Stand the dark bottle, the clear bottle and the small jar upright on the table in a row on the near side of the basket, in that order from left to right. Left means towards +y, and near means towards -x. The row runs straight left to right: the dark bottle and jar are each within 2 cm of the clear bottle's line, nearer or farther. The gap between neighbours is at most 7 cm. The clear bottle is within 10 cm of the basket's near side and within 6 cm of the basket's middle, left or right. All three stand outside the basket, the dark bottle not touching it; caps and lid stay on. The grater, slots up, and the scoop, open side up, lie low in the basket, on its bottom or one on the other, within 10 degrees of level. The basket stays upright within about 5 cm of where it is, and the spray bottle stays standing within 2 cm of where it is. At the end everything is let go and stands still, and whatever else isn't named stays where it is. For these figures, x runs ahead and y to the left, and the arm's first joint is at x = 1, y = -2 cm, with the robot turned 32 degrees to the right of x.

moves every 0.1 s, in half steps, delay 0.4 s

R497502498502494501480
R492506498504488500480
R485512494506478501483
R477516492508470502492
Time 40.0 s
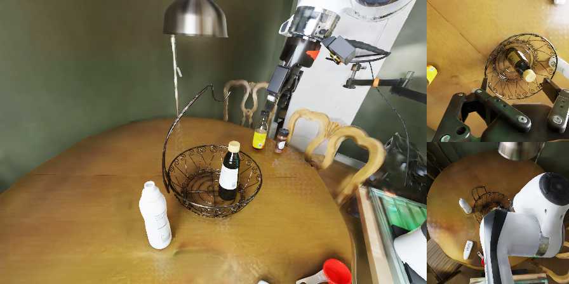C531 R544540360480598499438486423087e654451295

R464526487513462505500
R452536484516456504500
R434550479519454506500
R419560477523456508500
R420562480519460506500
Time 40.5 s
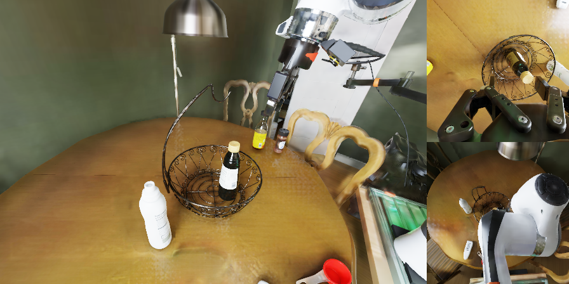C531 R541542359479598500447488416067e652450296

R426558484516462504500
R440546492512468502500
R451532498511474501500
R467514502506482501500
R476502505504488500500
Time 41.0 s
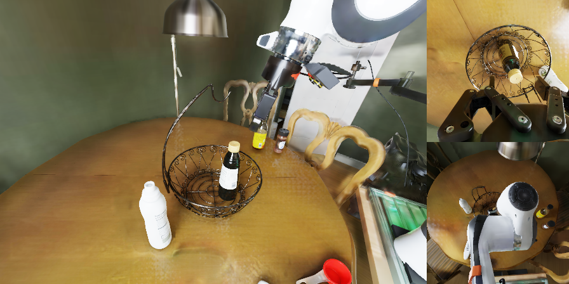C531 R529552354474596504471496404067e646450300

R483494506503492502500
R485492506503496502500
R488492505
R491494504
R492496502
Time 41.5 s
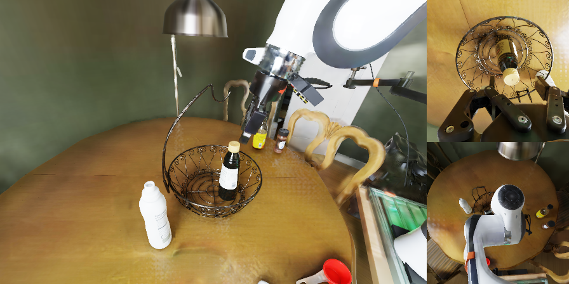C531 R524557353474596505480499402067e640450302

R495498502
R496500503
hold
hold
hold
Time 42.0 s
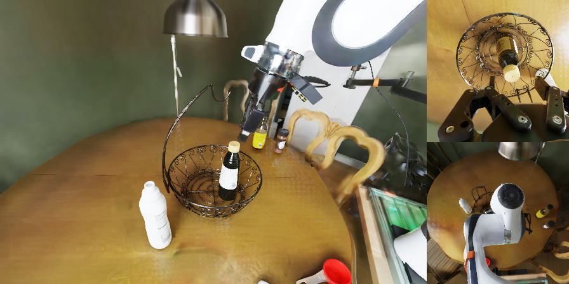C531 R523556353473596505481500402067e640450303

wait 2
R497512501
R493524501
R488544500
R484560500
R485562498
R486560497
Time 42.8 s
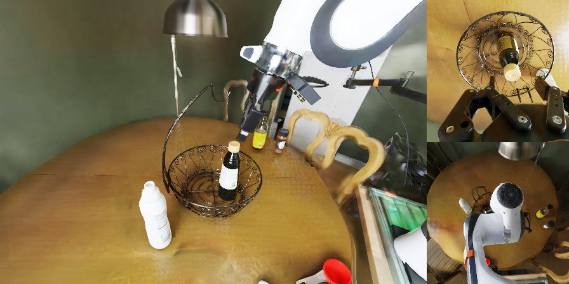C531 R522557354473596506482501402067e638450303

R490542497
R495526497
R497510496497500501495
R498500495497500501495
R498496495496500503492
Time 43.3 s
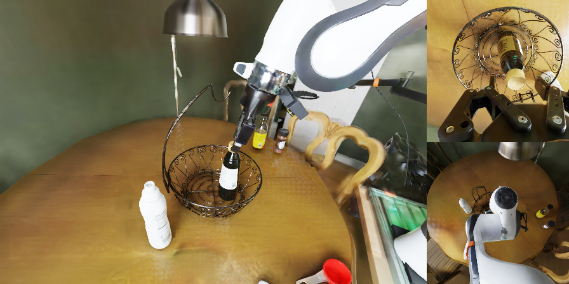C531 R519567354473596507482502402067e632451306

R500496496
R501496494496500503492
R501496494497502501495
R501498494497502501460
R502498497499502502460
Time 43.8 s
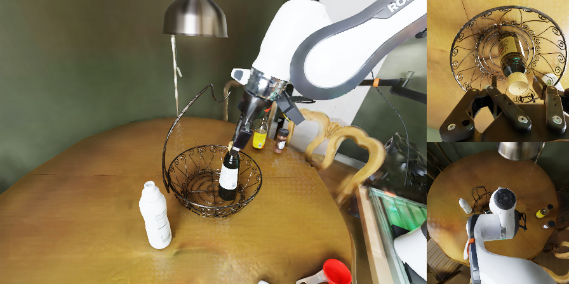C531 R519568354474596507482502402060e629451307

R502498497499500502460
R504498497500500500460
R503500499500500500468
R503504499500500500468
R503504499500500500468
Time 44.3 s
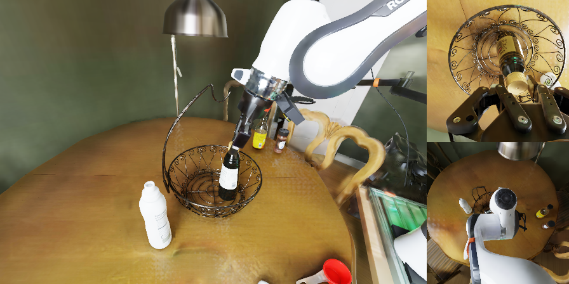C531 R519568354473596505482500402037e629451307

R503504499
R503504499
R503504499
R503504499
R503504499
R503504499
R503504499
R503504499
R504504500
R504504500
R504504500
R503504499
R503504499
R503504499
R507486499500498500490
R510470499500494500490
R522434498500490500490
R532400500498488499490
R546358503500484500490
R555324504501482503490
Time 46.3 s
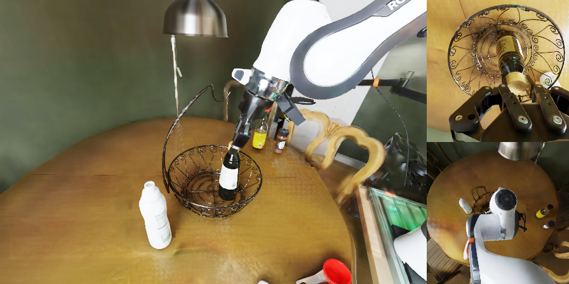C531 R519568354472596505483501401033e631451306

R564308504502482505490
R573304505502482505490
R583312503504482505490
R592324504505482503490
R588366503505488503490
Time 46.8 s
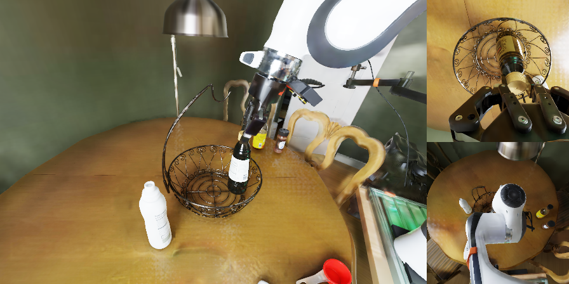C531 R527553352474597501493499400033e643450302

R583404503506492501490
R583472496507492499490
R586528486507488499490
R583576478507482499490
R579600474509476500490
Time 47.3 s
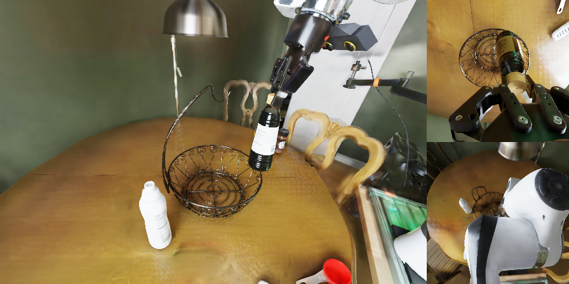C531 R540530350472596497503497400033e662452295

R560612479510478503490
R542616482509482505490
R524604490508486507490
R510592499508490507490
R496566507508494507490
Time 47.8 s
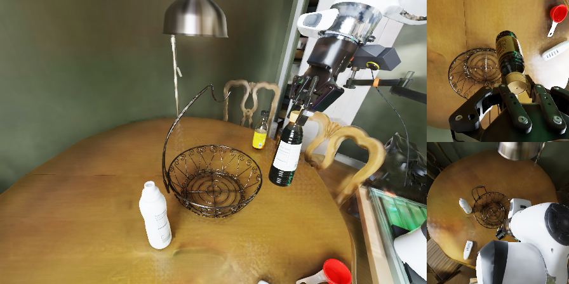C531 R556546344475597492516496401033e672455291

R486548513506496506490
R479524518503498506490
R476510518503500506490
R473494519503500506490
R479490518
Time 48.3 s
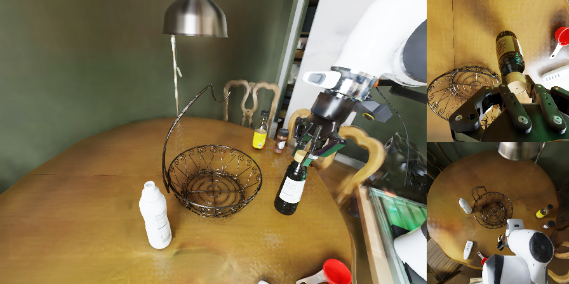C531 R562568340476597493523499403033e672455293

R481490517
R483490518
R483490518
R483490518
R484494516
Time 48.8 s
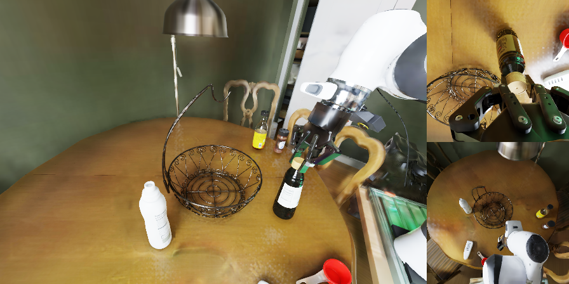C531 R561571340474596493524499403033e670454296

R486498513
R489502508
R493508505
R495508504
R497508505
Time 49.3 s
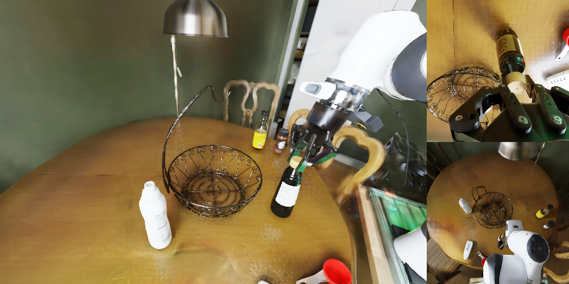C531 R560571341473596494524501403033e669454296

R500508504
R500508504
R500508504
R501508503
R501508503
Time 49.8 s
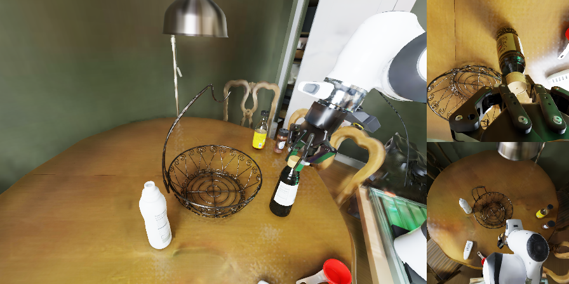C531 R559571342472596494524501403033e668453297

R501508503
R501508503
R503508504499500497529
R503506504499500497529
R503508502499500497529
R502504501499500497520
R504482500499500497512
R508462498501502498500
R518438480503506486500
R531418462506510473500
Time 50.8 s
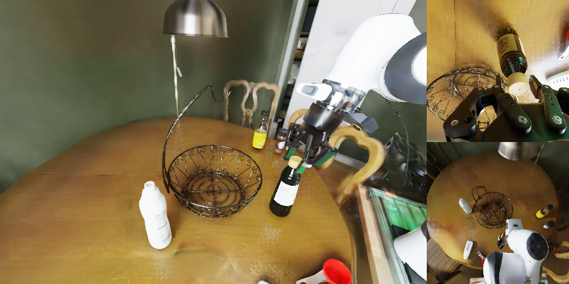C531 R559573342473596494524500403058e667453297

R538420429511518456500
R544432405515526442500
R549474388517530438520
R548510382517532436520
R544554394514530443517
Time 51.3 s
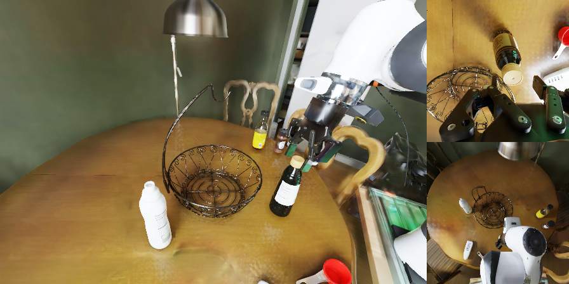C531 R560566337482598493522497402061e667453294

R534584402511526451508
R527608412508524457500
R523622414504522461500
R517626420503522467500
R516628426502522471500
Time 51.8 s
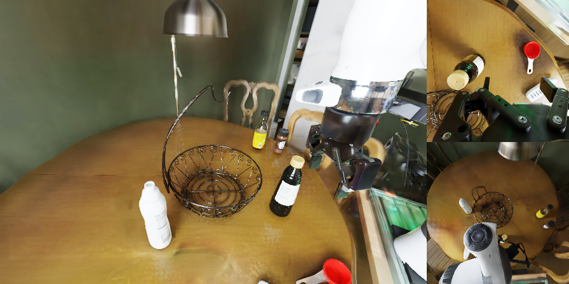C531 R566568314515599500507499400082e661453289

R517614441502520476500
R518600453502518480500
R516574468502514485500
R514554480503512490500
R508528491506508494500
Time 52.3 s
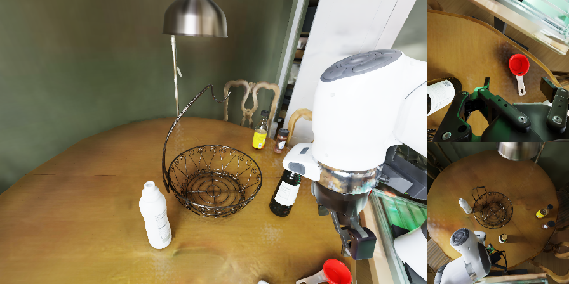C531 R570589300533594498498499400082e642450294

R505510496506506497500
R502496501507504499500
R501492503507504499500
R503490504507504499500
R503490504507504499500
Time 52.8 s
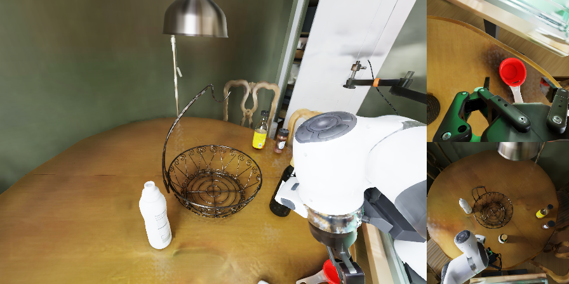C531 R573603295540591494492497400082e625452299

R504490505507502499500
R504490505505500498500
R505490507
R504492509
R507492508
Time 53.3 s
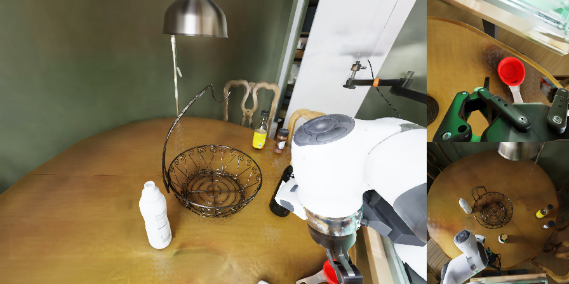C531 R573603294540591494490498401082e624452299

R506494506
R505498503
hold
hold
hold
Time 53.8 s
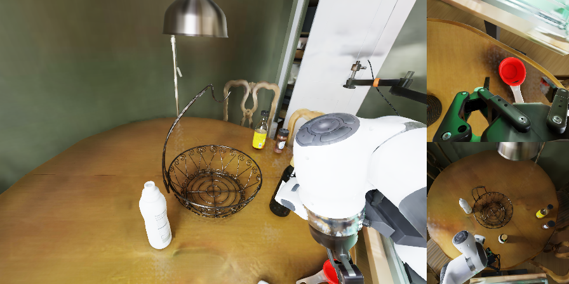C531 R573602295540591496490500401082e625452299

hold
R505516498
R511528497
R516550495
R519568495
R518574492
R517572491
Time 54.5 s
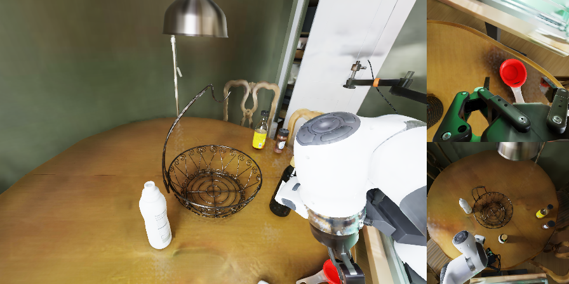C531 R574602295541591496490500400082e624452299

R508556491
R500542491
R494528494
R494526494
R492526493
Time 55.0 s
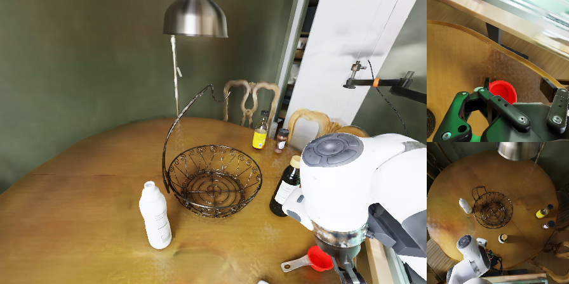C531 R579610295541591497492501400082e620453301

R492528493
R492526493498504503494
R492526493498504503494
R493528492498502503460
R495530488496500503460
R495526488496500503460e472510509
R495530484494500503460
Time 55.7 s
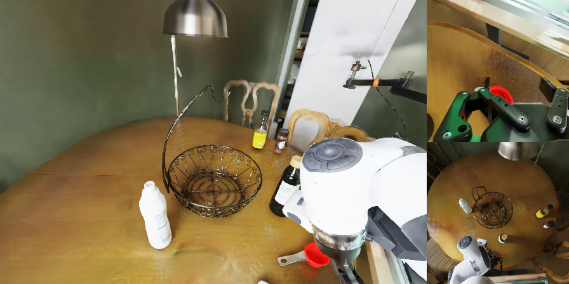C531 R579611295541591498490502400076e619453301

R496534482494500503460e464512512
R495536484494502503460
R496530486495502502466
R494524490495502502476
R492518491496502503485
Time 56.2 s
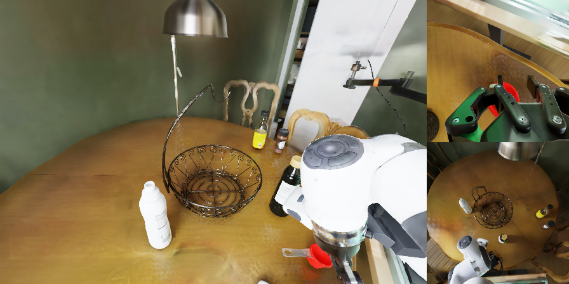C531 R579611296541591498491503400034e619453301

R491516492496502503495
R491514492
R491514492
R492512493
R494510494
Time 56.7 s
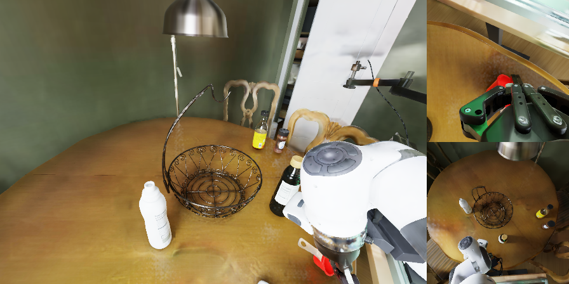C531 R580613295541591498491502400000e617454302

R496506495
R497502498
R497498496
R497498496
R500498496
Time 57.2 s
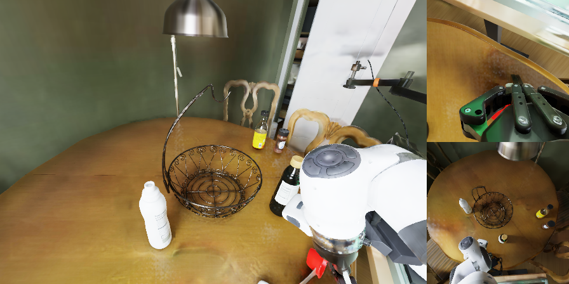C531 R579615295540591497490501400000e615455303

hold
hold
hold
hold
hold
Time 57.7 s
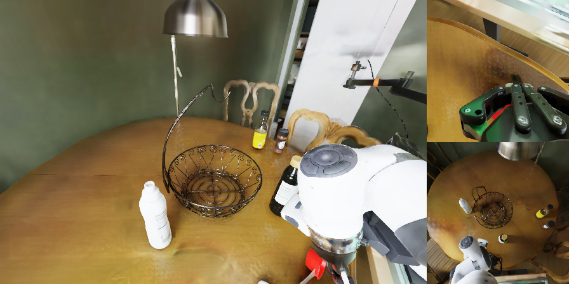C531 R578615294540591496489500401000e615455303

R500494500
R498488499
R496478495
R492466493
R492456493
R492446493
R494448494
R497454496
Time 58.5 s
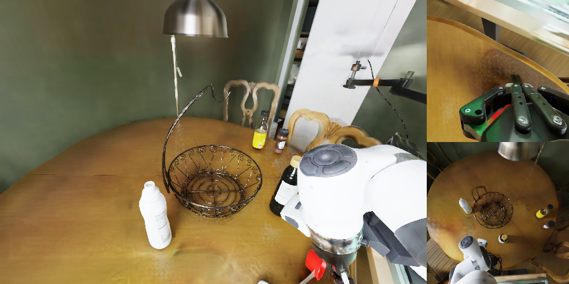C531 R578614293540591495489499401000e616455302

R501466498
R504476500
R506482501
R508484502
R508486502
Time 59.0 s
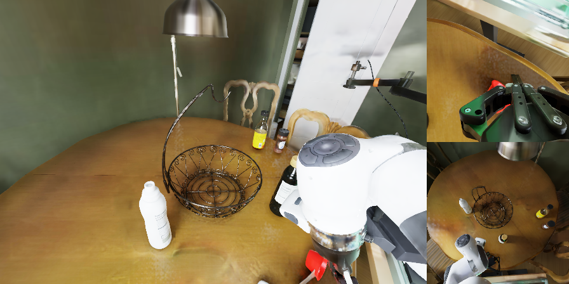C531 R576609292540591494489499401000e619453301

R505486503
R503490504
R504494505
R504498505
R504502505
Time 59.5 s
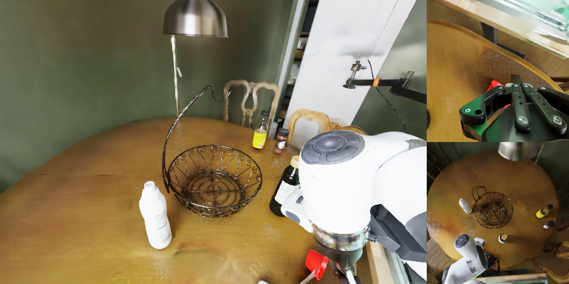C531 R576607291541591495490499400000e621453300

R503504504
hold
hold
hold
hold
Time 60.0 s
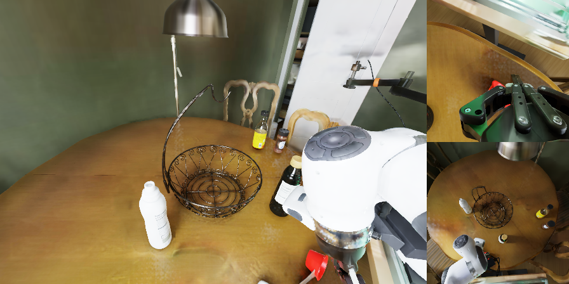C531 R576606292541591496490500401000e623452299

hold
hold
hold
hold
hold
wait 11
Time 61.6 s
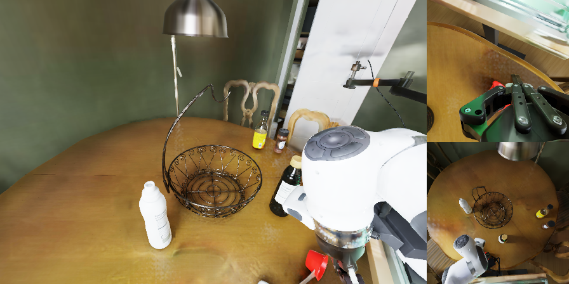C531 R576606292540591496490500401000e623452299

R494502506
R490504510
R480506519
R474508529
R468506537
R466506540
R465502542
R467498541
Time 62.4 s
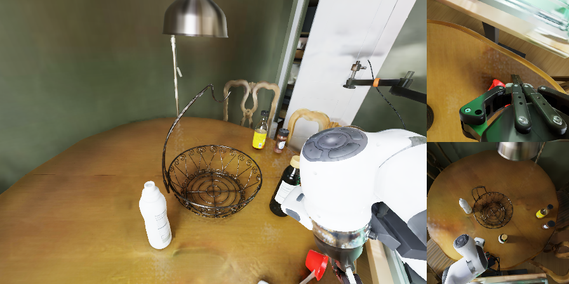C531 R575607293540592496490500401000e621453300

R470494541
R473492540
R472488537498492495500
R472486537498486495500
R471480532498480495540
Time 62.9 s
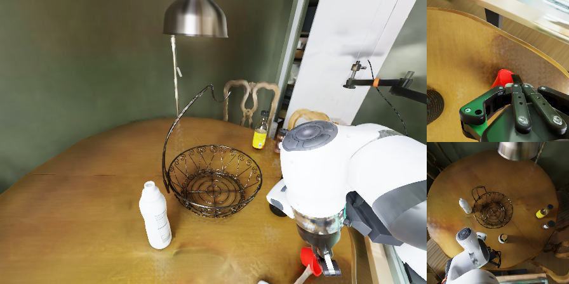C531 R568607299538592496488500401000e618454303

R471474527498476495540
R474472522498476495540
R479472518498476495540
R486478513498480495540
R492484509498484495540
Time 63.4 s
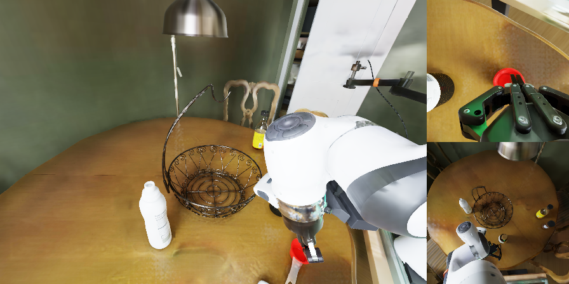C531 R562605304538592499494501400012e615455305

R499490506498488495540
R503492504498490495533
R505494503498492495524
R506494501498492495515
R506492501498492495506
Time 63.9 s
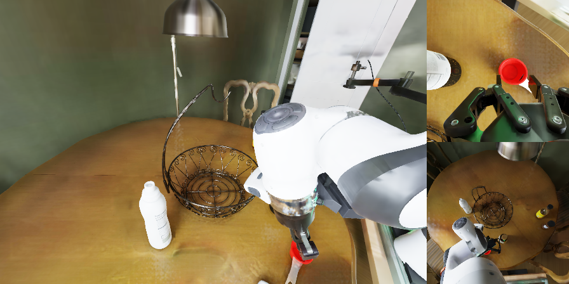C531 R558602306538592502502501400053e615455305

R506492501498494495500
R503494502498494495500
R501496503
hold
hold
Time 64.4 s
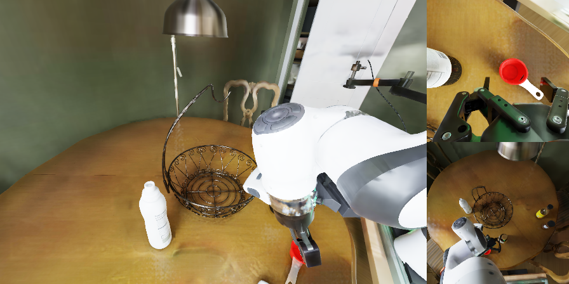C531 R558602306539592502505501400082e615455305

hold
hold
hold
hold
hold
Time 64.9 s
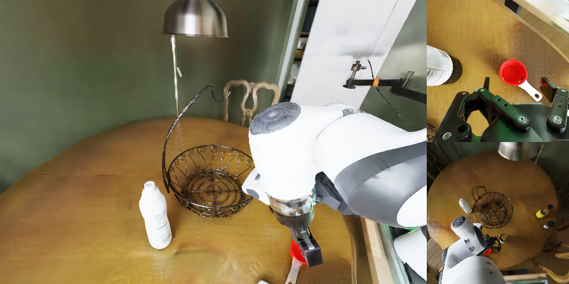C531 R558601306541591503507500400082e615455305

hold
hold
R501502498501496503500
R502502497501492503500
R503510495501484503500
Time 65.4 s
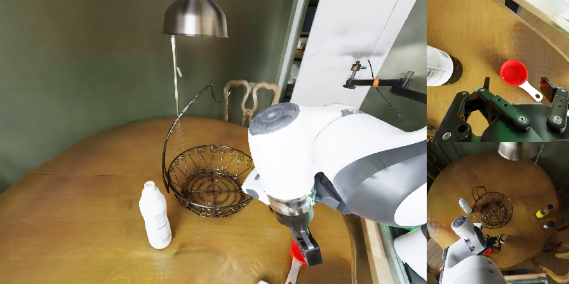C531 R558602306541591503507500400082e614455305

R506518494499478502500
R511532492499474502500
R516544493499474502500
R519554495498478503500
R522558494498482503500
R521554496498488503500
R518548496498492503500
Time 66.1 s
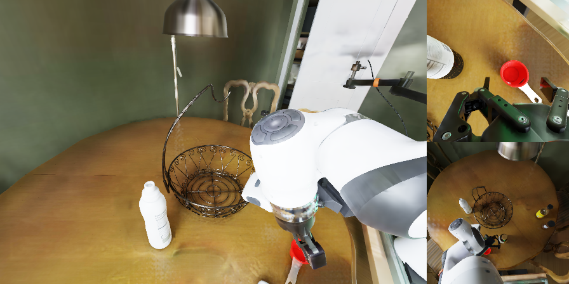C531 R559604306541591509520500402082e613456305

R513534498
R508524498
R504514497
R501508498499502506500
R501506498502502505500
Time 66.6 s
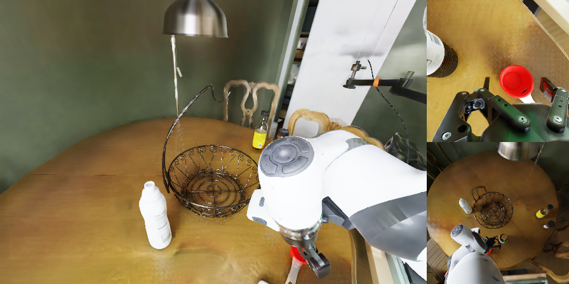C531 R563612306541590512530499404082e608458306

R501504498502502505500
R504504497500502504494
R504502497501502503494
R503498499501502503460
R502496501502502501460
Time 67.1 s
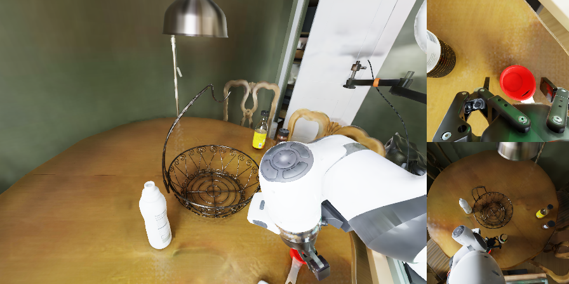C531 R563614306540591512530499405082e607459307

R499496502502502501460
R499494502500500500460
R499498502500500500460
R499500502500500500460
R499502502500500500460
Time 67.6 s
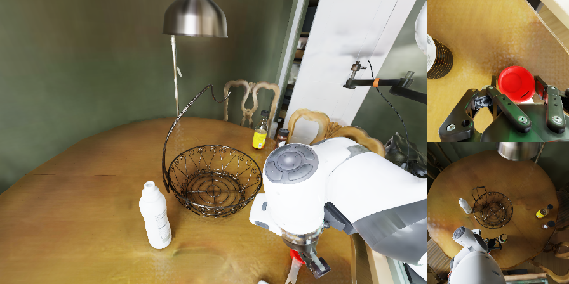C531 R563615306539591512529500404060e607459307

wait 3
R499482502500504500490
R496462503500506500490
R483426502500522500490
R473392499498536499490
R452366496498556499490
R438352492498570499490
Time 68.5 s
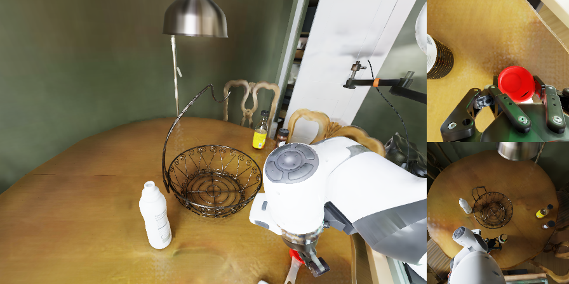C531 R562614306538592512528501404058e609458306

R431360488497580498490
R430374486495586497490
R436396487493588496490
R442412485491588495490
R450426483491588495490
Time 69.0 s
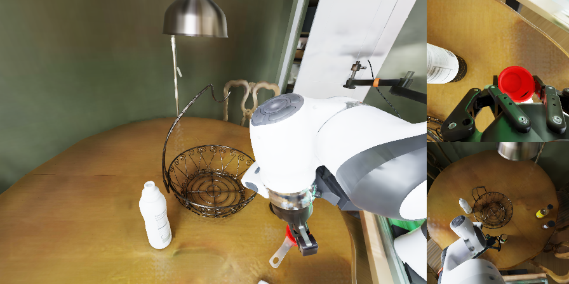C531 R555596308539592502500503400058e617454304

R455434482490588497490
R462440481490588497490
R468442480490588497490
R470442481490588497490
R470442483492588498490
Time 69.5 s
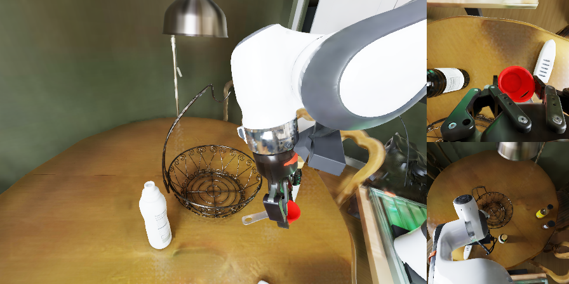C531 R543579308532593482446502416058e623452304

R467440486491588500490
R464440491493588501490
R459444500495588502490
R454448508495588502490
R448472523495590502490
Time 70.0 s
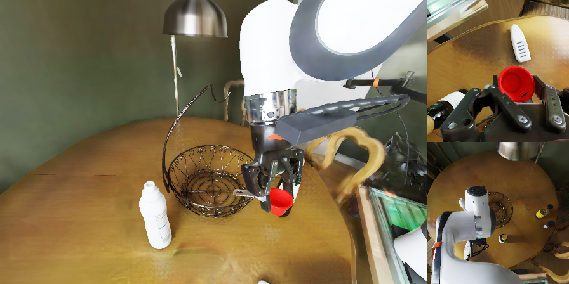C531 R536570308517592466410501457058e628451303

R444494538494590503490
R445540561492586502490
R445576577492584502490
R449610586491576500490
R452632590489568499490
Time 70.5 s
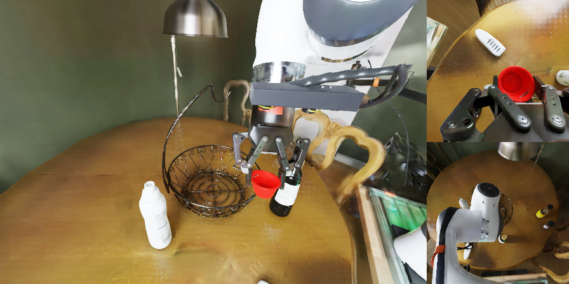C531 R526561313493593464402499518058e633450301

R454646586489560499490
R455652585489558499490
R456652578491554500490
R456648574491552500490
R456626558491544500490
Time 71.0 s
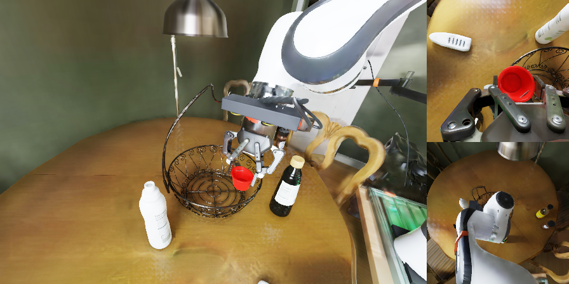C531 R520577330475592472421497561058e625452307

R458606545491538500490
R462578531492528502490
R466558520494524503490
R469540510494518503490
R474532501494512503490
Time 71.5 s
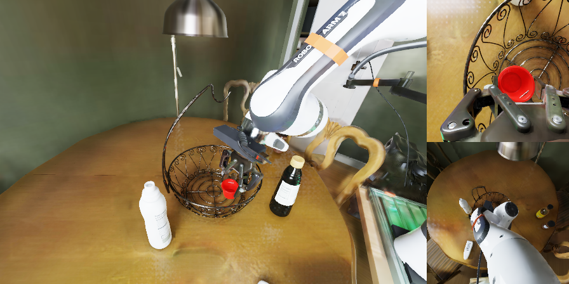C531 R517600343468593479441498581058e610459317

R476526498494510503490
R477524496494510503490
R480526495494510503490
R481526494494510503490
R482524495494508503490
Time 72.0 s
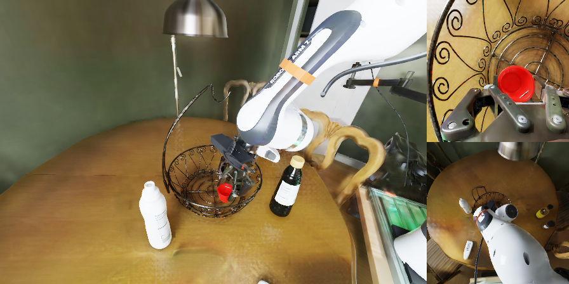C531 R515608348466592483451498587058e602464322

R482520495494506503490
R482516495495504502490
R482514495495502502490
R483512493495502502490
R483514493495502502490
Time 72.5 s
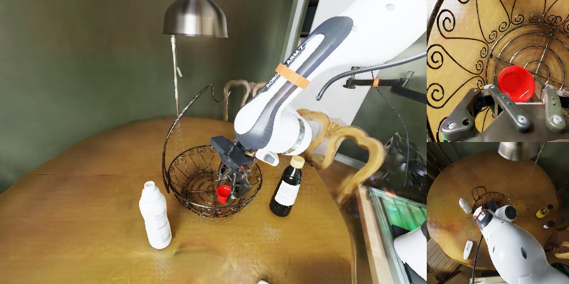C531 R515610348465592484456499590058e601465323

R486514492
R490510494
R495506497
hold
hold
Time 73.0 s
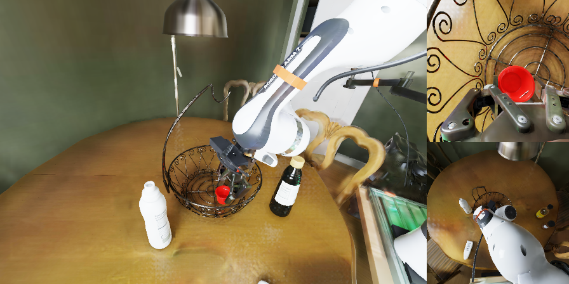C531 R513611348465592484457499590058e600466324

R504502497
R504502497
R504502497
R504502497
R504502497
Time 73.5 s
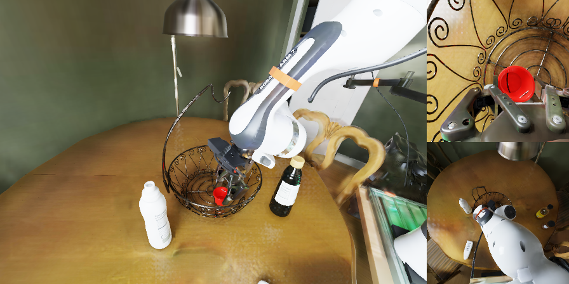C531 R512612348464592483457500590058e599467324

R504502497
R504502497
R504502497
R504502497
R504502497
R504502497
R504502497500500500514
R504502497500500500510
R504502497500500500510
hold
R505476507
R509454512
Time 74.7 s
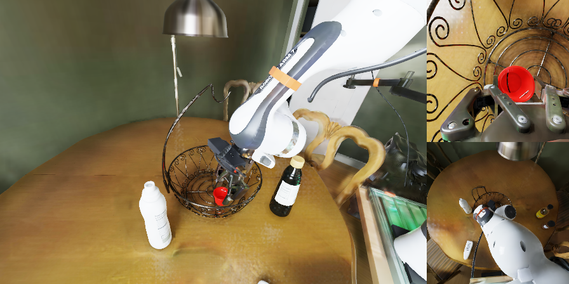C531 R512612347464592482457500590061e599467325

R525420512501498503500
R541390512500496504500
R565366502500492504500
R585352493502490505500
R600356465502482505512
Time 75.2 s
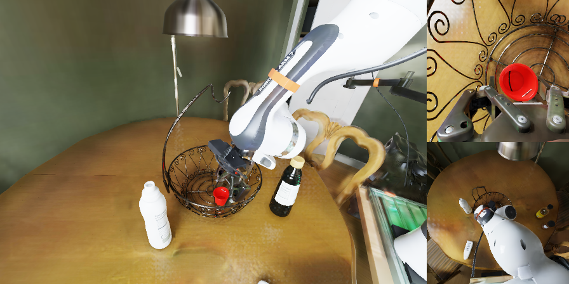C531 R513611347464591481457501590068e602465323

R611366441501474507512
R607390409503456504510
R598410388503442502500
R573434383508430498500
R549452385512424495500
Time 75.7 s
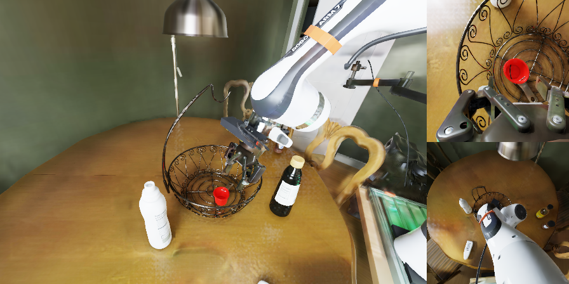C531 R521593346461589477451502587075e615457316

R523470394516422493500
R506484400518420492500
R493500411520420493500
R482512418519420495500
R473534425515418497500
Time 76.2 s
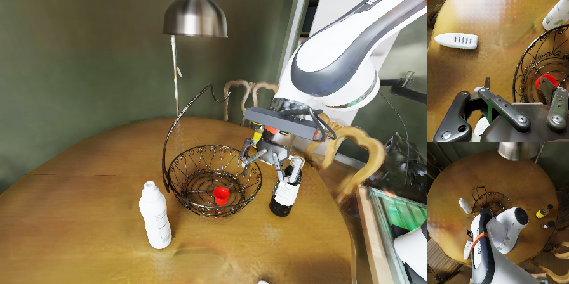C531 R533579326473589463421501561080e632450303

R471552429510418499500
R472566431499418497500
R473572434493418496500
R476574436485418494500
R477574439482420492500
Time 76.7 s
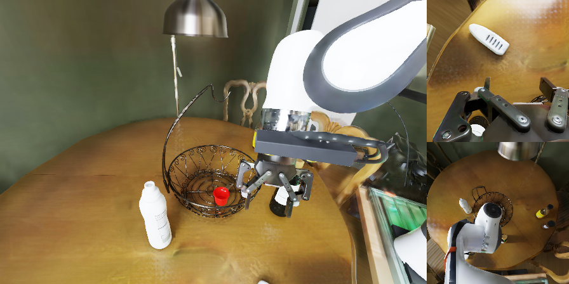C531 R532582305496593464400499508080e627452302

R483572445480426491500
R487570449483430490500
R491560463487442490500
R494552474491454492500
R491532488496470495500
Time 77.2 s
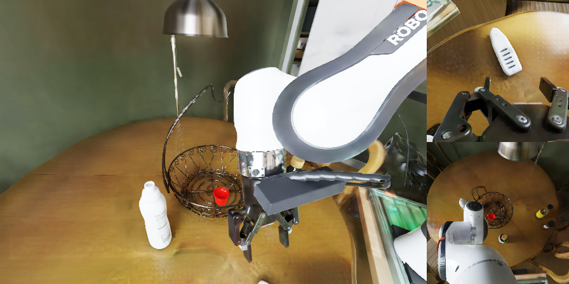C531 R532595291519589459409500458080e611457309

R489516499502482497500
R489502508504490497500
R491496508507494499500
R492494509507494499500
R492496509507496499500
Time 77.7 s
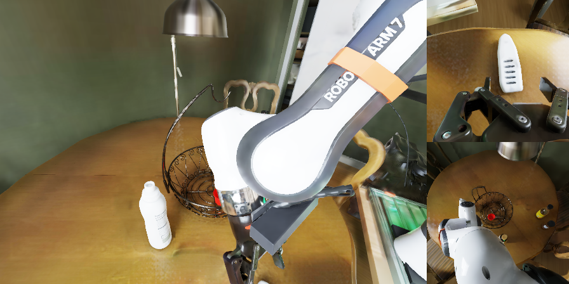C531 R533604285533584457423498437080e598465314

R493498508507498499500
R497498505
hold
hold
R501500503
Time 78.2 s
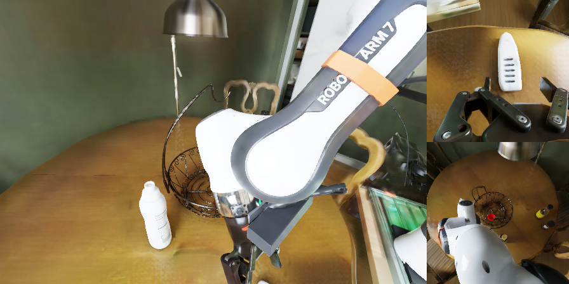C531 R532603285535584459425499434080e597466315

R501500503
hold
hold
hold
hold
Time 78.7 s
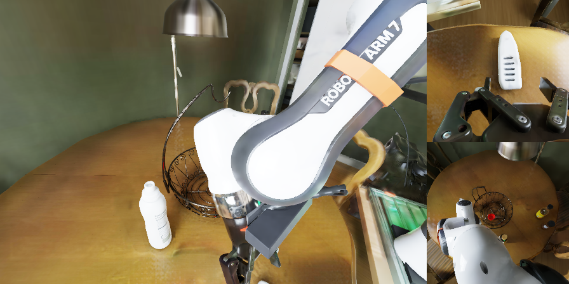C531 R531604286535585461425500434080e597466314

R507510495
R514522487
R523542479
R532560472499504502500
R528568470
R526566471
R516548475
R506532481498504503500
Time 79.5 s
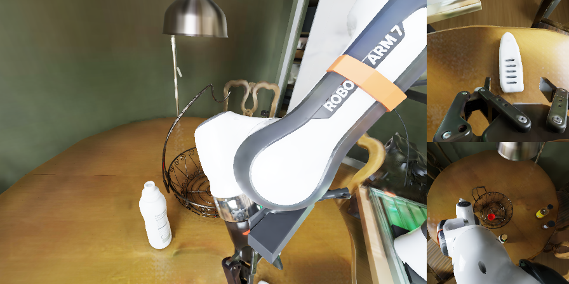C531 R534606284536585461425501434080e596466314

R499518486498504503500
R497510489498504503500
R496508491498506503500
R496508491498506503500
R496508491498504503494
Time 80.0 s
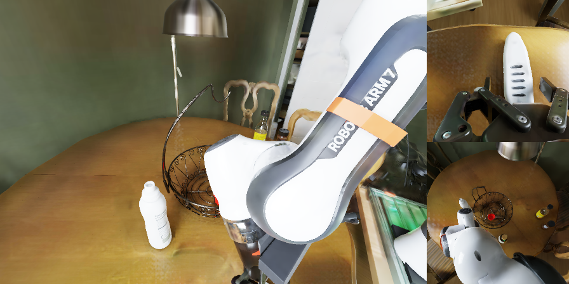C531 R538614281537585462425502433080e593468314

R499508490498504503494
R500506491496502503460
R502504492496502503460
R500500496497500501460
R501498498497498501460
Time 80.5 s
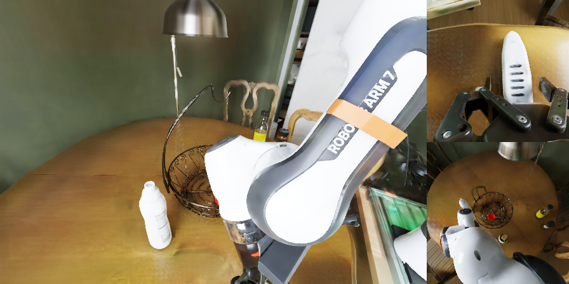C531 R537614281536585461425502434077e593469314

R499500502499498502460
R499504502499498502460
R499504502499498502460
R499504502
R499504502
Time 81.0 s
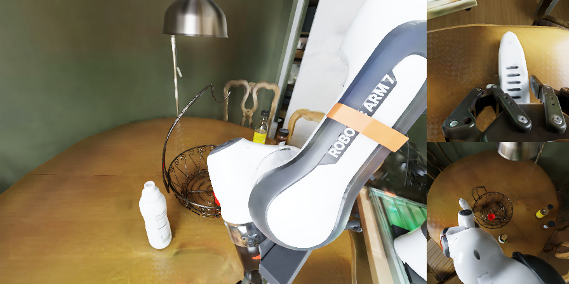C531 R537615280534585460424501436052e593469314

R501504503
R501504503
R501504503
R501504503
R501504503
R499504502
R501486503500504500490
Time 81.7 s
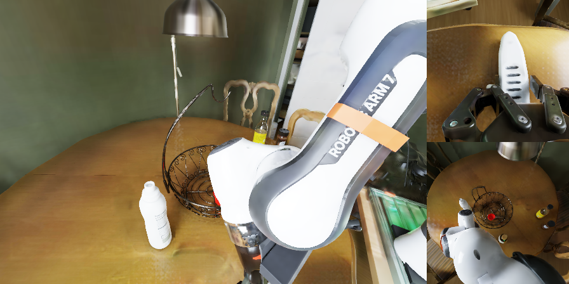C531 R537615280534585460424500435052e593469314

R500466504
R499428511500514500490
R500390516501522498490
R507352536501538498490
R515326554502550497490
R529316571505558496490
R539316582505562496490
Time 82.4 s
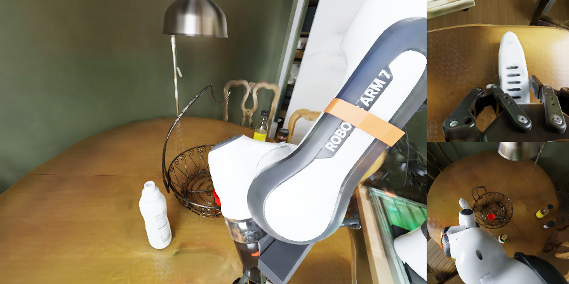C531 R536613280532585458422499438052e595467314

R548324587506560494490
R551332589503556495490
R549352601503550495490
R543368611500544496490
R533398624500538496490
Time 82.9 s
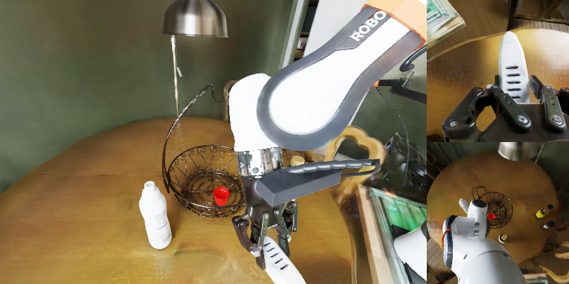C531 R535585295515585449405498469052e616455309

R523422635498534495490
R512450642498528492490
R502466651498522492490
R490486655497520489490
R481500657496516491490
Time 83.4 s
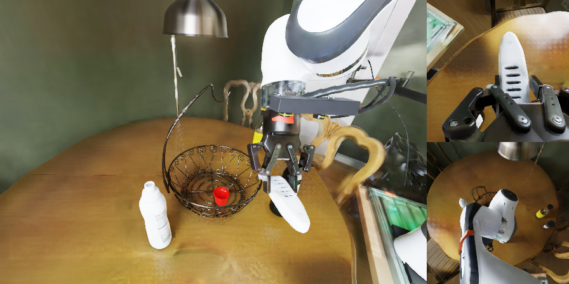C531 R540566319498585448400496497052e632451303

R468518654494516490490
R460532652494516490490
R444552640494516490490
R433566632496518491490
R413588602496520491490
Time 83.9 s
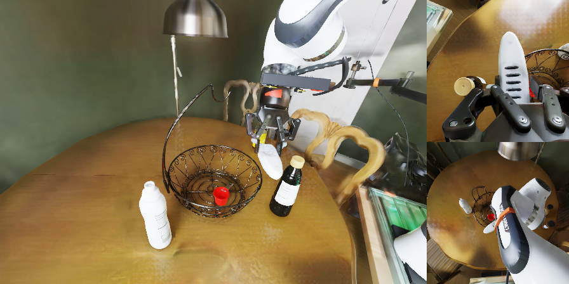C531 R539565348490586450401496513052e628453313

R400604575498524492490
R388614536497528494490
R380616506496530495490
R385610481496530495490
R389602469496530495490
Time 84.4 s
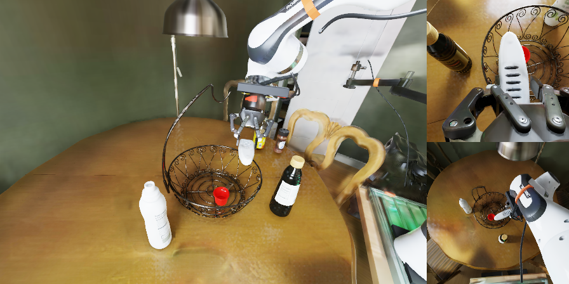C531 R529579371484585450403497525052e614461330

R411580470496526495490
R427560475497524496490
R446536486497520498490
R460524489497516498490
R470514492497512498490
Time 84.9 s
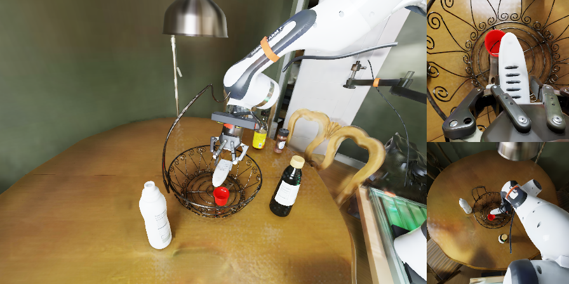C531 R512604369477585453409499542052e601473339

R473506494497510498490
R475502495497508498490
R476502493497508496490
R476504493499508497490
R476506493499508497490
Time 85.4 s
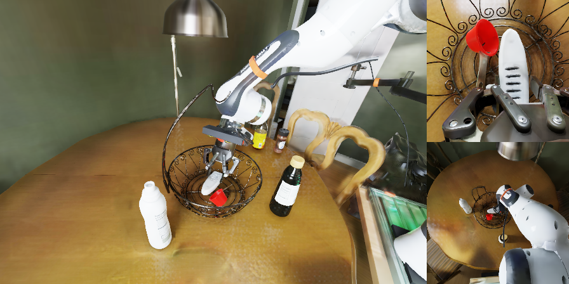C531 R507611367474585455413499549052e596478341

R479504493498508499490
R482504492497506498490
R482504492
R484504491
R484504491
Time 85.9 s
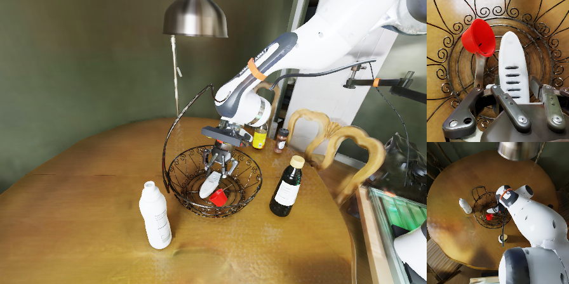C531 R506612367472585456414499552052e596479341

R484504491
R484504491
R486504492
R490504494
R491504495
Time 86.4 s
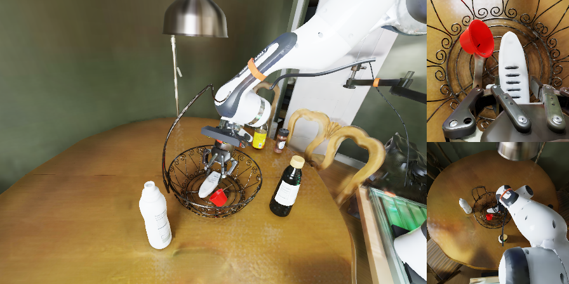C531 R506612367472585456415499553052e596479341

R493502496
R496502495
R497502496
R499502497
hold
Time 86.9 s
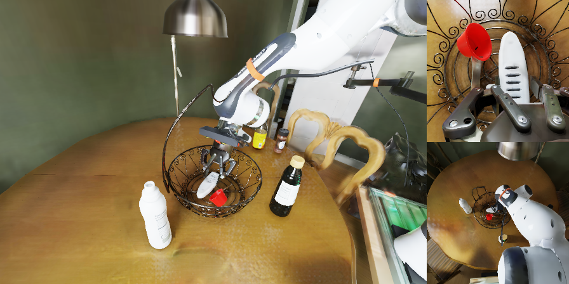C531 R504612366472585456416500554052e595479341

hold
R501502498500500500514
R501502498500498500514
R501502498500498500514
R500500500500500500508
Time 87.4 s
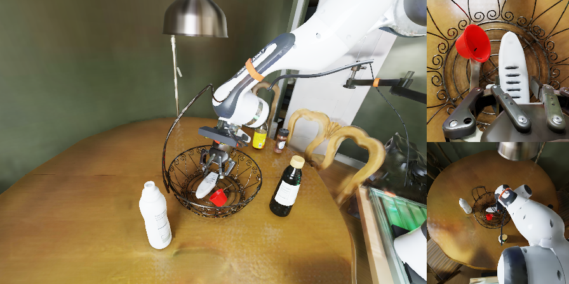C531 R504612366472585455416500554052e595480341

R504482509
R506466517501502503500
R516448520502506505500
R528434520502508505500
R551420511503512506500
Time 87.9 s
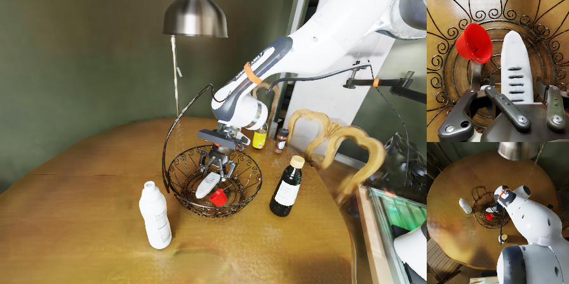C531 R504614365472585455415501553066e594480341

R575410497506514506500
R590412475513514505460
R597416458520514502460
R581432433525512496460
R565446413529510493460
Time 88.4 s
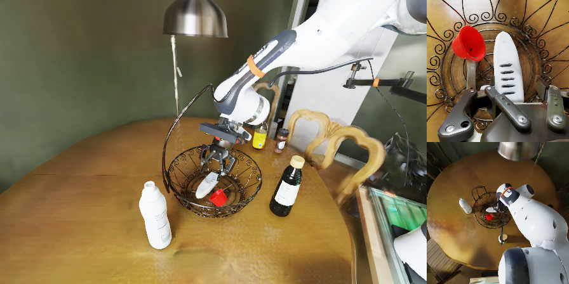C531 R504608369467584457419498559066e598476339

R529470408526508491460
R500488410520506493466
R484502431515504494475
R476512452510502494485
R478516469507500495494
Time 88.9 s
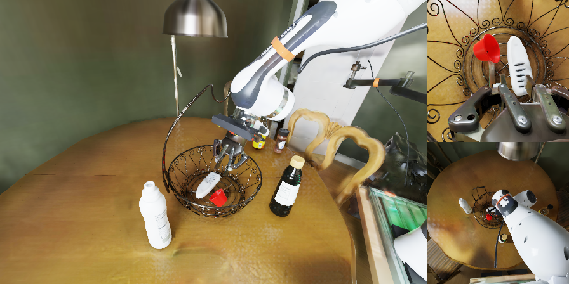C531 R512599361464589471424490565025e605465329

R479522477505498496500
R485522478
R493520475502498497500
R511514476502496497500
R523508479
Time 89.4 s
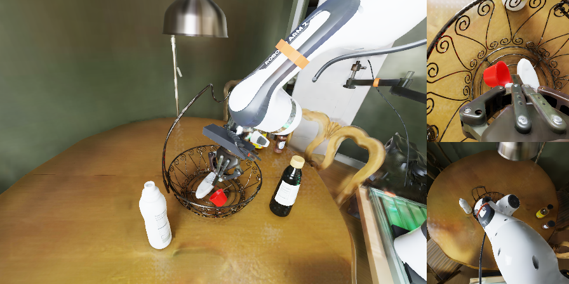C531 R507601349466591477425488565000e603464323

R536502481502496497500
R546500480
R547496483502496497500
R546492484
R536484488
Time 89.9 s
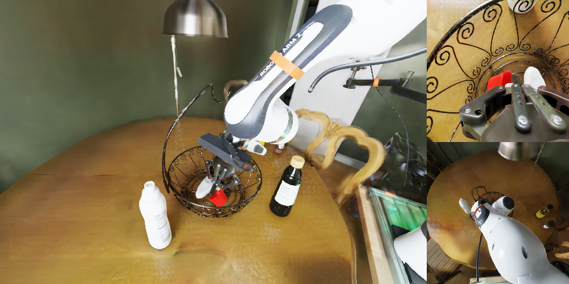C531 R506605345468592476424490565000e600466323

R529480493
R524476495
R523476497
R521478496
R521478496
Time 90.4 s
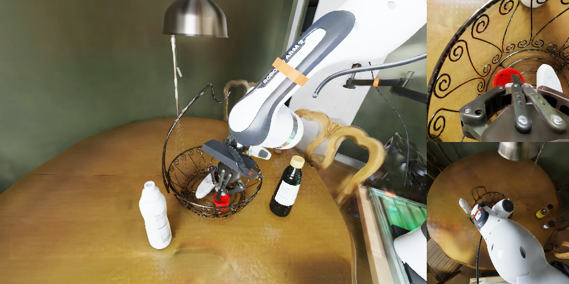C531 R510608343470592476424492564000e600466323

R520480497
R514484499
R509490500
R503498499
hold
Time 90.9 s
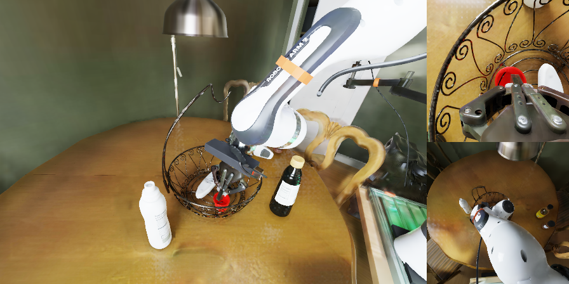C531 R511607342470592476423492564000e602465322

R496506500
R496506500
R495506502
R495506502
R495506502
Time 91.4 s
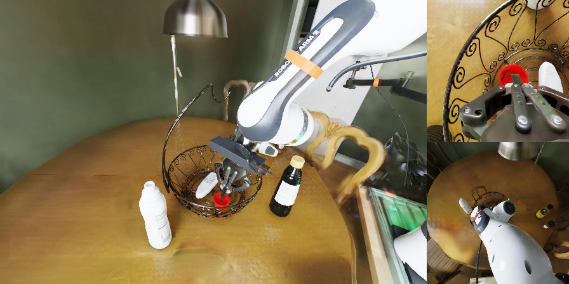C531 R513604342470592477423491563000e604463321

R495506502
R495504502
R495504502
R495502502
R495502502
R496500503
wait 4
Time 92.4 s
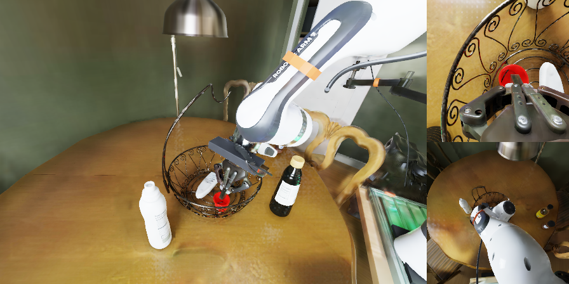C531 R513605342470592476423491563000e604463321

hold
R508486509
R513472519
R527450545499500497540
R540428568500500496540
R553412597500500496540
R561402615501500494540
R568404623499502493540
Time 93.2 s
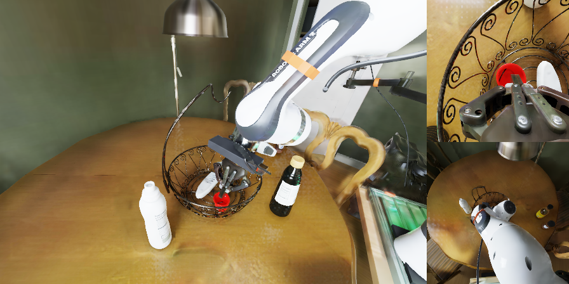C531 R513604344469592477424491564003e605462321

R570408624500502491539
R571416623500502491530
R571420623500500491521
R572424621499500490512
R574426622499498490500
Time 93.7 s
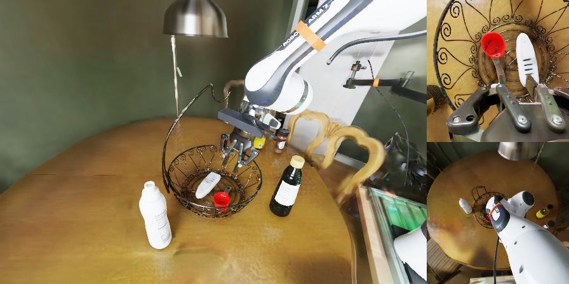C531 R521589367470593477424491564048e613459322

R579426620501496489500
R582428620502496488500
R585430619502496488500
R586434620501498487500
R590440622502498485500
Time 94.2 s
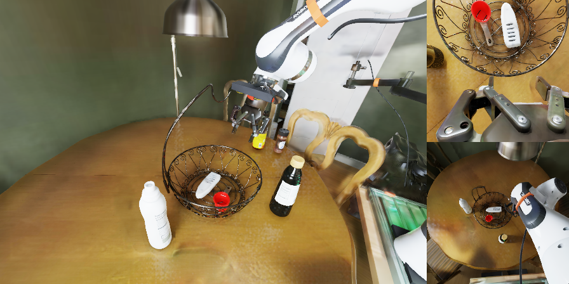C531 R532577390472593478425492565070e619457325

R591448625502498485500
R591458625499498486500
R591464623499498486500
R584482612499498486500
R575496600498498487500
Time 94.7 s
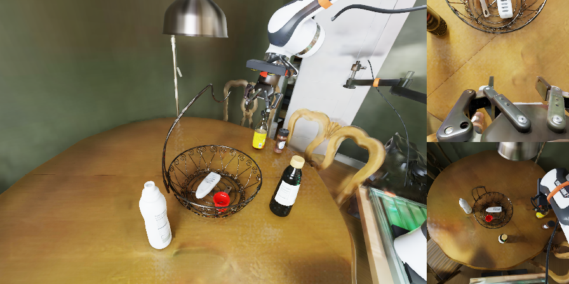C531 R550561415475595480424494565070e622458330

R549518567498498487500
R531534543498498487500
R516530520498498487500
R508520509499498490500
R509506505500498491500
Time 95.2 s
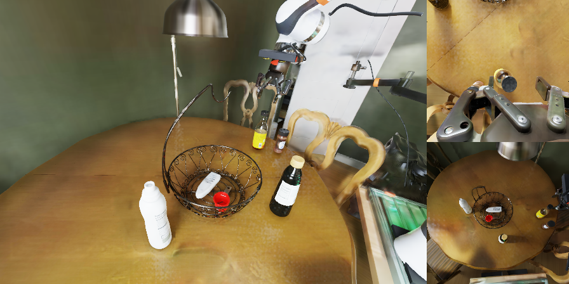C531 R564556435478595480424496565070e622462338

R510498503500498491500
R511496501500498491500
R511498501500498491500
R507500499499500493500
R505502498
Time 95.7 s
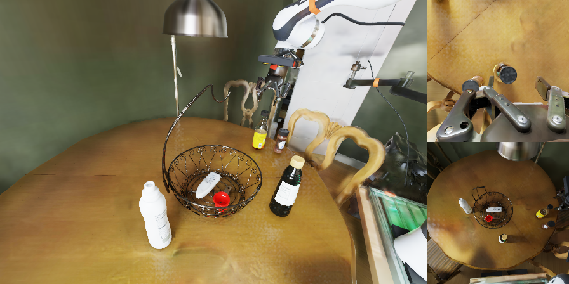C531 R565561437479595479424498565070e621465342

hold
hold
hold
hold
hold
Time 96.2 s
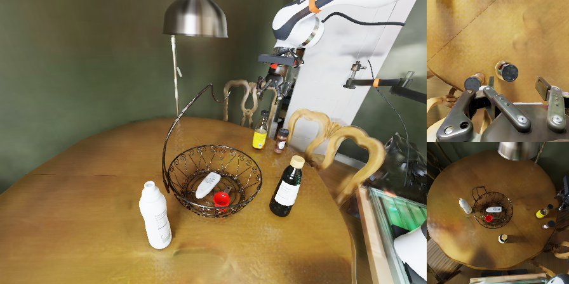C531 R566560437482596479423500564070e621465342

hold
hold
hold
R497512496
R496524495
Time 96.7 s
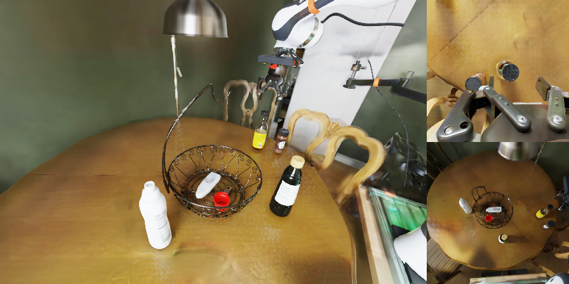C531 R566560437483596479424501565070e620465343

R494544490
R492562489
R492564489
R490560490
R492542491
R491526492503500506500
R491512495503500506495
R493504496503500506495
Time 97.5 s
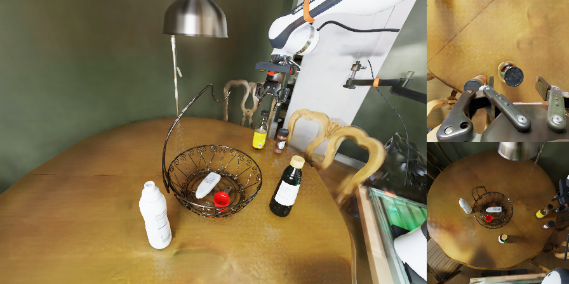C531 R566568436485596477424503565070e619466344

R492504498505500507492
R492504498505500507495
R493504496503500506492
R493502492502500505495
R495498493502500505460
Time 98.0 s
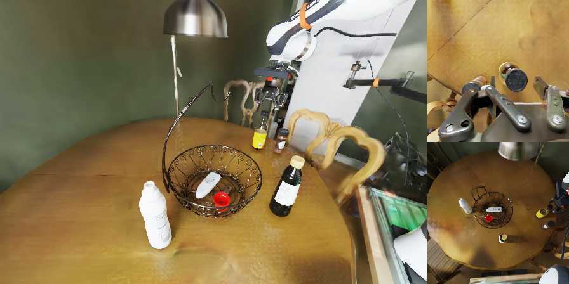C531 R565572435486596477424504565064e618467344

R497494494502500505460
R499492493500500504460
R503492495499500502460
R504498497499500502465
R502502501500500500465
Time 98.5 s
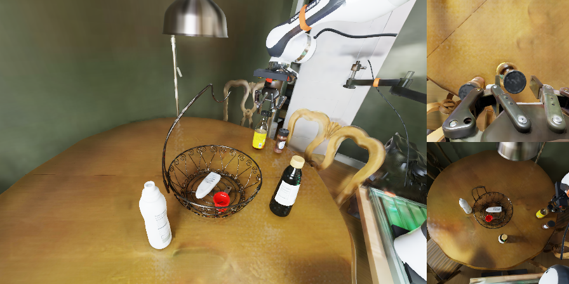C531 R564573436484596479424501565047e618467344

R501504503500500500465
R501504503
R499502502
R500502504
R500500504
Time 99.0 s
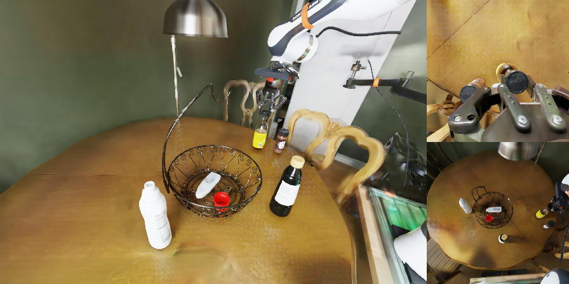C531 R565573435483596479424500565035e618466343

R500500504
hold
hold
hold
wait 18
R501482494
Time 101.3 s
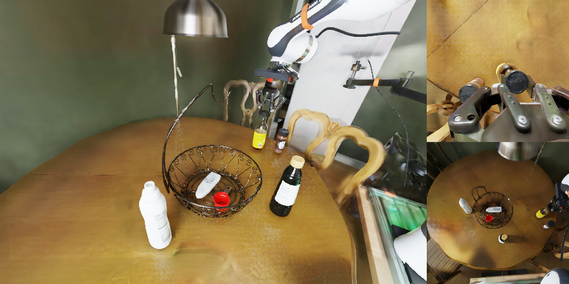C531 R564573435482596479424500565035e619466343

R501466489
R500446456
R498432426
R499430380
R500436341
R504452314
R510466303
R513482303
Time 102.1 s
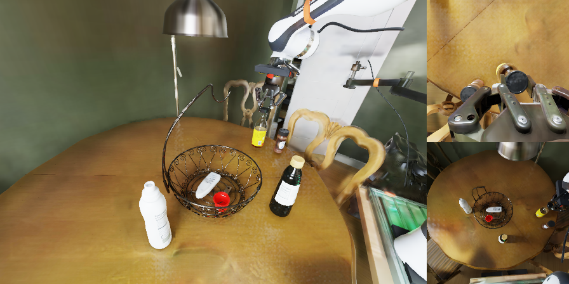C531 R563568432482596479423500564035e620464340

R515494306
R516506309505502498490
R516514314507502499490
R516524332507502499490
R517534349506504501490
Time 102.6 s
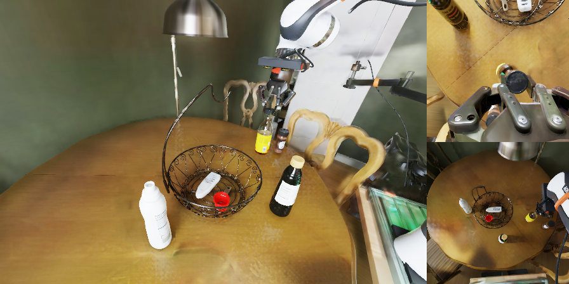C531 R559560404483596476423502564035e628454323

R518540386506504501490
R518544416505506503490
R513540448504506505490
R510534466503506506490
R506522478502506505490
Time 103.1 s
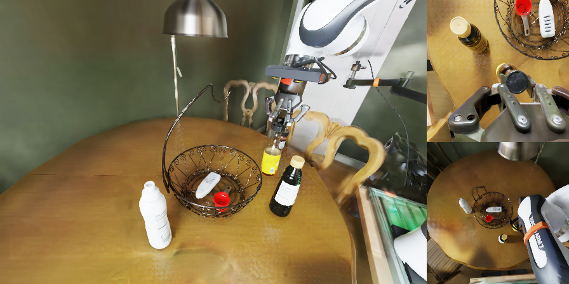C531 R558564372485596477422503562035e639450306

R503512483502504505490
R500506484502504505490
R499504486502504505490
R499504486502504505490
R500504484
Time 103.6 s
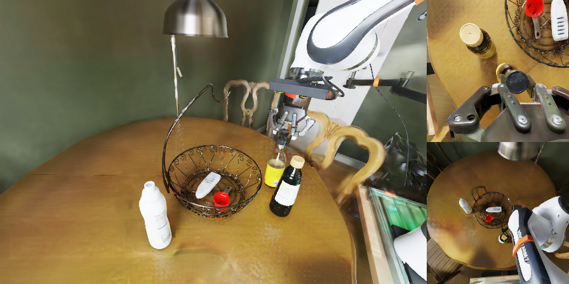C531 R560570367485596478423503563035e641450303

R500506484
R502508485
R503510490
R503510495
R503506499
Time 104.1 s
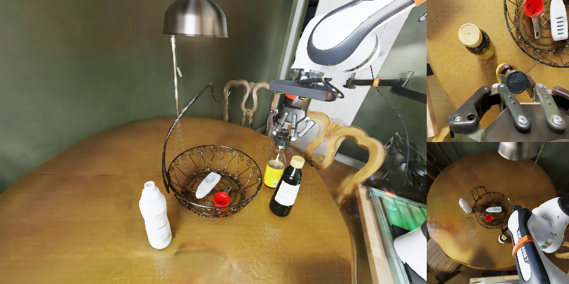C531 R560571367484596478423502564035e641450303

hold
hold
hold
hold
hold
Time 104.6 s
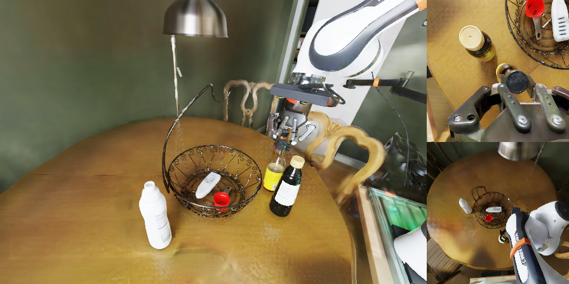C531 R560573366483596479424501565035e641450303

hold
R501498498500498500528
R501498498500498500528
R501498498500498500528
R501500498500498500520
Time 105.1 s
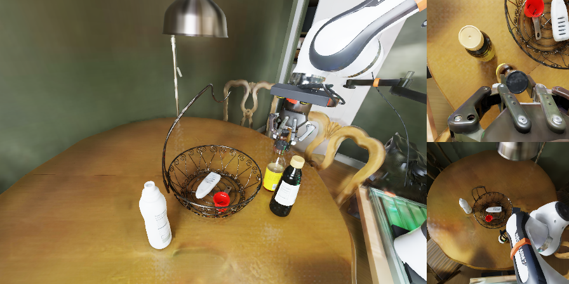C531 R560573366482596479424500565035e641450303

R507486508501500498511
R512472516
R528462548503498495500
R544458580505494491500
R562468618509490489500
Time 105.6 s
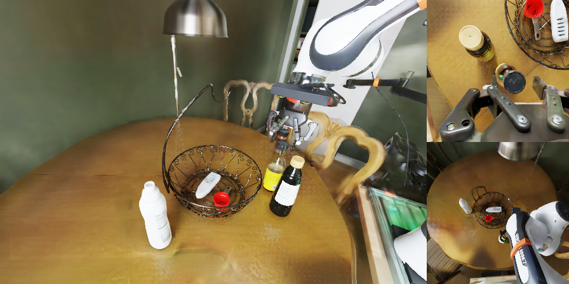C531 R560572366482596479424500565063e642450302

R573484642508488486500
R577504656510482483519
R577520665512478479519
R573532668516478475516
R570538668517480473507
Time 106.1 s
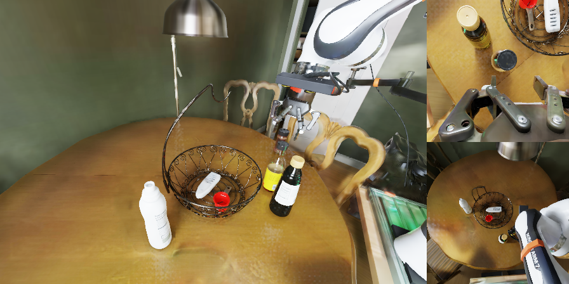C531 R566565379482597484422496563063e643450304

R566542668518484476500
R564548667516486479500
R555558646512488484500
R548566626508488486500
R533568592505490487500
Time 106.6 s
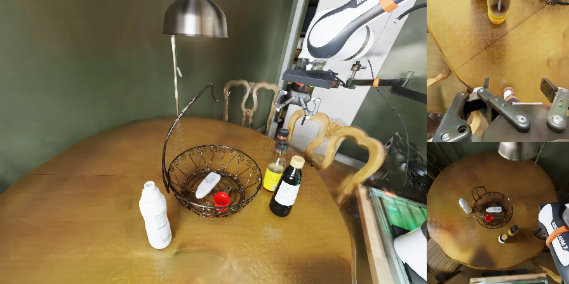C531 R581567406492600494416497554083e637451314

R518568565504492489500
R508550543503494490500
R504532530500496491500
R505518524499496493500
R504510521501496494500
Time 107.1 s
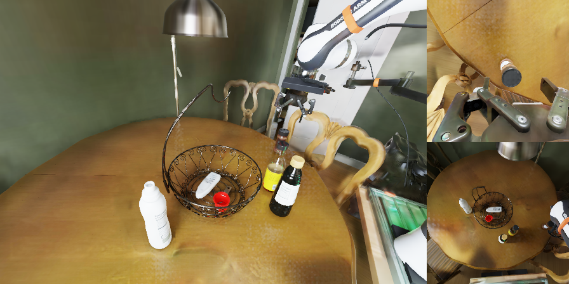C531 R589575424497600499413497549083e631454325

R505510519501496494500
R506512517501496494500
R506512515498498495500
R503510511
R501508507
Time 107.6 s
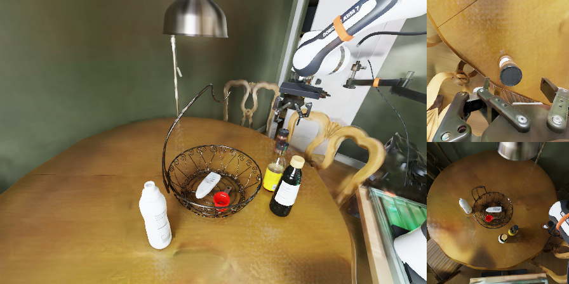C531 R589579426498600500412498548083e628456329

hold
hold
R499496493
R501494494
R501494494
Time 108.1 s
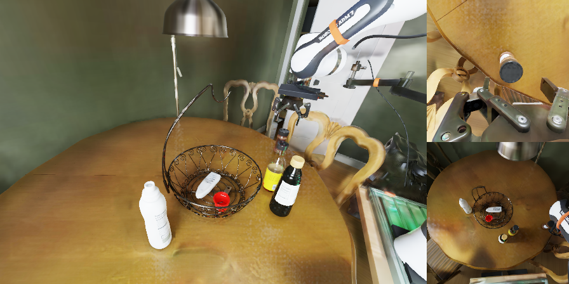C531 R589581429500600500412500547083e627457331

R503494495
R500496496
R500496496
R500496496
R500496496
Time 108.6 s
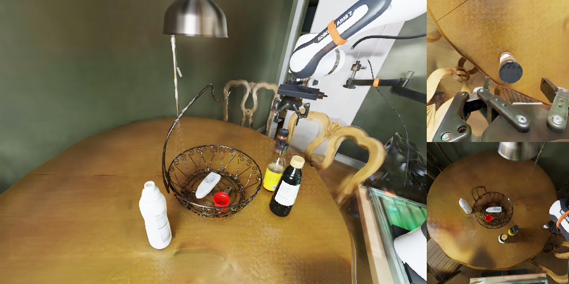C531 R589581429501600499412501547083e627457331

R500496496
R500498496
R500500496
R500502496
R502502497
R502502497
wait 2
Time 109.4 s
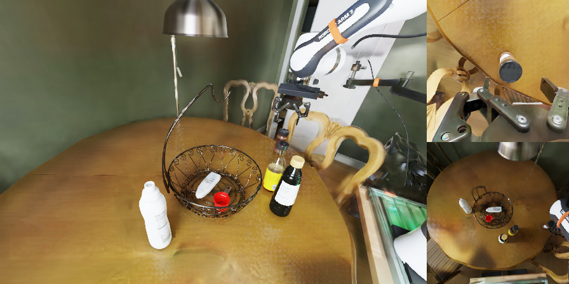C531 R589580428501600499412501547083e627457331

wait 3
R499514502
R499530502
R499552502
R497572505
R495578509
R493576512
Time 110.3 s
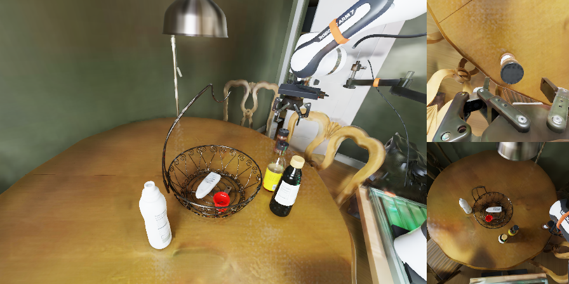C531 R590581427501600499412501548083e627457331

R491558516
R491542516
R489524515503500504495
R489516515503500504495
R489512515503500504492
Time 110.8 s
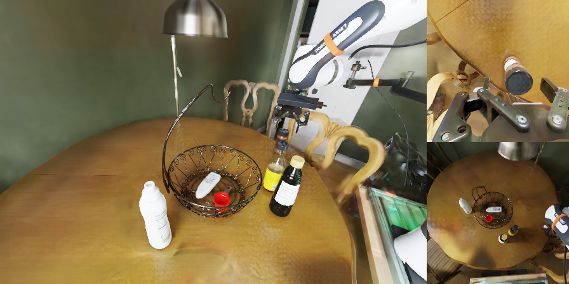C531 R591591426502600499412502547083e625459334

R490512513502500505495
R491512511500500504492
R491512511500500504495
R492512509501500503460
R494510510501500503460
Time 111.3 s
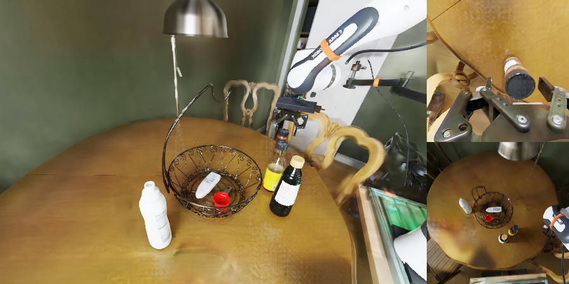C531 R591592427502600500412502547073e624460335

R495506509500498500460
R498502508500498500460
R500502504500500500460
R501506503500500500460
R500506500500500500460
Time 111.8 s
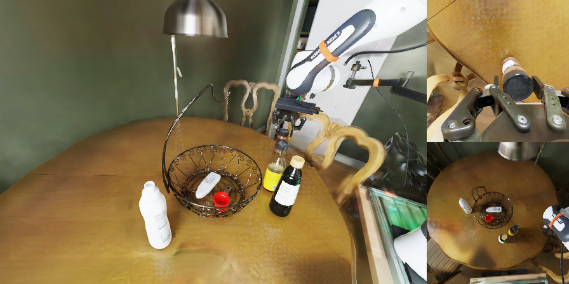C531 R590594427500600500412500548048e624460336

R500506500
R500506500
R500506500
R500506500
R500506500
R500506500
R500506500
R499490497
R497474494
R482454471
R468434450
R447426415
R433424382
R426436359
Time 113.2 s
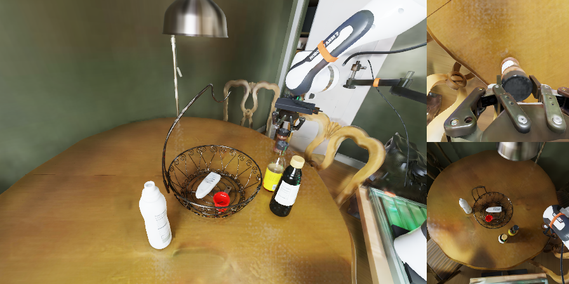C531 R589594428500600500412500547048e624460335

R427448349
R432462347500504496490
R438472353500504496490
R453486372501504494490
R462498392503502495490
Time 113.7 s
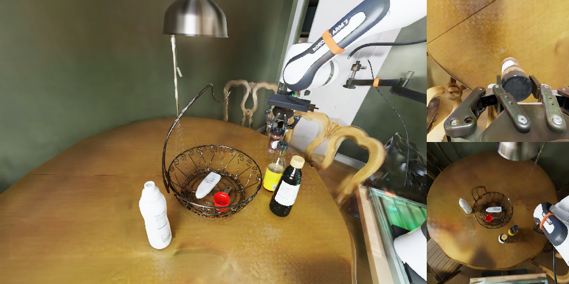C531 R573587413498600500411498546048e624457328

R480510425505502496490
R494518450506502497490
R506516473505504498490
R510516487505504498490
R510508494504502497490
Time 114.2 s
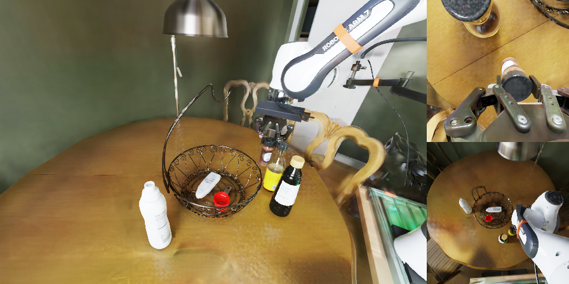C531 R560588392499600498411501546048e625454321

R509500496
R506492497
R506488497505502498490
R505486498505502498490
R506488497
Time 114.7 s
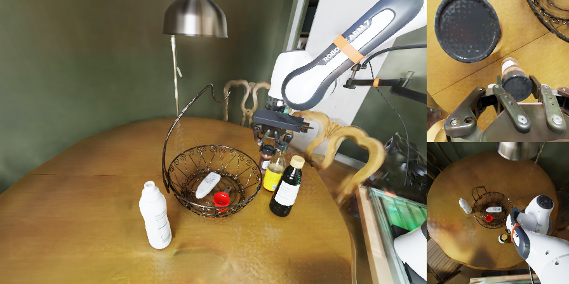C531 R559593387499600498411501546048e623455321

R507492495
R507496495
R507502495
R508508498
R507508499
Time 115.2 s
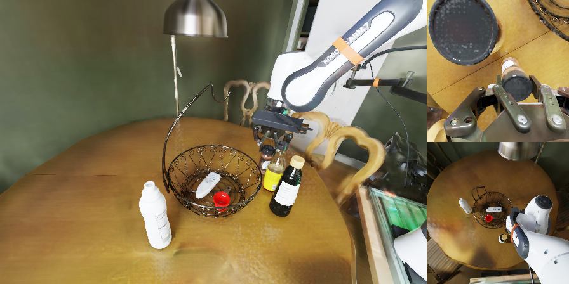C531 R559593387500600499412501547048e623455321

R504504500
R504502500
R503502502
R503502502
R503502502
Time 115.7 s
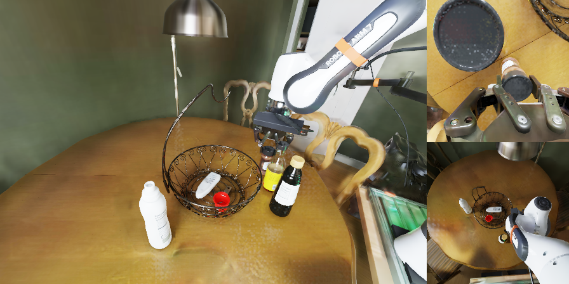C531 R559594387500600500412500547048e623455321

hold
hold
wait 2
R503502499500500500529
R503502499500500500529
R503502499500500500529
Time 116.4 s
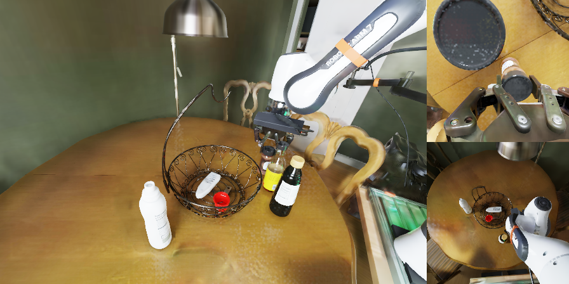C531 R559594387500600500412500547048e623455321

R501502498500500500521
R498486499500500500512
R498472499
R498444499
R499420497
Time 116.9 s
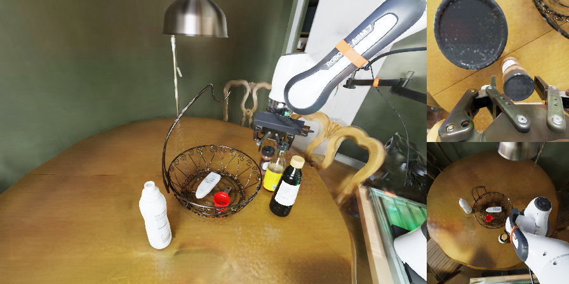C531 R560594387500600500412500547069e623455320

R503394495
R503378495
R503384495
R503398495
R503422495
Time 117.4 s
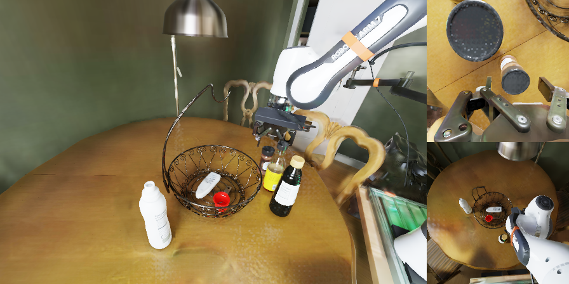C531 R559587387499600501412499547077e627453317

R503442495
R502464497496500495500
R501480498496500495500
R500490500
R500494500
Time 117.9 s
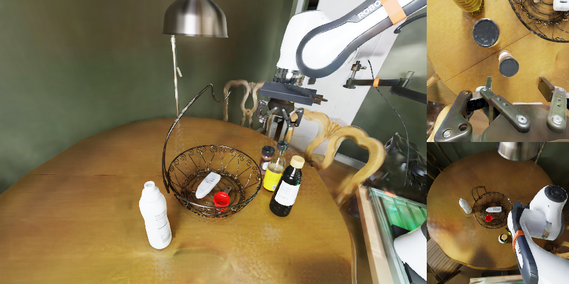C531 R560569387499600502412498547077e635451309

R500494500
R498494499
R497494501
R496496503
hold
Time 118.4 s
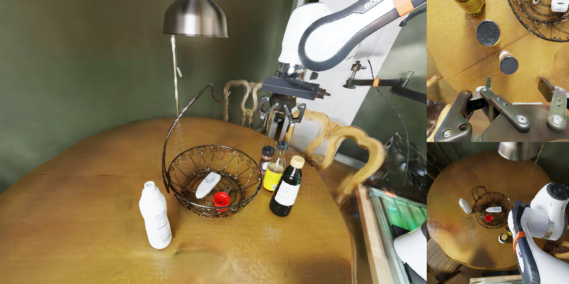C531 R560567387499600502412498547077e636450308

R497504501
R497506501
R497506501
R497504501
hold
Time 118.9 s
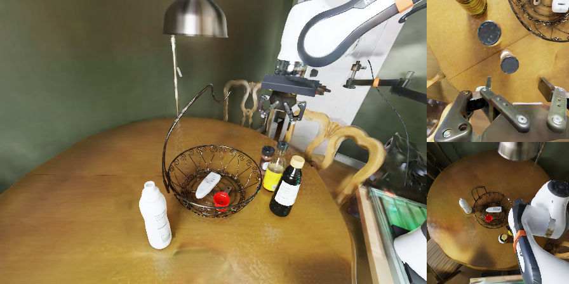C531 R560566387500600500412500547077e636450308

hold
hold
hold
hold
hold
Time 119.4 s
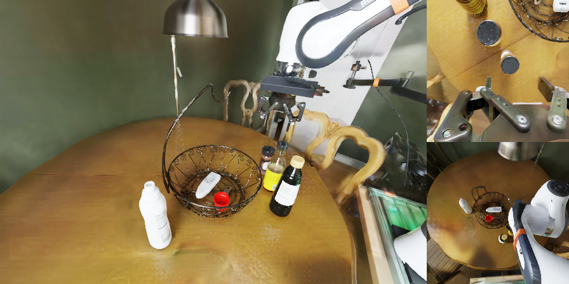C531 R560567387501600500412501547077e636450309

hold
hold
hold
hold
hold
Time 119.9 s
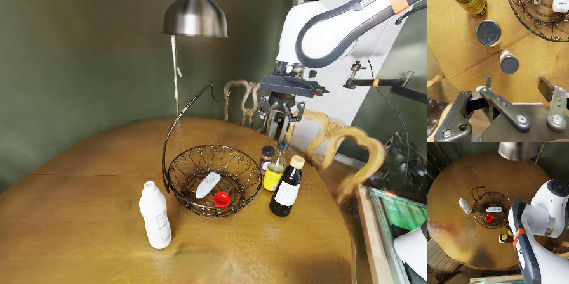C531 R560567387501600500412501547077e635450309

hold
hold
hold
hold
hold
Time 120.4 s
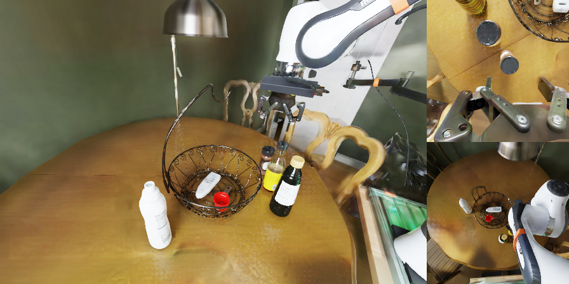C531 R560567387501600500412501547077e635450309

done
